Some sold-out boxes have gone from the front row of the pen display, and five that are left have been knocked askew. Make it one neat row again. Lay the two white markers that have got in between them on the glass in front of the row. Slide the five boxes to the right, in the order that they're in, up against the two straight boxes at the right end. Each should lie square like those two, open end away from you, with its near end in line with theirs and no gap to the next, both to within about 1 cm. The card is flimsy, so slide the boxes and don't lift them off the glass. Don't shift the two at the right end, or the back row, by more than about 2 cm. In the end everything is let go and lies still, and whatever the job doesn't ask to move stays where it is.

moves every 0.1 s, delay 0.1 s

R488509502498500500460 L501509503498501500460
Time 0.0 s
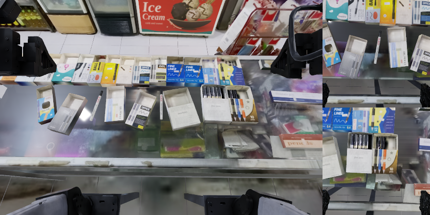C562 R572565313500587549600500499094 L430566311499591541600500502094

R476519503495500500460 L502518505495501500460
R468525505493500500460 L502525508494502501460
R470525506494503499468 L502528511493503501475
R473524508495506499477 L501527512494503502485
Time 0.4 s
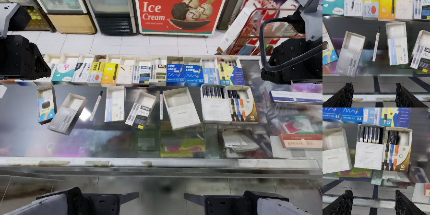C562 R562572313496590543600501506038 L431571311501593535600499501039

R474526509495507498493 L500526513494502502500
R474527510494507498500 L500526512494503503500
R474527510494507498500 L500527512494503503500
R474527510494507498500 L500527511494503503500
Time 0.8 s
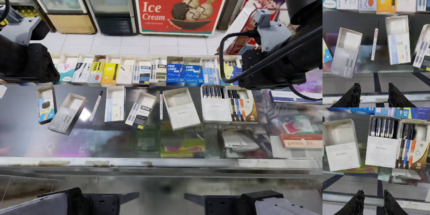C562 R551580314497594535600501507023 L432579314502596528600498498031

R473528510495507498500 L500528511494503503500
R472528509495507498500 L501528511494503503500
R472528509494506498500 L501528510494503503500
R471528509494506498500 L501528510493503503500
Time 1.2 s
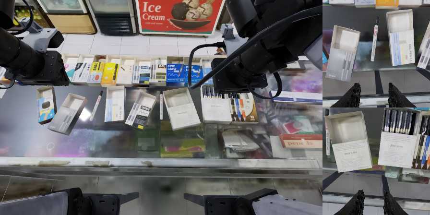C562 R540589315498596528600500506023 L432588317502598521600499496031

R471528509494506498500 L500528510493503503500
R471528508494506498500 L500529510493503503500
R470527508494505498500 L500530508493504503500
R469527508494505498500 L501530508492504503500
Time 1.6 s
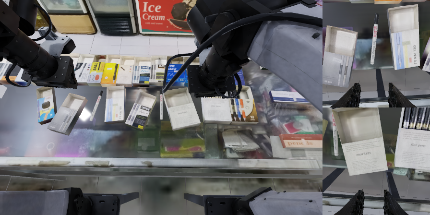C562 R529599317499598519600500505023 L433596320501599515600499494031

R468525509495505499500 L501529508492504503500
R467522510496504500500 L501529508492504503500
R466520510496504501500 L501529507492504503500
R466519509495504501500 L500527505493504503500
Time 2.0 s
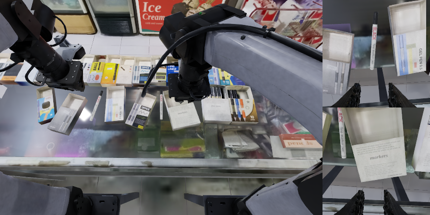C562 R519609318502599512600497505023 L434604323501600507600500492031

R474513506496504501500 L500521503494503503500
R478511504496503501500 L500518501494503502500
R481509502496503501500 L500516501494503502500
R481509502496503501500 L500516500494503502500
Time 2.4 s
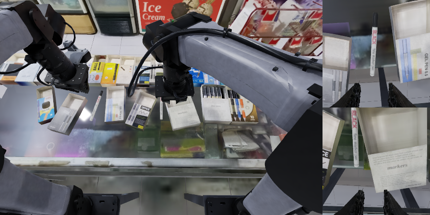C562 R512615320503600509600497504023 L434610325500600503600500490031

R483510500495502501500 L500514501495503502500
R486508499495502501500 L500511501496503502500
R488506500496502501500 L500509500496503502500
R488505500497502501500 L500508500496503502500
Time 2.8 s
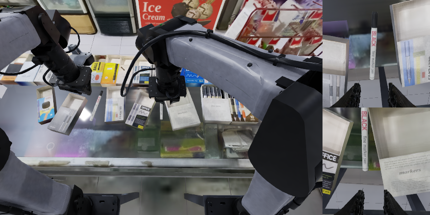C562 R507618321502600506600497503023 L434614326500600500599500489031

R489505498496502500500 L500508500496503502500
R489505498496502500500 L500507500497503502500
R490505499496502500500 L499506501497502502500
R493503497496502500500 L499504500498502502500
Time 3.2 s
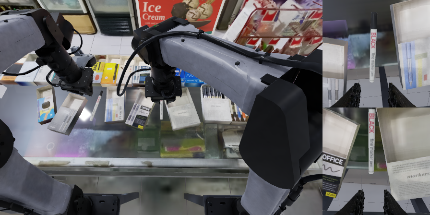C562 R504620322502600505600498503023 L434616326500600498599500488031

R496502496497502500500 L499504499497502502500
R497501496497502500500 L499502499498502502500
R498500496497502500500 L500502499497502502500
R498500496497501500500 L500502499498502502500
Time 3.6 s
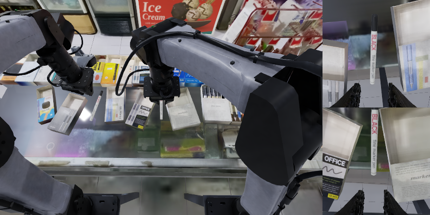C562 R504620322502600505600498503023 L434616327500600499599500488031

R498500496497501499500 L500502499498502502500
R498500496497501499500 L499501499498502502500
R498500496497501499500 L499501498498502502500
R499501495497501499500 L499501498497502502500
R499501495497501499500 L499501498497502502500
R500501495497501499500 L499501498497502502500
R500501495497502499500 L499501498497502502500
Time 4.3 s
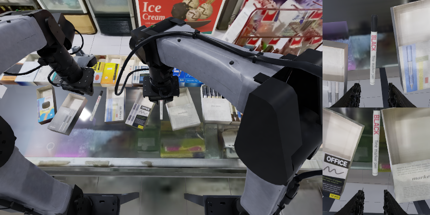C562 R503620322501600505600498503023 L434617327500600498599500488031

R500501495497502499500 L499501498498502502500
R500501495497501499500
R500501495497501499500 L499498498
R500501495497501499500 L499498498
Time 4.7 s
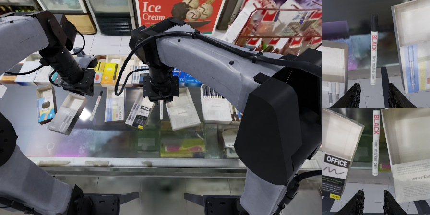C562 R503620322501600505600498502023 L434617327498600497599501487031

R500501495497501499500 L500498498
R500501495497501499500 L500498498
R501501495497501499500 L500498498
R501501495497501499500 L500498498
R502501495497501499500 L500498498
R502500495497500499500 L500498498
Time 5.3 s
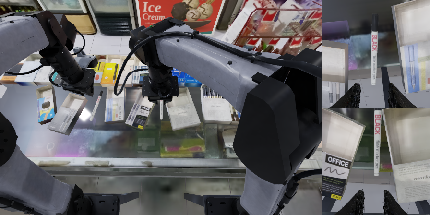C562 R503621322501600505600499502023 L434617327498600497599502487031

R502500495 L500498498
R503500495 L500498498
R503500495497500498500 L500498498
R503500495497500498500 L500498498
R503513495 L500512498
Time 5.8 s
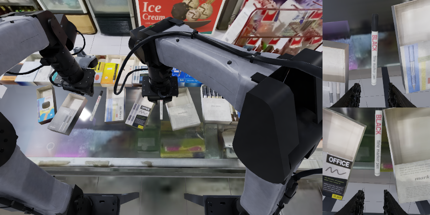C562 R502621322501600504600499502023 L434617327498600497599502486031

R503527494 L499526497
R503539493 L499538497
R502544495 L499545497
R499534499 L499538501
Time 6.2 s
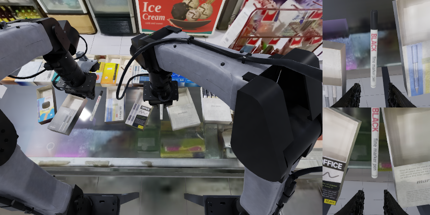C562 R503627320503600501600497502023 L434622325498600495599501486031

R497527502 L498532504
R497522503502500502500 L498528505
R498522501 L498527503
R499522499 L498526501
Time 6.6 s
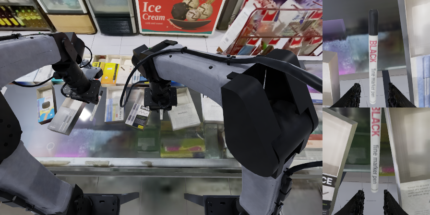C562 R503634320503600502600497502023 L434630325498600496599502486031

R500520499 L498523501
R500517498 L498520500
R501516498 L498519499
R501516497 L498520498
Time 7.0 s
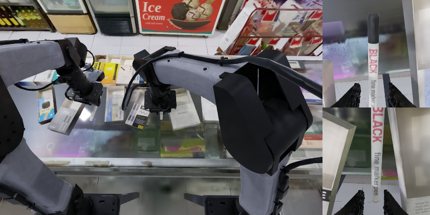C562 R503638321502600503600498502023 L434634326498600496599502486031

R501516497 L498520498
R501514497 L498518498
R502511497 L498514497
R502509496 L498512497
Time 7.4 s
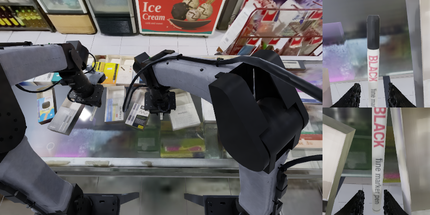C562 R502641321502600503600498502023 L434637326498600497599502485031

R502508496 L498511496
R503508495 L498510496
R503508495 L498510496
R503507495 L498510496
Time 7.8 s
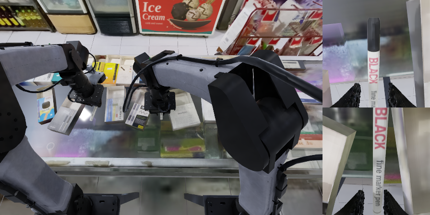C562 R502641321502600503600498502023 L434637327498600497599502485031

R503507495 L498510496
R502507496 L498510496
R502507496 L498510496
R502507496 L499509496
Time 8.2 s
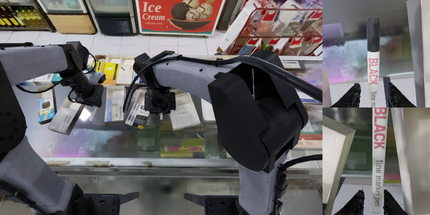C562 R502641321502600503600498502023 L434638326498600497599502485031

R502507495 L500506498
R502507496 L500504498
R503506496 L500504497
R502505497 L500505497
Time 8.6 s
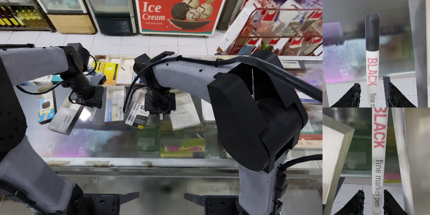C562 R502642321502600503600498502023 L434639326498600497599502485031

R502505497 L500505497
R502505497 L500504497
R502505497 L500505497
R502505497 L500504497
R502504497 L500504497
R502504497 L500505497
R502504497 L500505497
R502504497499500500495 L500504497499500500495
R502504497499500500495 L500504497499500500495
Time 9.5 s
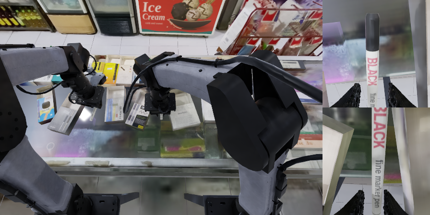C562 R502642321502600503600498502022 L434639326497600497599502485030

R503504497499500499492 L500504497499500499492
R504504497499500499492 L501504497499500499492
R504504497499500498493 L501504497499500499492
R504504496499500498495 L501504497499499499492
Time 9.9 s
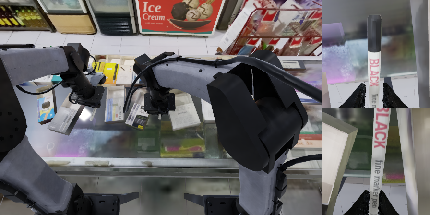C562 R502642321500600503600500502011 L434639326497600497599503485019

R504504496499500498495 L501504497499499499492
R504504497499500498495 L501504497499499499493
R505504497499500498495 L501504497499499499495
R505504497499500498495 L501504497499499499495
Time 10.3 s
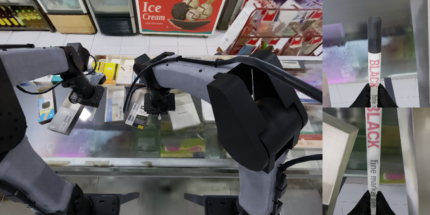C562 R502642321500600503600500502008 L434639326497600498599503485009

R505504496499500498506 L501504497499499499495
R504504496 L501504496498499499495
R504504496 L501504496498499499495
R504485497499498498500 L501486497498502499506
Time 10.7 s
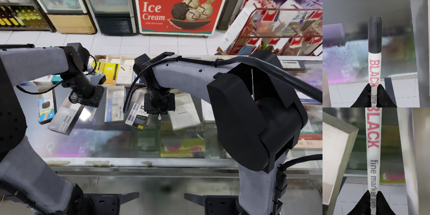C562 R502642321500600503600500502008 L434639326497600498599503485008

R503466498499495498500 L501468498499504499500
R507450496499489498500 L503451497499509499500
R509438496500484499500 L505437498500512499500
R520446489500478499500 L512441491501517499500
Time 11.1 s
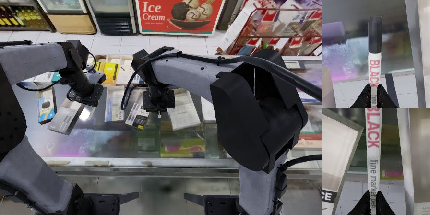C562 R501637321501600501600499506008 L434635326497600495598502481008

R530455483501474499500 L517451481501522499500
R535468479501472499500 L524467472499526499500
R541479477500471498500 L526478469498527499500
R540485479500470498500 L525486466498527499500
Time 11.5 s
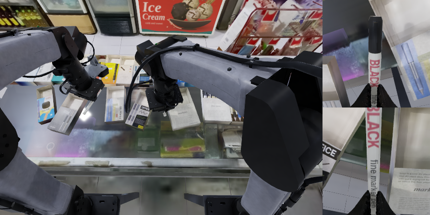C562 R506628318500600502596500528008 L438624324496600499592503461008

R538486482501469499500 L523487467498527499500
R536485484502468501500 L523485470500527499500
R534484486504468502500 L523485473501527498500
R532485488504468502500 L523486472501527498500
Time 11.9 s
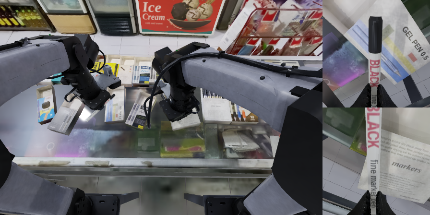C562 R517628311501600497585500553008 L445624316495600497579502438008

R531486489505468502500 L523487473501527499500
R530487490505468502500 L523487473501527499500
R531488489505468502500 L523487474501527499500
R531488489505468502500 L522488473501526498500
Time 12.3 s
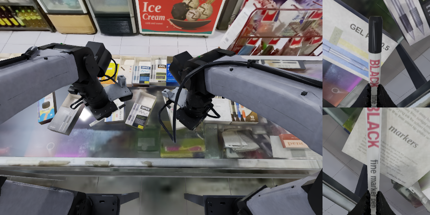C562 R525627306500600497568503574008 L453623309495600498559501419008

R531489489505468502500 L521488473501526498500
R531491489505468502500 L521491473501526499500
R531493489505467502500 L521492474501526498500
R529499489505467501500 L519500475501526498500
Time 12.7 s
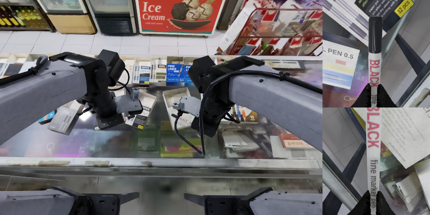C562 R533627302498600496545504589008 L460623302495600499535501406008

R527505490505467501500 L516507479501526498500
R519516495505470500500 L512516487502522498500
R512521501505475500500 L509519496504518497500
R506521506506479501500 L507518503505513496500
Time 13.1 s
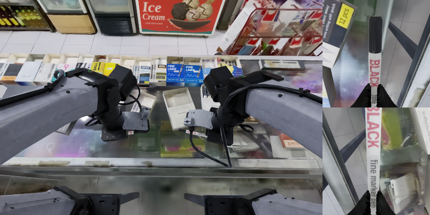C562 R539631296497600495520506598008 L464628295494600497511498401008

R504512509506486500500 L506511506504509497500
R504511509505490500500 L506509507504507497500
R504511507504493500500 L506509505503505498500
R504513505503494499500 L504511502502504498500
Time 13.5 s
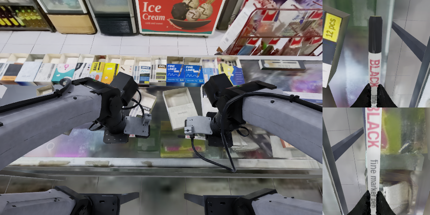C562 R538636297496600497507503600008 L464633295495600500503500400008

R505511503503495499500 L504509501501504498500
R504507504503496499500 L504506502501503498500
R504505504503497499500 L503505502
R504506504502498499500 L503505501
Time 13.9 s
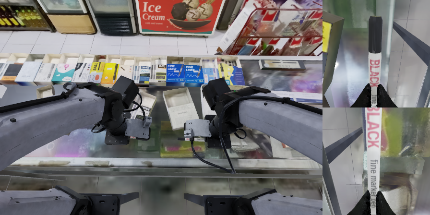C562 R538640297496600498503502600008 L465637296496600501500501400008

R504508503 L502507500
R504508502 L502506500
R504504502 L503503500
R504501502 L502502500
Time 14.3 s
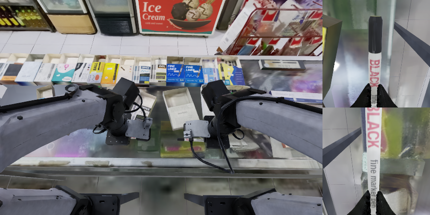C562 R538642297496600498503503600008 L465639296496600501499501400008

R504501502 L502502499
R504501502502498499500 L502502499
R504501502502498499500 L502502499
R504501502502498499500 L502502498
R504501502 L501502498
R504501502 L501502498
R502493501502498499518 L501491499500500499518
R500484500502498499518 L500480500500500499518
R500465501503499499512 L500459501500500499512
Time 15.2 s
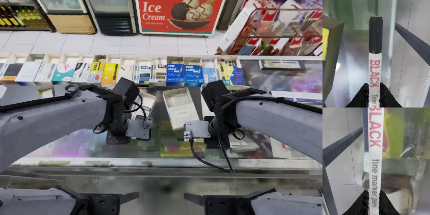C562 R538642297496600497503504600019 L465639296496600502498502400019

R501446503504499499500 L500439501
R504431504504503500500 L507432506501493498500
R508428499502506500500 L509437504500486499500
R515440493500513501500 L510458500497478499500
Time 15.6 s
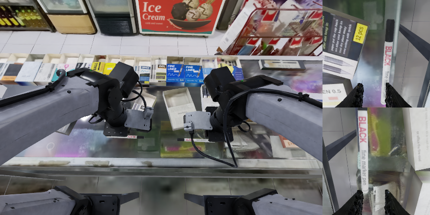C562 R536629301494600503503497600025 L467625301498600505500505400025

R520450490499519502500 L512473499497474499500
R522458490500522503500 L514485500496471499500
R518461492502523505500 L516490504497470499500
R515461495504524506500 L518490509499468498500
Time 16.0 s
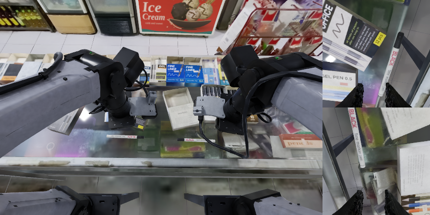C562 R542615303493600507520495598025 L471619303497600505522505402025

R513461497505524507500 L519489512500468498500
R512461499506524508500 L519489513501468498500
R512461499506524508500 L519489514501468498500
R512461499506524508500 L519490514501468497500
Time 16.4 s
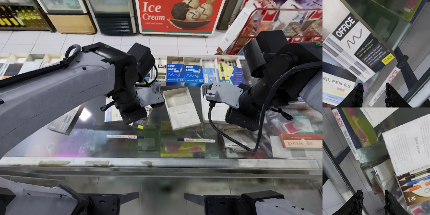C562 R548607306491599513543492590025 L476619307497600504547505412025

R511461499507524508500 L519489515502468497500
R511461500507524508500 L520489516502468497500
R511461499508525508500 L520489516502468498500
R511460500508525508500 L520489517502468498500
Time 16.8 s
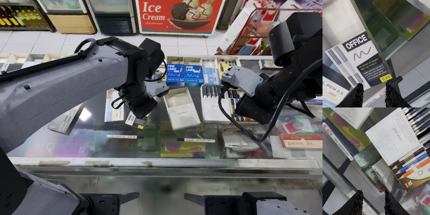C562 R553598308490597521563490577025 L482619312498600504570504429025

R511460499508525508500 L519490517502468498500
R511460500508524508500 L518490516502468499500
R512460500509524508500 L517490515502468499500
R512460499509525508500 L517489514502468499500
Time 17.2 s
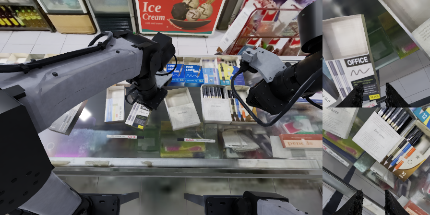C562 R559589311491595529581490558025 L488619317498600505587504451025

R511461500509525508500 L516489514502467499500
R511461500509525508500 L516489515502467499500
R511461500509525508500 L515490514501468499500
R511463500508523508500 L514491513501470500500
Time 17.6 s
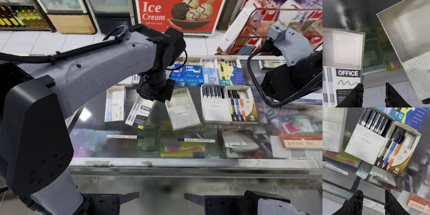C562 R564580312493592538593492536025 L495619323498600506597503478025

R510468500507521507500 L511491510501473500500
R508473500506518506500 L509491508501476501500
R505482498504512505500 L504491503500482501500
R505483498504511504500 L504490503500485501500
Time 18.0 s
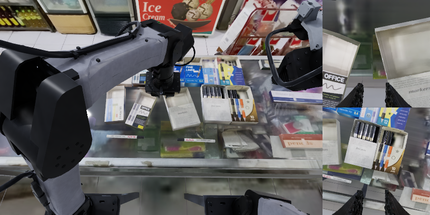C562 R568573313496590544598496518025 L499619327498600507600502501025

R505483498504510503500 L503490502500487501500
R505481499504509503500 L504490504501488501500
R506480499505509502500 L504491503501488501500
R507481498505509502500 L504492503500489501500
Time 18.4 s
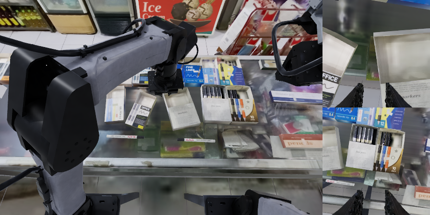C562 R569570314497589545600498509025 L501619328498600507599501512025

R507482498505509502500 L504492503500489501500
R506484497504507501500 L502492502500491502500
R504486497503505500500 L500491500500493502500
R503488496503503500500 L499491498500496502500
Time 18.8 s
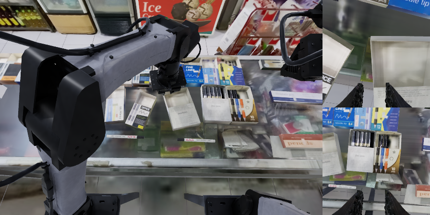C562 R570568314498589546600500503025 L503619330497600507598501520025

R503489496503503499500 L499491498500497502500
R503489496503502499500 L499491498500497502500
R503489496503502499500 L499491499
R503489496503502499500 L499491499
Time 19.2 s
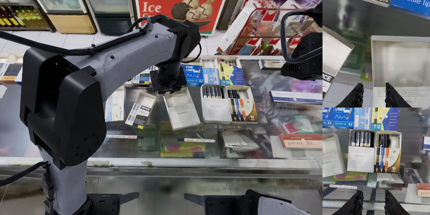C562 R570568314498589546600501501025 L503619329497600506598502521025

R503489497503502499500 L499492499
R503489497504502499500 L498492499
R503489497504501498500 L498492499
R503489497504501498500 L499492499
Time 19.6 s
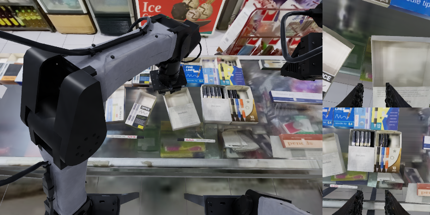C562 R570568314498589546600501501025 L503619329497600506598502522025

R503489497504501498500 L499492499
R503489497504501498500 L498492499
R503489497504501498500 L499491499
R503489497504501498500 L499491499
R503489497504501498500 L499491499
R503490497503501499500 L499492499
R502492496503501499500 L499492499
R501495496 L499493498
R500498497 L498494498
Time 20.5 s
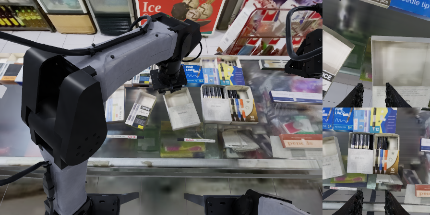C562 R571566314499588548600501500025 L503618330497600507597502522025

R500499498 L498495498
R500500498 L499494499
R500500498 L499495499
L499494499
R500500498 L499494499
L499495499
L499509499
L499520499
L499523499
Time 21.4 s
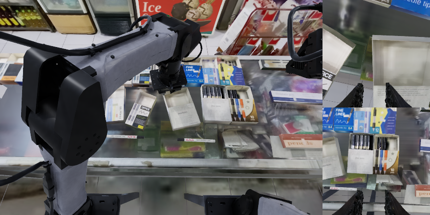C562 R571565313500587549600500500025 L502619329496600506597503522025

L501526501
L503524504503498499500
L504522505503498499500
L504520505503498499500
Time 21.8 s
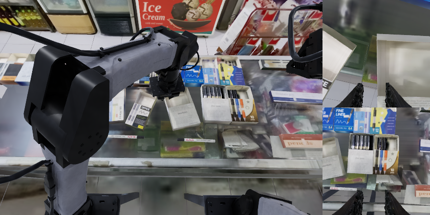C562 R571565313500587550600500500025 L501626328495600504597504522025

L504516505503498499500
L503511504503498499500
L502510503503498499500
L502510502
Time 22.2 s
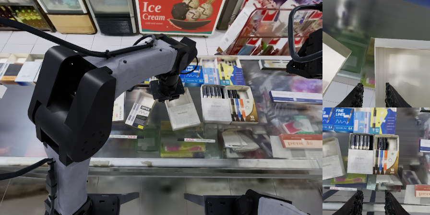C562 R571565313500587550600500500025 L502631328495600505597504523025

L501512501
L502511502
L502511502
L502509502
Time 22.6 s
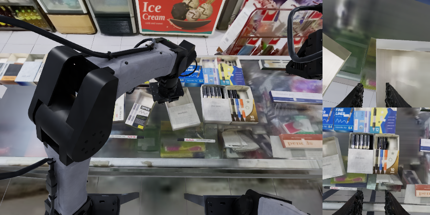C562 R571565313500587549600500500025 L502633328495600505597504524025

L501506501
L501504501
L500504501
L500504500
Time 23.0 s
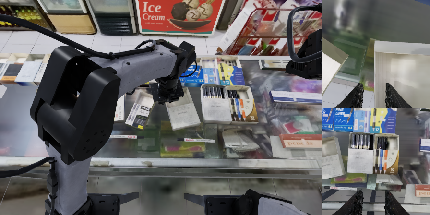C562 R571565313500587549600501500025 L502634328495600505597503524025

L500504500
L500503500
L500503501
L500503501
L500503501
L500503500
L500503501
L500503500
L501502500
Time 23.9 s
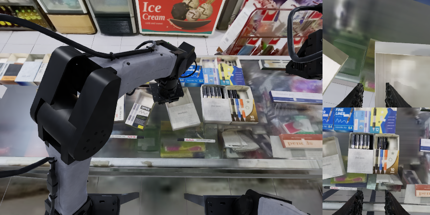C562 R571565313500587549600501500025 L502634328495600506597503524025

hold
L500502500
L500502500
L500502500
L500502500
L500502500
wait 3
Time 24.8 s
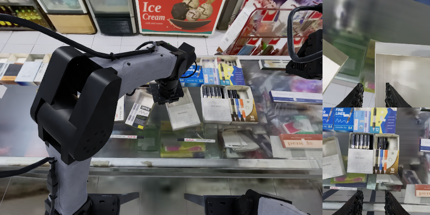C562 R571565313500587549600501500025 L502635328495600506597503525025

hold
hold
L500500500500501500494
L500500500500501500494
L500500500499500500487
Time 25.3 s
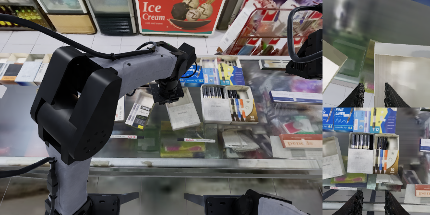C562 R571565313500587549600501500025 L502635329495600507597503525022

L500500500499500500489
L500500500500501500491
L501499501500501500494
L501499501500501500495
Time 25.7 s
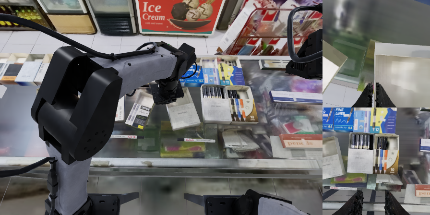C562 R571565313500587549600501500025 L502635329495600506597503525004

hold
hold
hold
L511499508500509499504
L519499513500515499500
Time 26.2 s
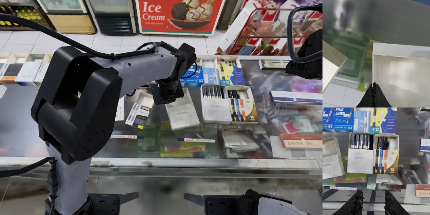C562 R571565313500587549600501500025 L502635329495600507597503524001

L519499513500515500500
L518500510499516500500
L515500507499515500500
L516501508499514500500
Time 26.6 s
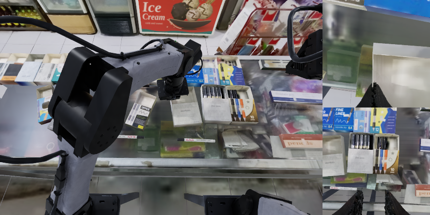C562 R571565313500587549600501500025 L507635333497600509599502512001

L514501506498513500500
L510501503498509500500
L508501500498506500500
L508501499497504500500
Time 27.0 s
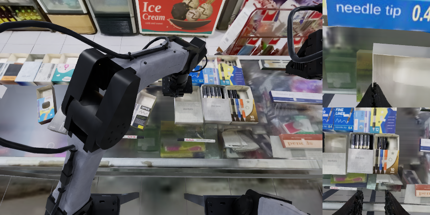C562 R571565313500587549600501500025 L511635336497599510600502502001

L510501500497503500500
L511501500497502500500
L510501498497502500500
L507501497497501500500
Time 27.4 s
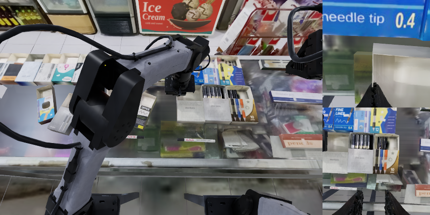C562 R571565313500587549600501500025 L514635337498599510600502500002

L504501496
L502501495
L501501495
L501501495
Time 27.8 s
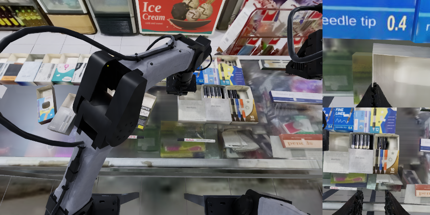C562 R571565313500587549600501500025 L515635338498599510600502499002

L501501495
L501502495
L501502495
L501501495
L501501495
L501501495
L501501495
L501501495
L501501495
L501501495
L501501495
L501501495
L501501495
L500501496
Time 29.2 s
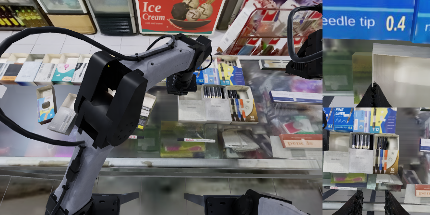C562 R571565313500587549600501500025 L515635338497599510600503499002

L500502496
L500502496
L500502496
L500502496
L500502496
L500501496
L500501496
L500492498498501500525
L500484500498501500525
L499464501499501500516
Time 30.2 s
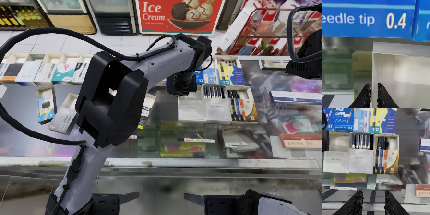C562 R571565313500587549600501500025 L515636337497600508600503499017

L498445503
L484446501501503499500
L469456496499506500500
L462468492497507501500
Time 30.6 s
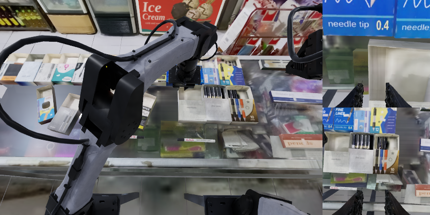C562 R571565313500587549600501500025 L516626338497600507600503497025

L454467495499508499500
L451467499501509497500
L452470498501510497500
L455473501503511496500
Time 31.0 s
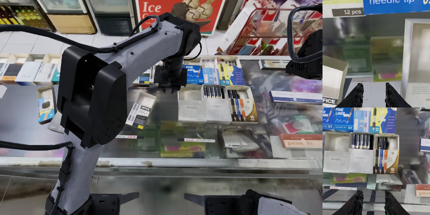C562 R571565313500587549600501500025 L502624334493600498599506490025

L457476501503512496500
L460478501504512495500
L472477506506510495500
L478477507507509494500
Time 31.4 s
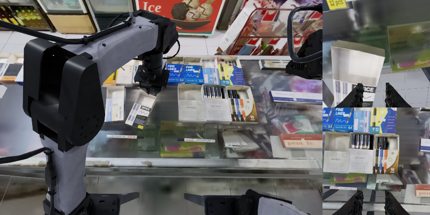C562 R571565313500587549600501500025 L488623331492599492598506481025

L482478508507508495500
L481480505507507495500
L481479507507505495500
L483480506507504495500
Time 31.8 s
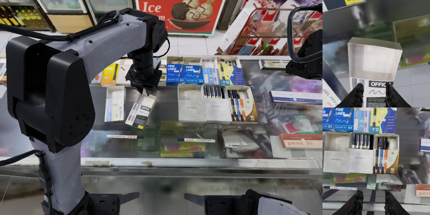C562 R571565313500587549600501500025 L482622330493599490596505474025

L486479507508504495500
L487480506508504496500
L488480506508503496500
L488480507508503496500
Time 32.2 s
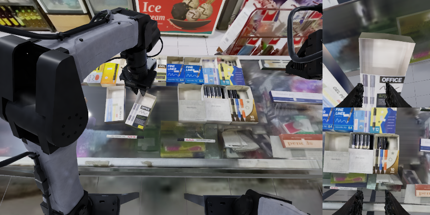C562 R571565313500587549600501500025 L478622330493599489595504471025

L489480507508502496500
L491481507508501496500
L494481507508501496500
L495481506508500496500
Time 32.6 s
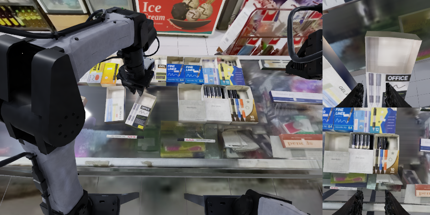C562 R571565313500587549600501500025 L476622330493599489595503469025

L496481506509500496500
L496481506509500496500
L496480507509500496500
L497480509509499496500
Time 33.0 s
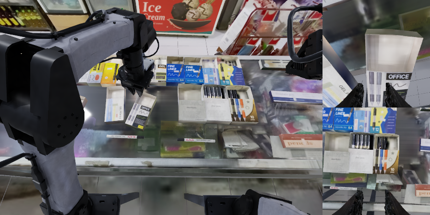C562 R571565313500587549600501500025 L476622329493599489595503468025

L497480509509499496500
L497480509509499496500
L497480509509499496500
L497480509509499496500
L497480509509499496500
L497482508508499496500
L498487506506500497500
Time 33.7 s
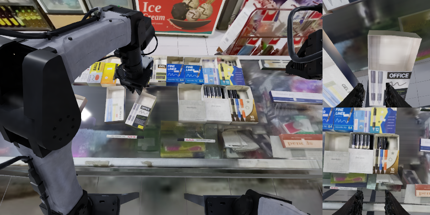C562 R571565313500587549600501500025 L475619331494600492595503469025

L500495503503500498500
hold
hold
hold
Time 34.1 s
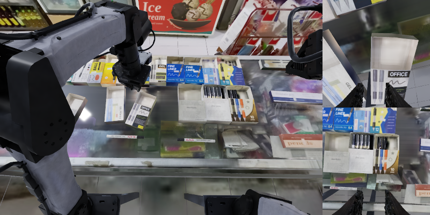C562 R571565313500587549600501500025 L475617332496600496595502469025

hold
hold
hold
hold
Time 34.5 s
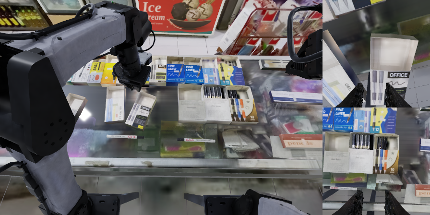C562 R571565313500587549600501500025 L475617332496600496595502469025

hold
L499510501
L498522501
L497531502
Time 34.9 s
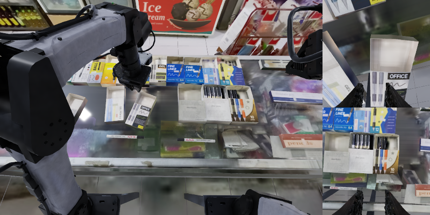C562 R571565313500587549600501500025 L475619331497600496595502469025

L498532505
L500525508
L501524508
L501524506
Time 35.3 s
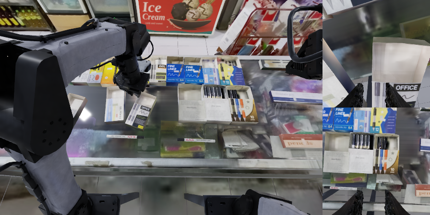C562 R571565313500587549600501500025 L474626331497600497595502469025

L500525503
L499525502
L499524501
L499524501497501502500
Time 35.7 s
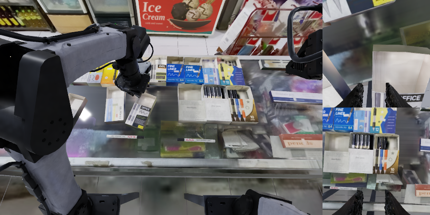C562 R571565313500587549600501500025 L474628332498600499595502469025

L499525500497501502500
L498527499496501502500
L498527498496500502500
L498524498496500502500
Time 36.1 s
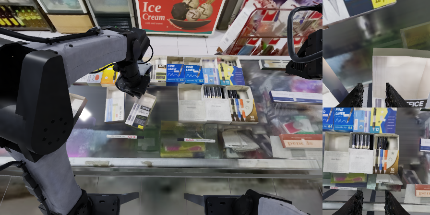C562 R571565313500587549600501500025 L474631333498600500595502468025

L498521498496500502500
L498519498496500502500
L498519497496500502500
L498519497495500503500
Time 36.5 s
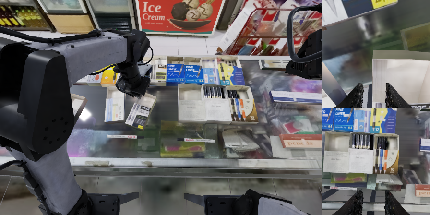C562 R571565313500587549600501500025 L474632333499600500595501468025

L498519497495500503500
L498518497495500503500
L498517498496500502500
L498516498496500502500
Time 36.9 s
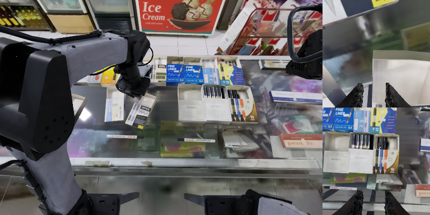C562 R571565313500587549600501500025 L474632333498600500595501468025

L498516498496500502500
L498516497496500502500
L498517497496500502500
L498516497496499502500
L498516497495499502500
L498516497495500503500
L498516498496500502500
L498516499496499502500
L498516499496499502500
L498516498496500502500
L498516498496500502500
L498516498496500502500
L498516498496500502500
L498516498496499502500
L498514498496499502500
L499511498497500502500
L499511499497499502500
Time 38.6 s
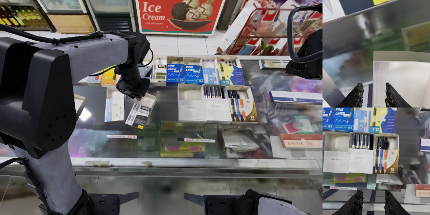C562 R571565313500587549600500500025 L474634332498600499595502468025

L499511499497499502500
L499511500497499502500
L499510500
L499509500
L499509500
L500509501
L499509500
L499509501
L500509501
L500509501
L499509501
L499508501
L500508501
L500508501
L500508501
L500508501
L500508501
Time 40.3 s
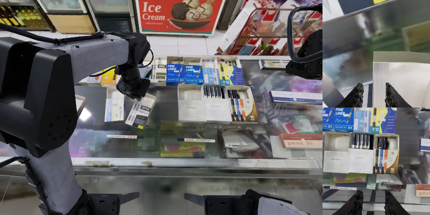C562 R571565313500587549600500500025 L474634332498600498595502468025

L500506501
L500502502
L500498503
L500497504
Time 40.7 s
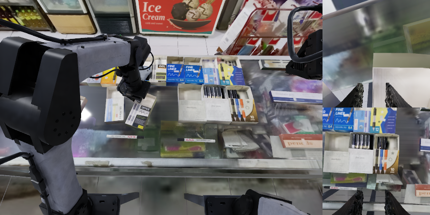C562 R571565313500587549600500500025 L474637331497600495595502468025

L500497504
L500497504502500500494
L500497503501500500494
L500497503501500500487
L500497503501500500488
L500497503501500500491
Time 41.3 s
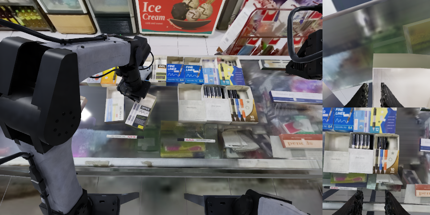C562 R571565313500587549600500500025 L474637332497600495595502468013

L500498503501500500494
L500498503501500500495
L500498502
L500498502
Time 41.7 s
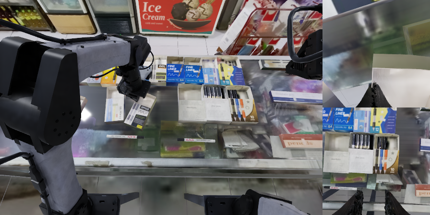C562 R571565313500587549600500500025 L474637332497600496595502468001

L500498502
L500498502501499500504
L514500501501493501500
L529502500501487501500
L539502501501482501500
L543503499500481501500
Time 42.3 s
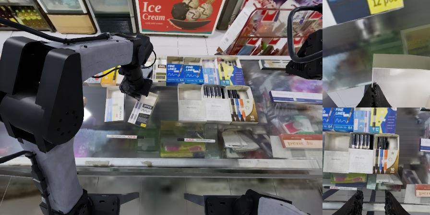C562 R571565313500587549600500500025 L478637333498600497597502474001

L534502498499482501500
L524503496498484501500
L518503494497486501500
L516503493496488502500
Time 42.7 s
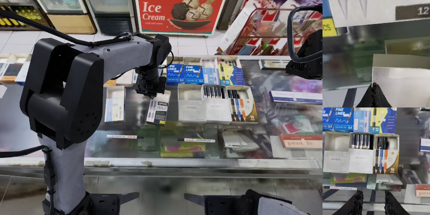C562 R571565313500587549600500500025 L489637335499600499599501488001

L515504493496491502500
L512503492496493502500
L509504491496495502500
L508504492496497502500
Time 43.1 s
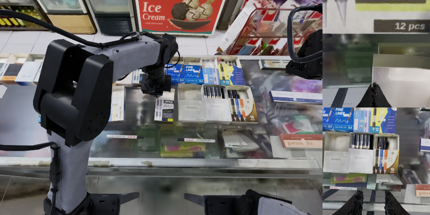C562 R571565313500587549600500500025 L494637336499600499600501496001

L509503492496498502500
L510503492496499503500
L508504491496500503500
L504504490496500503500
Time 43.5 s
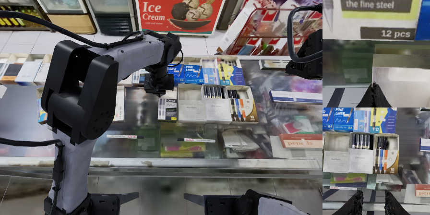C562 R571565313500587549600500500025 L497637337499600499600501498001

L501504489496500502500
L500504489496500502500
L499504489496500502500
L499504489496500503500
L499504489496500503500
L499504489496500503500
L499504489496500502500
L500504489496500502500
L499504490496500502500
L499504490496500502500
L499504490496500502500
L499504490496500503500
L499504490496500503500
L499504490496500502500
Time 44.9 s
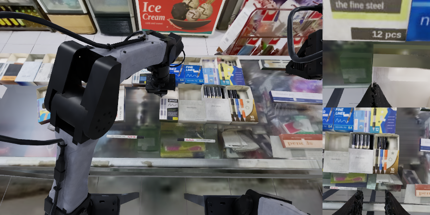C562 R571565313500587549600500500025 L498637337499600499600501498001

L499504490496500502500
L499504490497500502500
L499504490497500502500
L499504490497500502500
L499504490497500502500
L499504490497500502500
L499504490496500502500
L499504490497501502500
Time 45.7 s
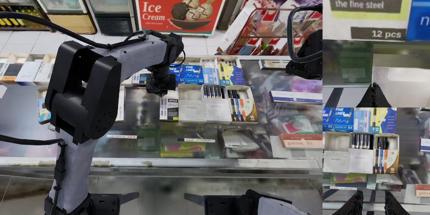C562 R571565313500587549600500500025 L498637337499600499600501499001

L498503491497501502500
L498504491497501502500
L498504491497501502500
L497504491497501502500
L499495496497501502525
L500487500497501502525
L500466501497501502516
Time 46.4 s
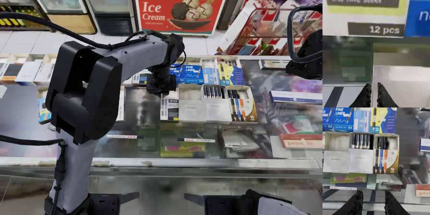C562 R571565313500587549600500500025 L498637336498600498600501499017

L500448502
L482444498498499501500
L463451493497498501500
L449467489496498502500
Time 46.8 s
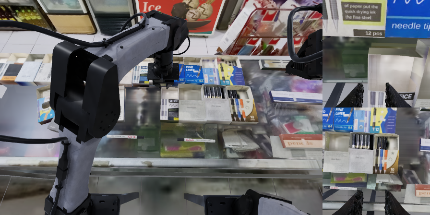C562 R571565313500587549600500500025 L499625339498600498600502499025

L443470494499498500500
L444475496501498499500
L462480497
L466484498503501499500
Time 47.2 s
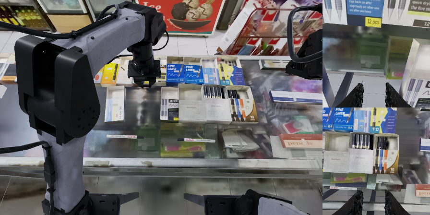C562 R571565313500587549600500500025 L482621337496600493600504505025

L464485500504501498500
L457484500505501498500
L465482506507500497500
L465481509508500497500
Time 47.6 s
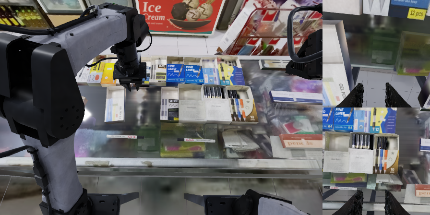C562 R571565313500587549600500500025 L471621334495599488600505507025

L465483509508501498500
L461485507507501498500
L467485507507501498500
L470485507508501498500
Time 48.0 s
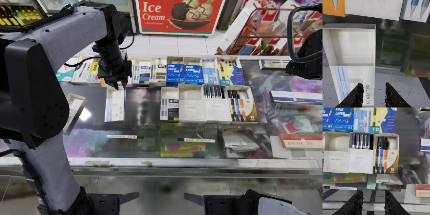C562 R571565313500587549600500500025 L460620335497599489599505510025

L476485506508502499500
L478485506508502499500
L478485507508502499500
L481485506508502499500
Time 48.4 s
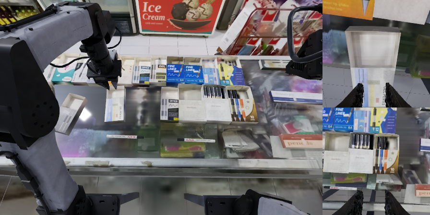C562 R571565313500587549600500500025 L453620335497599489599504511025

L484485505507502499500
L486485505507502499500
L486485506507501499500
L486485506507501499500
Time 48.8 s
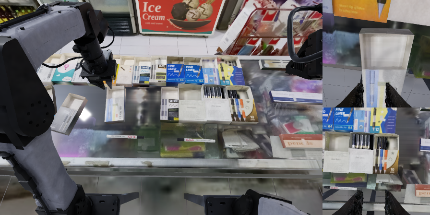C562 R571565313500587549600500500025 L449620335498599489599504511025

L486485505507501500500
L489485505507501500500
L492485505507501500500
L494485505507501499500
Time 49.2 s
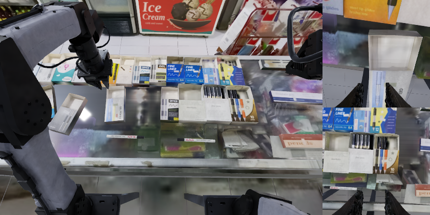C562 R571565313500587549600500500025 L446620335498599489599503511025

L495485505507501499500
L495485505507501500500
L495485505507501500500
L495485505507501500500
L495485505507501500500
L495485505507501500500
L495485505507501499500
L495487504507501499500
L496492503505501500500
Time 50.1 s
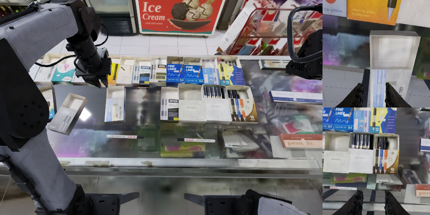C562 R571565313500587549600500500025 L445618336498600492599503511025

L498497502
L499499503
L499499503
L500499502
L500499502
L500499503
L500499502
L500499502
L500499502
L500499502
L500499502
L500499502
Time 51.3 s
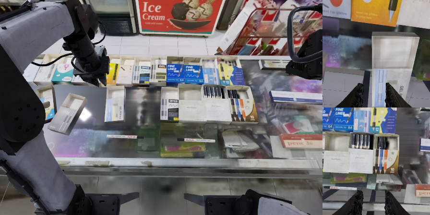C562 R571565313500587549600500500025 L445617336498600494599502510025

L500498502
L500498502
L500498501
L500498501
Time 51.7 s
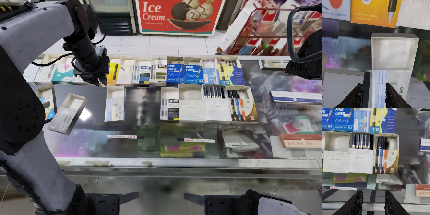C562 R571565313500587549600500500025 L445617336498600495599502510025

L499510501
L498522502
L498532502
L497532505
L497527507
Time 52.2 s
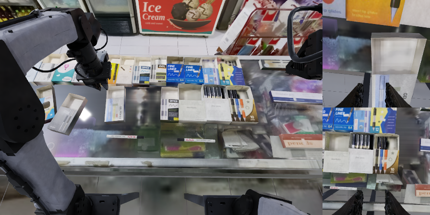C562 R571565313500587549600500500025 L445623335498600494600502510025

L497525508
L497525506
L497526504
L497526503
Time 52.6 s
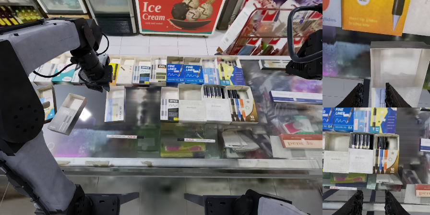C562 R571565313500587549600500500025 L445627337499600498600502510025

L497525502
L497525500496499500500
L497526499496499500500
L497527498496499500500
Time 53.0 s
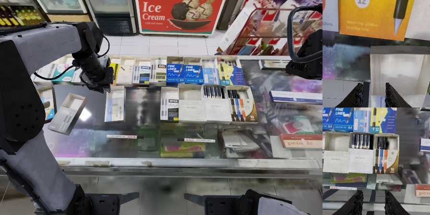C562 R571565313500587549600500500025 L445630337499600499600502510025

L497527498496499500500
L498524498495500500500
L498520498495500500500
L498518498496500500500
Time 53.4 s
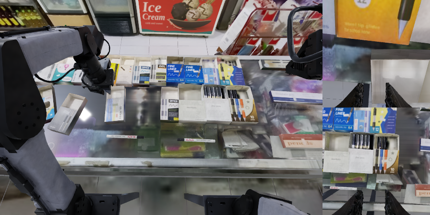C562 R571565313500587549600500500025 L445632337499600498600502510025

L498516498496499500500
L498516498496499500500
L498516497496499500500
L498516497496499500500
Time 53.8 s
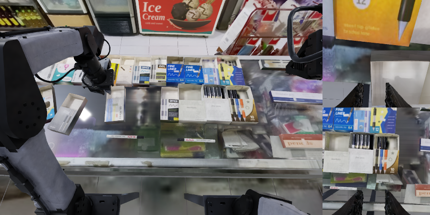C562 R571565313500587549600500500025 L445633337499600499600501510025

L498516497495499500500
L497516497495499500500
L498516497495499501500
L497516498496499501500
L498516498496499500500
L498516498496499500500
L498516497496499500500
L498516497495499500500
L498516497495499500500
L498516497495499500500
L498516498496499500500
L498516498496499500500
L498516498496499500500
L498516497496499500500
L498516497495499501500
L498516497495499501500
L498515497495499500500
L498515498496499500500
L498516498496499500500
L498515498496499500500
L498516498496499500500
L498516497496499500500
L498516497496499500500
L498516497495499500500
L498515497495499500500
L498515497495499500500
L498515498496499500500
L498515499496499501500
L498515499496499501500
L498515498496499500500
L498515498496499500500
L498515498496499500500
L498515498496499500500
L498515498496499500500
L498515498496499500500
L498513498496499500500
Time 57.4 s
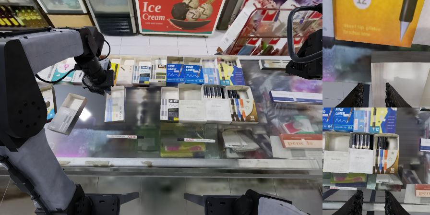C562 R571565313500587549600500500025 L444634337499600498600502510025

L499508499
L500503501
hold
hold
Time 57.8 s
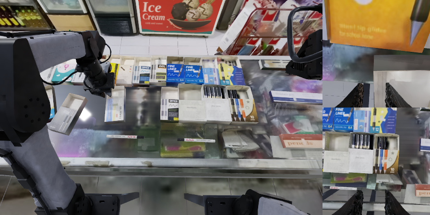C562 R571565313500587549600500500025 L444637337499600495599502510025

L500499501500500500494
L500499501500500500494
L500499502500500500487
L500499502500500500489
L500499502500500500491
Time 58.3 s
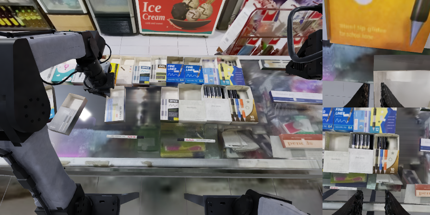C562 R571565313500587549600500500025 L444637337499600495599502510013

L500499502500500500494
L500499502500500500495
L500499502
L500499502
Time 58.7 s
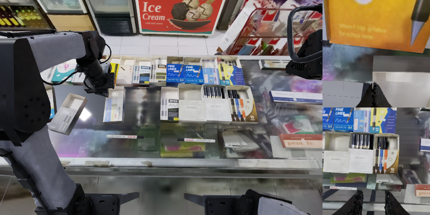C562 R571565313500587549600500500025 L444637337499600495599502510002

hold
L515499501500502500504
L530499500500503500500
L533500500500503500500
L542500499500504500500
L544500499500503500500
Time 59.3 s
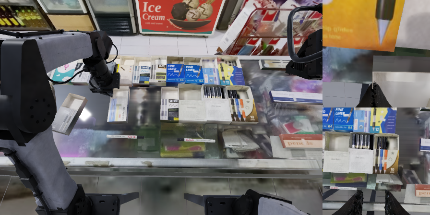C562 R571565313500587549600500500025 L450637337498600495600502506002

L538500499
L540500499500501500500
L541500498500501500500
L537501498499501500500
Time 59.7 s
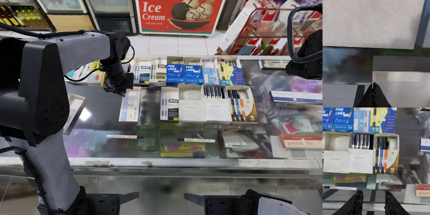C562 R571565313500587549600500500025 L462637338498600497600502502001

L535501497
L529501496498500500500
L525502495
L523502493498500500500
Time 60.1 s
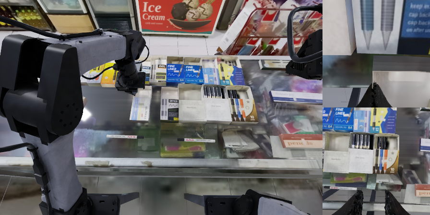C562 R571565313500587549600500500025 L472637339498600498600502499001

L520502493
L515502492
L513502494
L513502495497499500500
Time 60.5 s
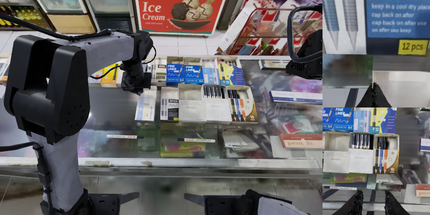C562 R571565313500587549600500500025 L476637339498600498600502498001

L514502496497499500500
L515502496497500500500
L515502495497500500500
L512502494497499500500
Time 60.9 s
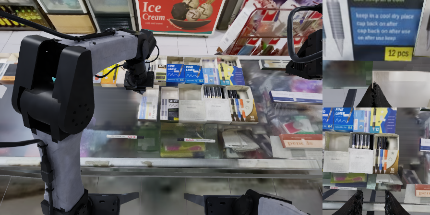C562 R571565313500587549600500500025 L479637340498600499600502498001

L509502492497499500500
L506502492497499500500
L506502492497499500500
L506502492497500500500
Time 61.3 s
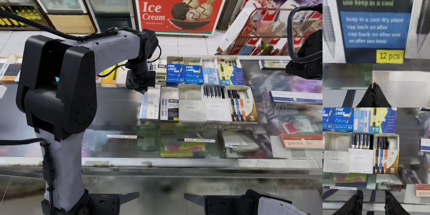C562 R571565313500587549600500500025 L480637341498600499600502498001

L506502492497500500500
L506502492497500500500
L506502492497500500500
L506502492497500500500
L505502492497500500500
L503502492497500500500
L502502493497500500500
L501502493497500500500
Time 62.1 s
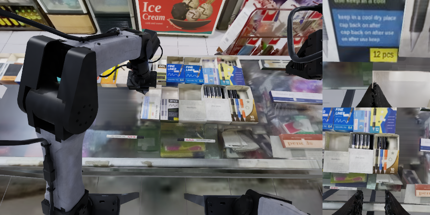C562 R571565313500587549600500500025 L481637340498600499600502498001

L501502493497500500500
L501502493497500500500
L501502493497500500500
L501502493497500500500
L501502493497500500500
L501502493
L501502494
L501502494
L500502494
L500502495
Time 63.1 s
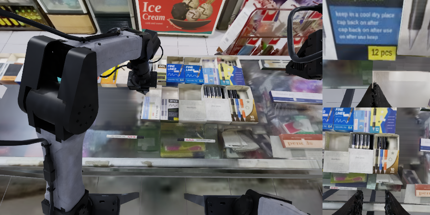C562 R571565313500587549600500500025 L481637340498600498600502498001

L500502495
L499502496
L499502496
L500492498498500501525
L500482500498500501525
L499461502499500500515
L498442506
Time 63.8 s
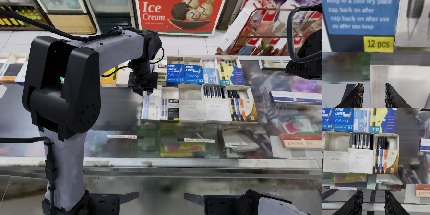C562 R571565313500587549600500500025 L482636338497600494600503498025

L479441502503501500500
L460446497502502501500
L447461491502504501500
L441467494504505500500
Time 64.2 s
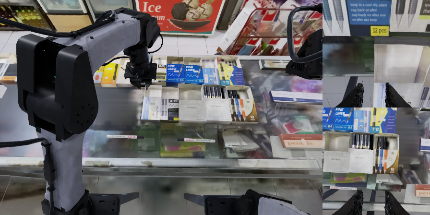C562 R571565313500587549600500500025 L479625339497600492600503497025

L442474494505506500500
L462480497506507500500
L464482499506508500500
L461483500507508500500
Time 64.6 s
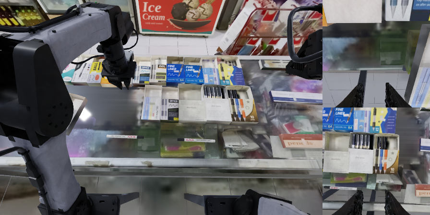C562 R571565313500587549600500500025 L464622336497599489600502495025

L453482500508508500500
L460480503509505500500
L460480505510506500500
L460482505510508500500
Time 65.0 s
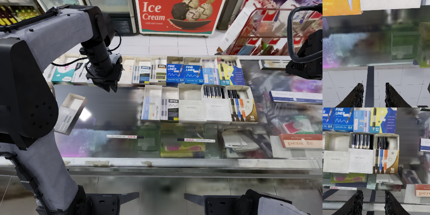C562 R571565313500587549600500500025 L452621333498599487600501492025

L453483503510508500500
L461483506511506500500
L460483506511507501500
L460483506512508501500
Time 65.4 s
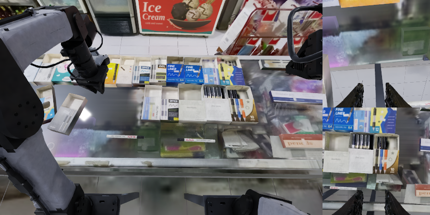C562 R571565313500587549600500500025 L441621331499599486599499489025

L454484505511509501500
L461483506511506502500
L460483506511506502500
L459483505511508503500
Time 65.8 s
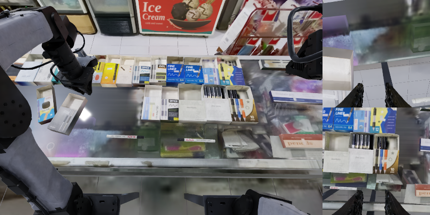C562 R571565313500587549600500500025 L430621330500599487599498485025

L454483505511508503500
L459483505511506503500
L463483506511506504500
L469483508511507504500
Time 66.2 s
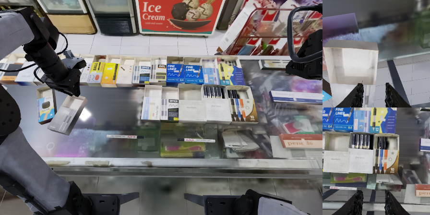C562 R571565313500587549600500500025 L420621328501599487598496482025

L470483509511506504500
L470483509511505504500
L471483510510504505500
L475483511510504505500
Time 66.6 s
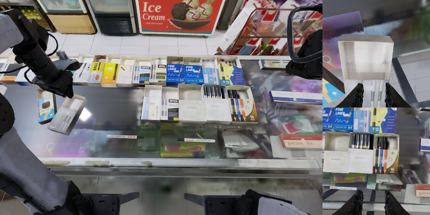C562 R571565313500587549600500500025 L415621327502599488597495478025

L477483512510504505500
L477485511509503505500
L476486510509502505500
L476486509509502505500
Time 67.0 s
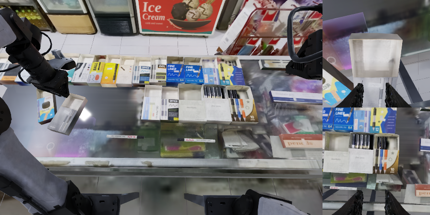C562 R571565313500587549600500500025 L412620327501599489597496475025

L480487509508502504500
L483488510508502505500
L485488510508502505500
L486488509507501504500
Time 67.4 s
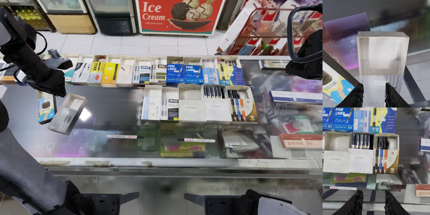C562 R571565313500587549600500500025 L410620327501600490597496475025

L486489509507501504500
L486488510507501504500
L487489509507501504500
L487489509507501504500
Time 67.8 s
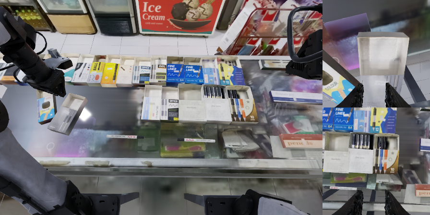C562 R571565313500587549600500500025 L409619327501600491597496474025

L487490508506501504500
L487490508507501504500
L487490508507500504500
L487490508506500504500
L487490508506500504500
L487490508506500504500
L487490507506500504500
L487491507506500504500
L488491507506501504500
L489491507506501504500
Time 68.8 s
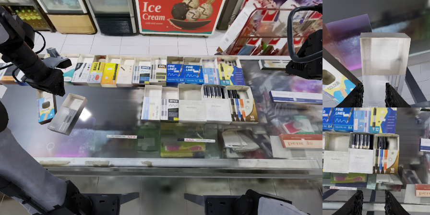C562 R571565313500587549600500500025 L409619328501600491597497474025

L489491507506501504500
L490491507506501504500
L489491507506501504500
L489491507506500504500
L489491507506500504500
L489491507506500504500
L489491507506500504500
L489503507506500504500
L489515507506500504500
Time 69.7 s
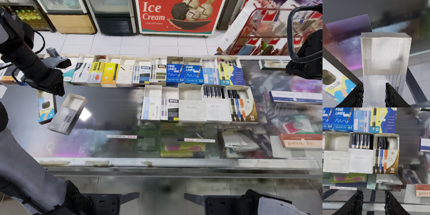C562 R571565313500587549600500500025 L408619328501600492597497474025

L491525505504501503500
L494530500502501503500
L494525501502501503500
L494525501
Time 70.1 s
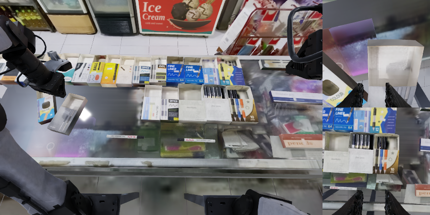C562 R571565313500587549600500500025 L407624329500600496597499474025

L495523501
L495523500
L496523498
L496521497
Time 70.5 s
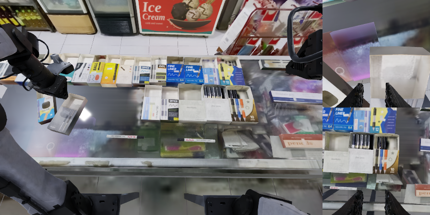C562 R571565313500587549600500500025 L406628330499600498597501474025

L497521496
L497520496
L498521495
L498520495
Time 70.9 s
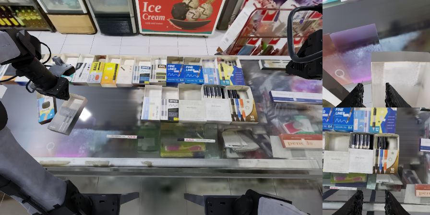C562 R571565313500587549600500500025 L406631331498600499597501474025

L498517494
L498515495
L498513494
L498512494
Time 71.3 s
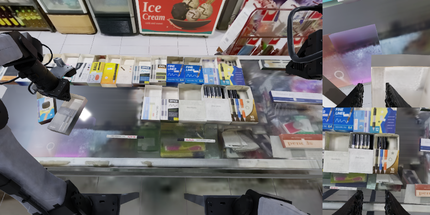C562 R571565313500587549600500500025 L406633331498600499597501474025

L498512493
L498512493497500500500
L498512493497500500500
L498512493497500501500
L499512493497500501500
L499512494497500501500
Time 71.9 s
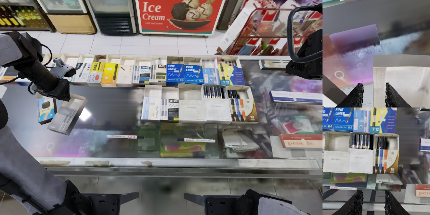C562 R571565313500587549600500500025 L406633331498600499597501474025

L499512494
L499512494
L499512494
L499512494
L499510494
L499506496
L499502499
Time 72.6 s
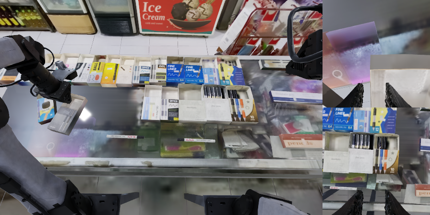C562 R571565313500587549600500500025 L406636329499600497597501474025

hold
hold
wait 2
L500500499500500500494
L500500499500500500494
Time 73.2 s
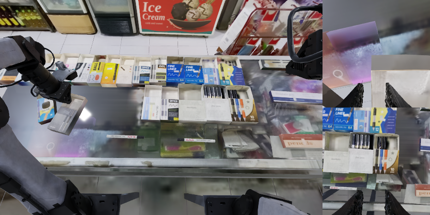C562 R571565313500587549600500500025 L406636329498600497597501474024

L500500499500500500487
L499499500500500500489
L499499500500500500491
L499499500500500500494
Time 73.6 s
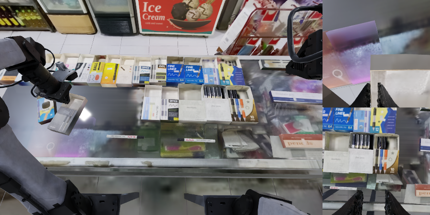C562 R571565313500587549600500500025 L406636329498600497597501474008

L499499500500500500495
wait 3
L500499500500500500504
L515499503500499500500
L530499506500497500500
L534499506500495500500
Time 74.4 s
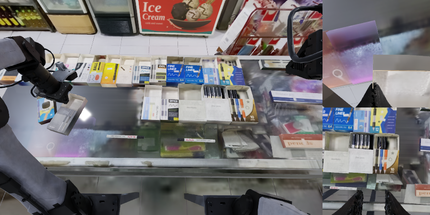C562 R571565313500587549600500500025 L406636329497600496597502475001

L546499507500494499500
L550499506501493499500
L546499504501492498500
L549499503501492498500
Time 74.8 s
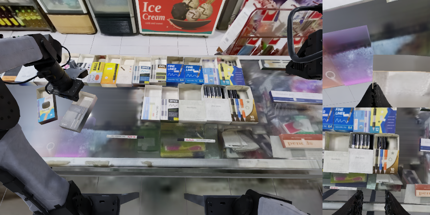C562 R571565313500587549600500500025 L416636332495600496597503477002

L550499504501491498500
L547499504501491497500
L549499504501491497500
L549499504501490497500
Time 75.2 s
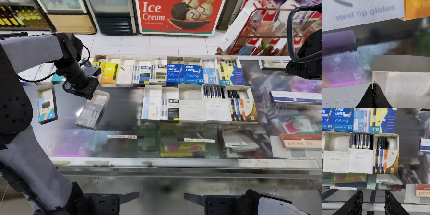C562 R571565313500587549600500500025 L429636334495600496598504481002

L545499503501490497500
L548499505501490497500
L549500506501490497500
L545500507501491498500
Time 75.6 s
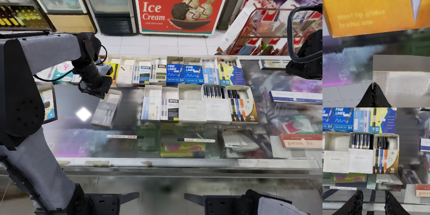C562 R571565313500587549600500500025 L441636335495600496599504487002

L543500508500491498500
L538500507500491498500
L533501506500492498500
L529501503499493498500
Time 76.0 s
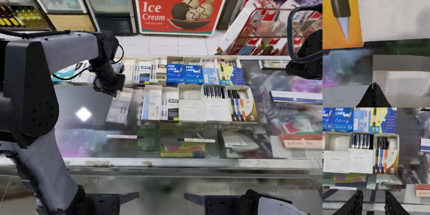C562 R571565313500587549600500500025 L453636337495600497600504492002

L525501502499494498500
L520501501499495498500
L518501501499496498500
L518501502499497498500
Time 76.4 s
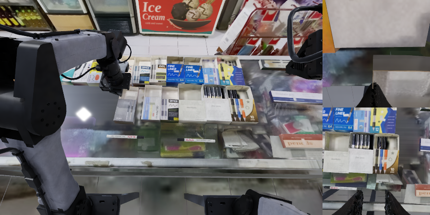C562 R571565313500587549600500500025 L457636338496600497600504496002

L519501503498498498500
L519501502498498498500
L519501502
L516501499
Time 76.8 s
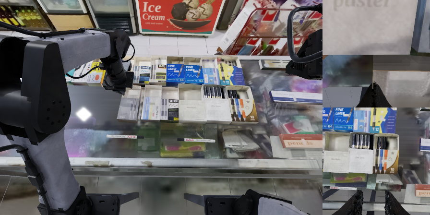C562 R571565313500587549600500500025 L460636339496600497600504497001

L514501499
L512501497
L511501497
L510501497
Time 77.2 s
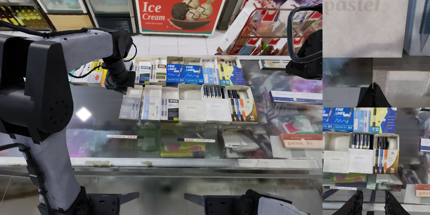C562 R571565313500587549600500500025 L461636340496600497600504497001

L510501497
L510501497
L510501497
L510501497
L509501497
L506501497
L503500496
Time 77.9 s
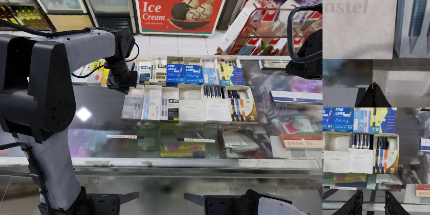C562 R571565313500587549600500500025 L463637340497600497600503498001

L501501496
L501500496
L501500496
L501501496
L501500496
L501500496
L501501496
L501500496
L501500496
L501501496
L501501496
L501500496
L501500496
L501500496
L501490498499500500525
L500480500498500500525
L499460501499500500516
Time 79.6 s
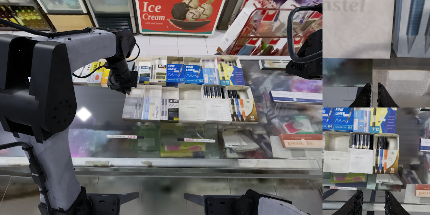C562 R571565313500587549600500500025 L464636339497600496600503498018

L498442502
L483447497500498499500
L469455492500496500500
L462463489501496500500
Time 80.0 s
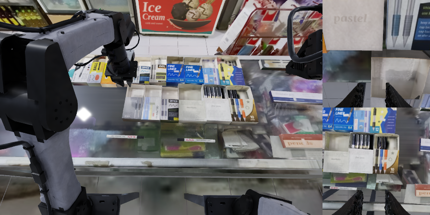C562 R571565313500587549600500500025 L464626342497600495600503499025

L453466493504495499500
L451469495506496499500
L450475494506496500500
L464481494504498500500
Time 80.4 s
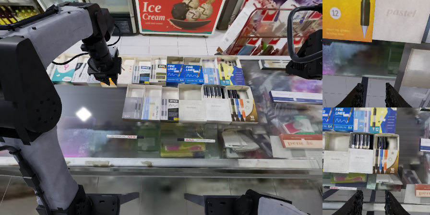C562 R571565313500587549600500500025 L451622341497600495600503507025

L465483495505499500500
L463483496506499500500
L455483495506498501500
L463481498507498501500
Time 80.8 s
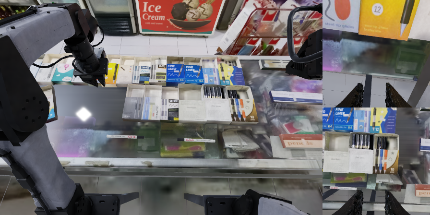C562 R571565313500587549600500500025 L440622339498600493599503512025

L463481500508498501500
L462481500509499501500
L455481500509498501500
L463481502509498502500
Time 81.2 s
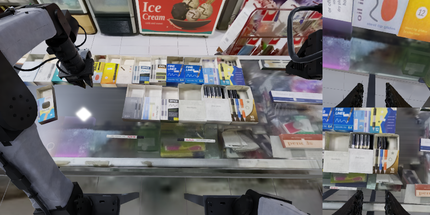C562 R571565313500587549600500500025 L429622338498600493598503517025

L462481503510498502500
L461480505511499502500
L454480506511498502500
L462480506511498502500
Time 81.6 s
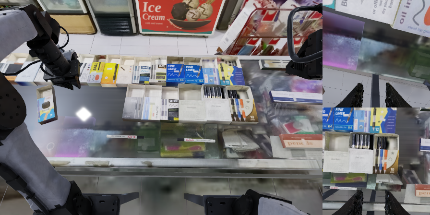C562 R571565313500587549600500500025 L418622336499600493597503522025

L460480508511498503500
L460481511511499503500
L453481512511498503500
L461484511510498503500
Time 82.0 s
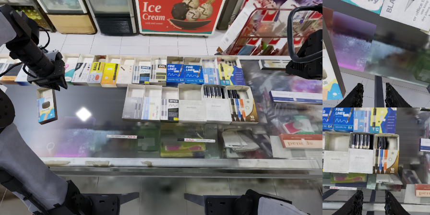C562 R571565313500587549600500500025 L407620335498600497596502528025

L460490507507498502500
L460494505506498502500
L456493506506498502500
L462492503506498502500
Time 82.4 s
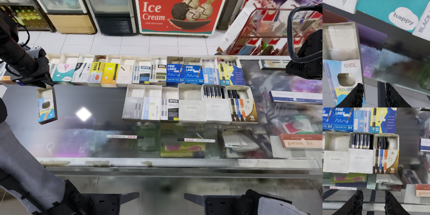C562 R571565313500587549600500500025 L395619336497600501594502533025

L466491502505499502500
L473492502505500501500
L475492503504500501500
L477493500503500500500
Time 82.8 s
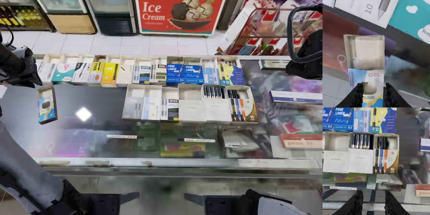C562 R571565313500587549600500500025 L386619337496600503593503537025

L479492499503500501500
L484492498
L486492498503500500500
L485492499
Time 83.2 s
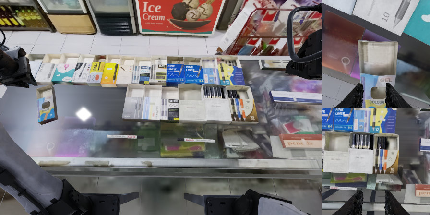C562 R571565313500587549600500500025 L381619337495600504592503538025

L484492499
L485493498502500500500
L489493498
L492493498
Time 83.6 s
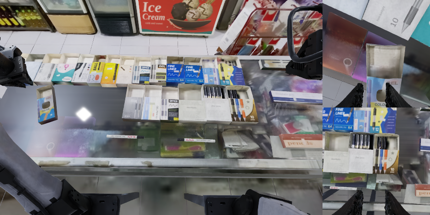C562 R571565313500587549600500500025 L378619337496600505592502540025

L494492498
L494492498
L494492499
L494492499
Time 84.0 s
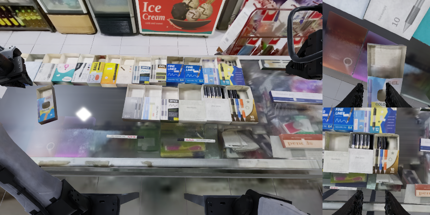C562 R571565313500587549600500500025 L378619337496600504592502540025

L494492499
L494492499503501501500
L493492499503501501500
L494492499
L495492500
L495492500
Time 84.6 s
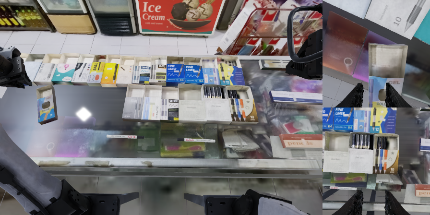C562 R571565313500587549600500500025 L377619336496600504592502539025

L495492500
L495492500
L495492500
L495492500
L496493500
L497493501
L499493502
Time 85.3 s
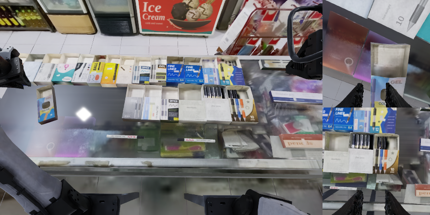C562 R571565313500587549600500500025 L376619336497600505592501539025

L499493503
L499493503
L499493502
L499493502
L499493503
L499493503
L498504502
L498516502
L498526501
L497529501
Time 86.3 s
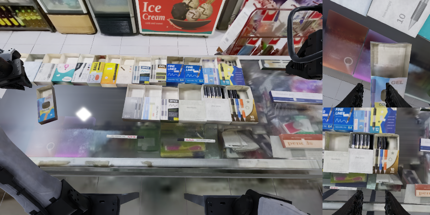C562 R571565313500587549600500500025 L377622335498600503592501539025

L495521505504500503500
L493517507504500503500
L494516507504500503500
L495517505503500502500
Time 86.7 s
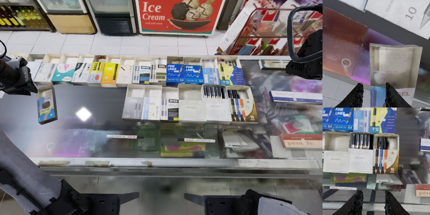C562 R571565313500587549600500500025 L377628335497600504592501539025

L497519502
L497516502
L498517502
L499518502
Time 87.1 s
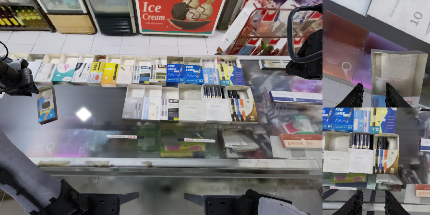C562 R571565313500587549600500500025 L376630335496600505592501539025

L499519501
L500519501
L500518500
L500516500
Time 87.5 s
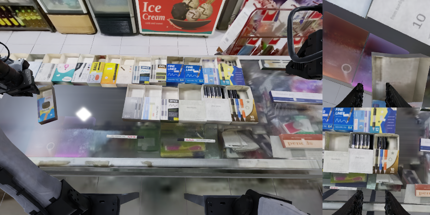C562 R571565313500587549600500500025 L376632335496600506592501539025

L500515500
L500514500
L500514500
L500514500
L500514499
L500513499
L500513500
L500513500
L500513500
L500513500
L500513500
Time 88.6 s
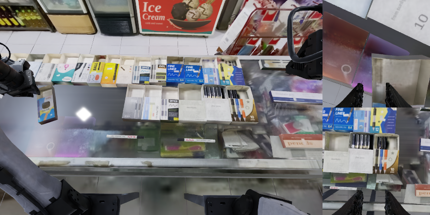C562 R571565313500587549600500500025 L376633336496600506592501539026

L501511499
L501507499
L500502500
hold
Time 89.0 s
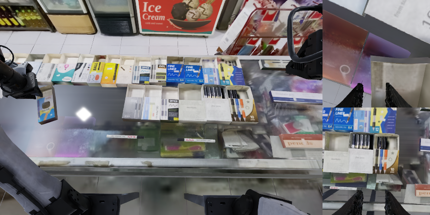C562 R571565313500587549600500500025 L376636335496600505592501539026

hold
hold
hold
L500500500500500501494
L500499500500500501494
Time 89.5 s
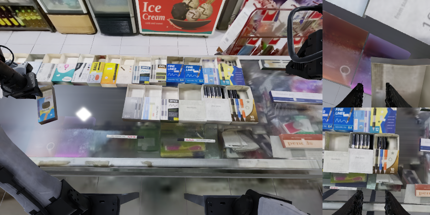C562 R571565313500587549600500500025 L376636335496600506592501539025

L500499500500500500487
L499498501500500501488
L499498501500500501491
L499498501500500501494
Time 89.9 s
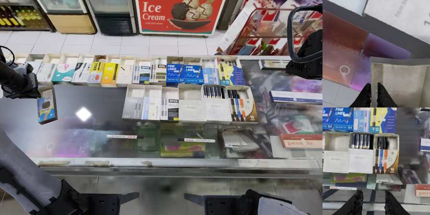C562 R571565313500587549600500500025 L376636335496600506592501539008

L499498501500500501495
L499498501
L499498501
L499498501
L499498501500500501504
L514498502500503501500
L529499503500505501500
L533499502500505501500
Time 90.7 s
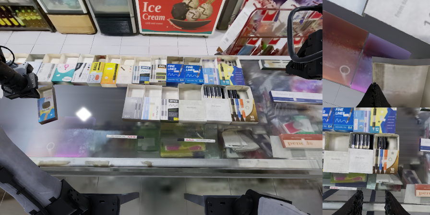C562 R571565313500587549600500500025 L376636335496600506592502538001

L544499504500507499500
L549499504500507499500
L544499502500506499500
L547499501500506499500
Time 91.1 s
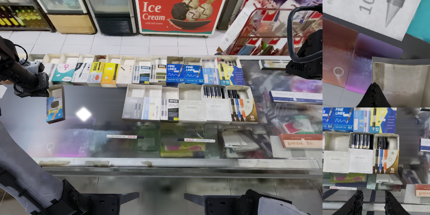C562 R571565313500587549600500500025 L386636337495600507595503531001

L549499501499506498500
L544498500499505498500
L547498500499505498500
L548498499499506499500
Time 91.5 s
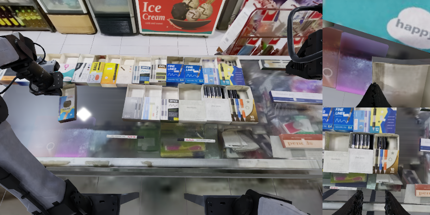C562 R571565313500587549600500500025 L398636338495600508597503524001

L544498497499505499500
L546498498499505499500
L547498497499505499500
L542498496499504499500
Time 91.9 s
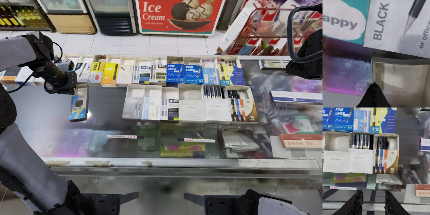C562 R571565313500587549600500500025 L411637340496600508599503517001

L545497496499505499500
L546496496499505499500
L541496495499504499500
L544497496499505499500
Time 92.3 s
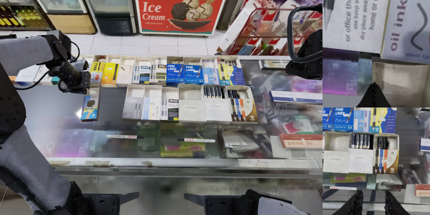C562 R571565313500587549600500500025 L423637340496600508600503509001

L544497496499505499500
L540497495500504499500
L538498495499504499500
L532499494
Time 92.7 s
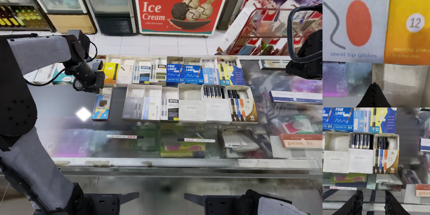C562 R571565313500587549600500500025 L435637341497600508600503502001

L529499495499502499500
L525500495
L521500495499501499500
L515500495
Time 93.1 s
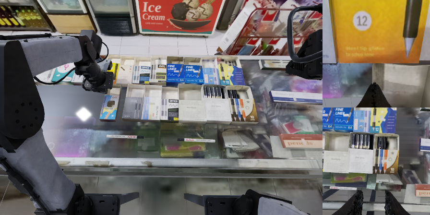C562 R571565313500587549600500500025 L443637341498600508600503499001

L513500496
L513500497
L515500498
L514500499
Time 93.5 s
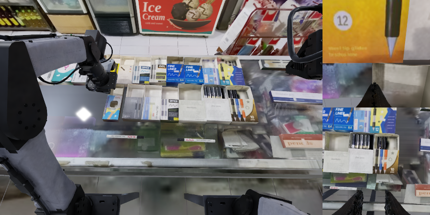C562 R571565313500587549600500500025 L446637341498600508600502498001

L513500500
L510500501
L508500501
L508500501
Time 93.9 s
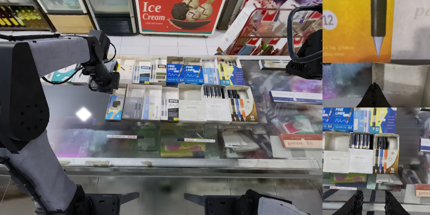C562 R571565313500587549600500500025 L448637341498600508600502498001

L507500501
L507500501
L507500501
L507500501
L507500501
L506500502
L503500501
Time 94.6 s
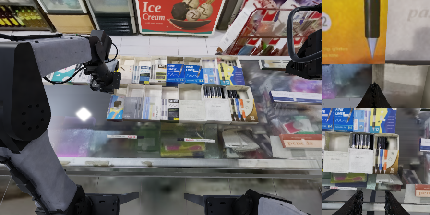C562 R571565313500587549600500500025 L449637341498600508600502498001

L501500501
hold
hold
L500489500500500500525
L500478501500500500525
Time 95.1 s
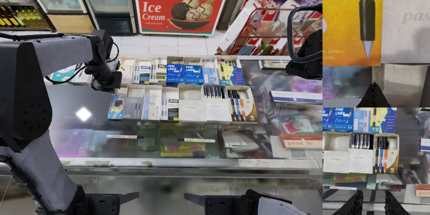C562 R571565313500587549600500500025 L450637342498600508600502498005

L500459500500500500516
L499443497
L494431487501499500500
L489424475503499500500
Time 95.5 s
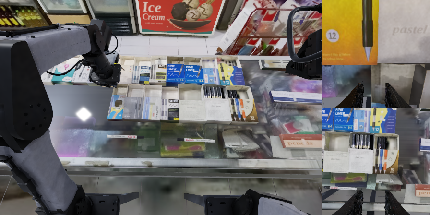C562 R571565313500587549600500500025 L450629344498600509600502498025

L482420463507499500500
L485437470506500499500
L480442467507500499500
L476450460506500500500
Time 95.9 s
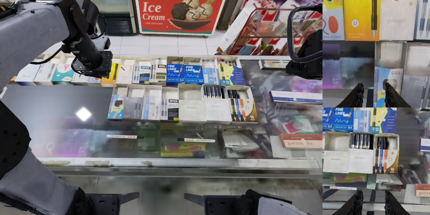C562 R571565313500587549600500500025 L448609340498599517600502500025

L473445454507500500500
L473436450510500500500
L474434451511501500500
L475438450510502500500
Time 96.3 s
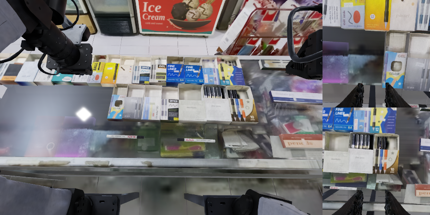C562 R571565313500587549600500500025 L441592330498596526600501503025

L476441451509502500500
L477438453510502500500
L479434454512503500500
L487451463509504500500
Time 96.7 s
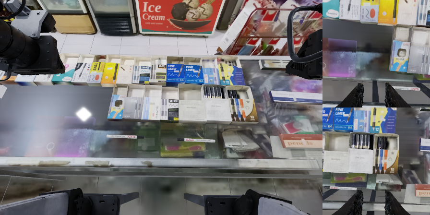C562 R571565313500587549600500500025 L433576319498594534600500505025

L496471473505504500500
L503489482501505500500
L502493487501504500500
L501492490502503501500
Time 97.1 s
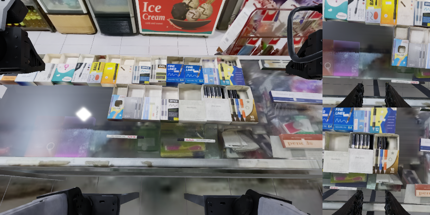C562 R571565313500587549600500500025 L430568313499592538600499504025

L500492491503502501500
L500491492503502501500
L500491492503502501500
L500491492503502501500
L500491492504502501500
L500491492504502501500
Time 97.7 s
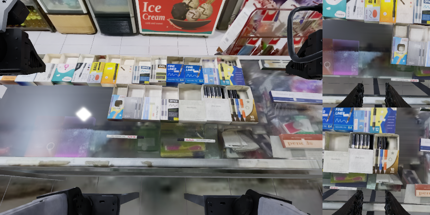C562 R571565313500587549600500500025 L431568313500593537600499503025

L499491493504501501500
L499491493504501501500
L499491493504500501500
L499491493504500501500
L499491493504500501500
L499491493504500501500
L499491493504500501500
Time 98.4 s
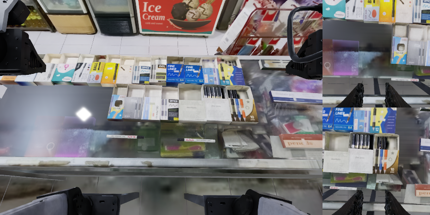C562 R571565313500587549600500500025 L431568313500593538600499502025

L499493493503500501500
L499496496
hold
L500503500
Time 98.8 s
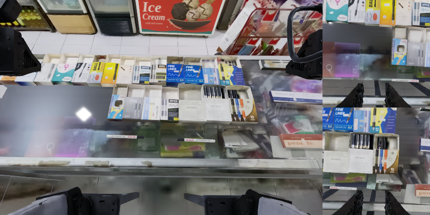C562 R571565313500587549600500500025 L431565311499591541600500502025

L499503500
L499503500
L500503500
L500503500
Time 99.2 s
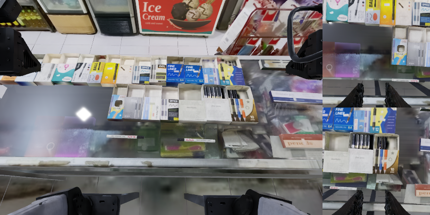C562 R571565313500587549600500500025 L430565311499591541600500502025

L500503500
L500503500
L500503500
L500503500
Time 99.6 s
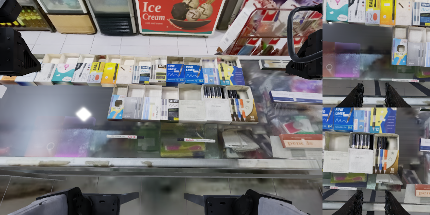C562 R571565313500587549600500500025 L430565311499591541600500502025

L500502500
L500502500
L500502500
L500502500
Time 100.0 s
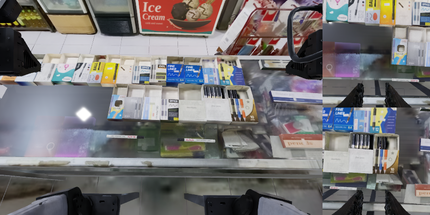C562 R571565313500587549600500500025 L430565311499591541600500502025

L500502501
done
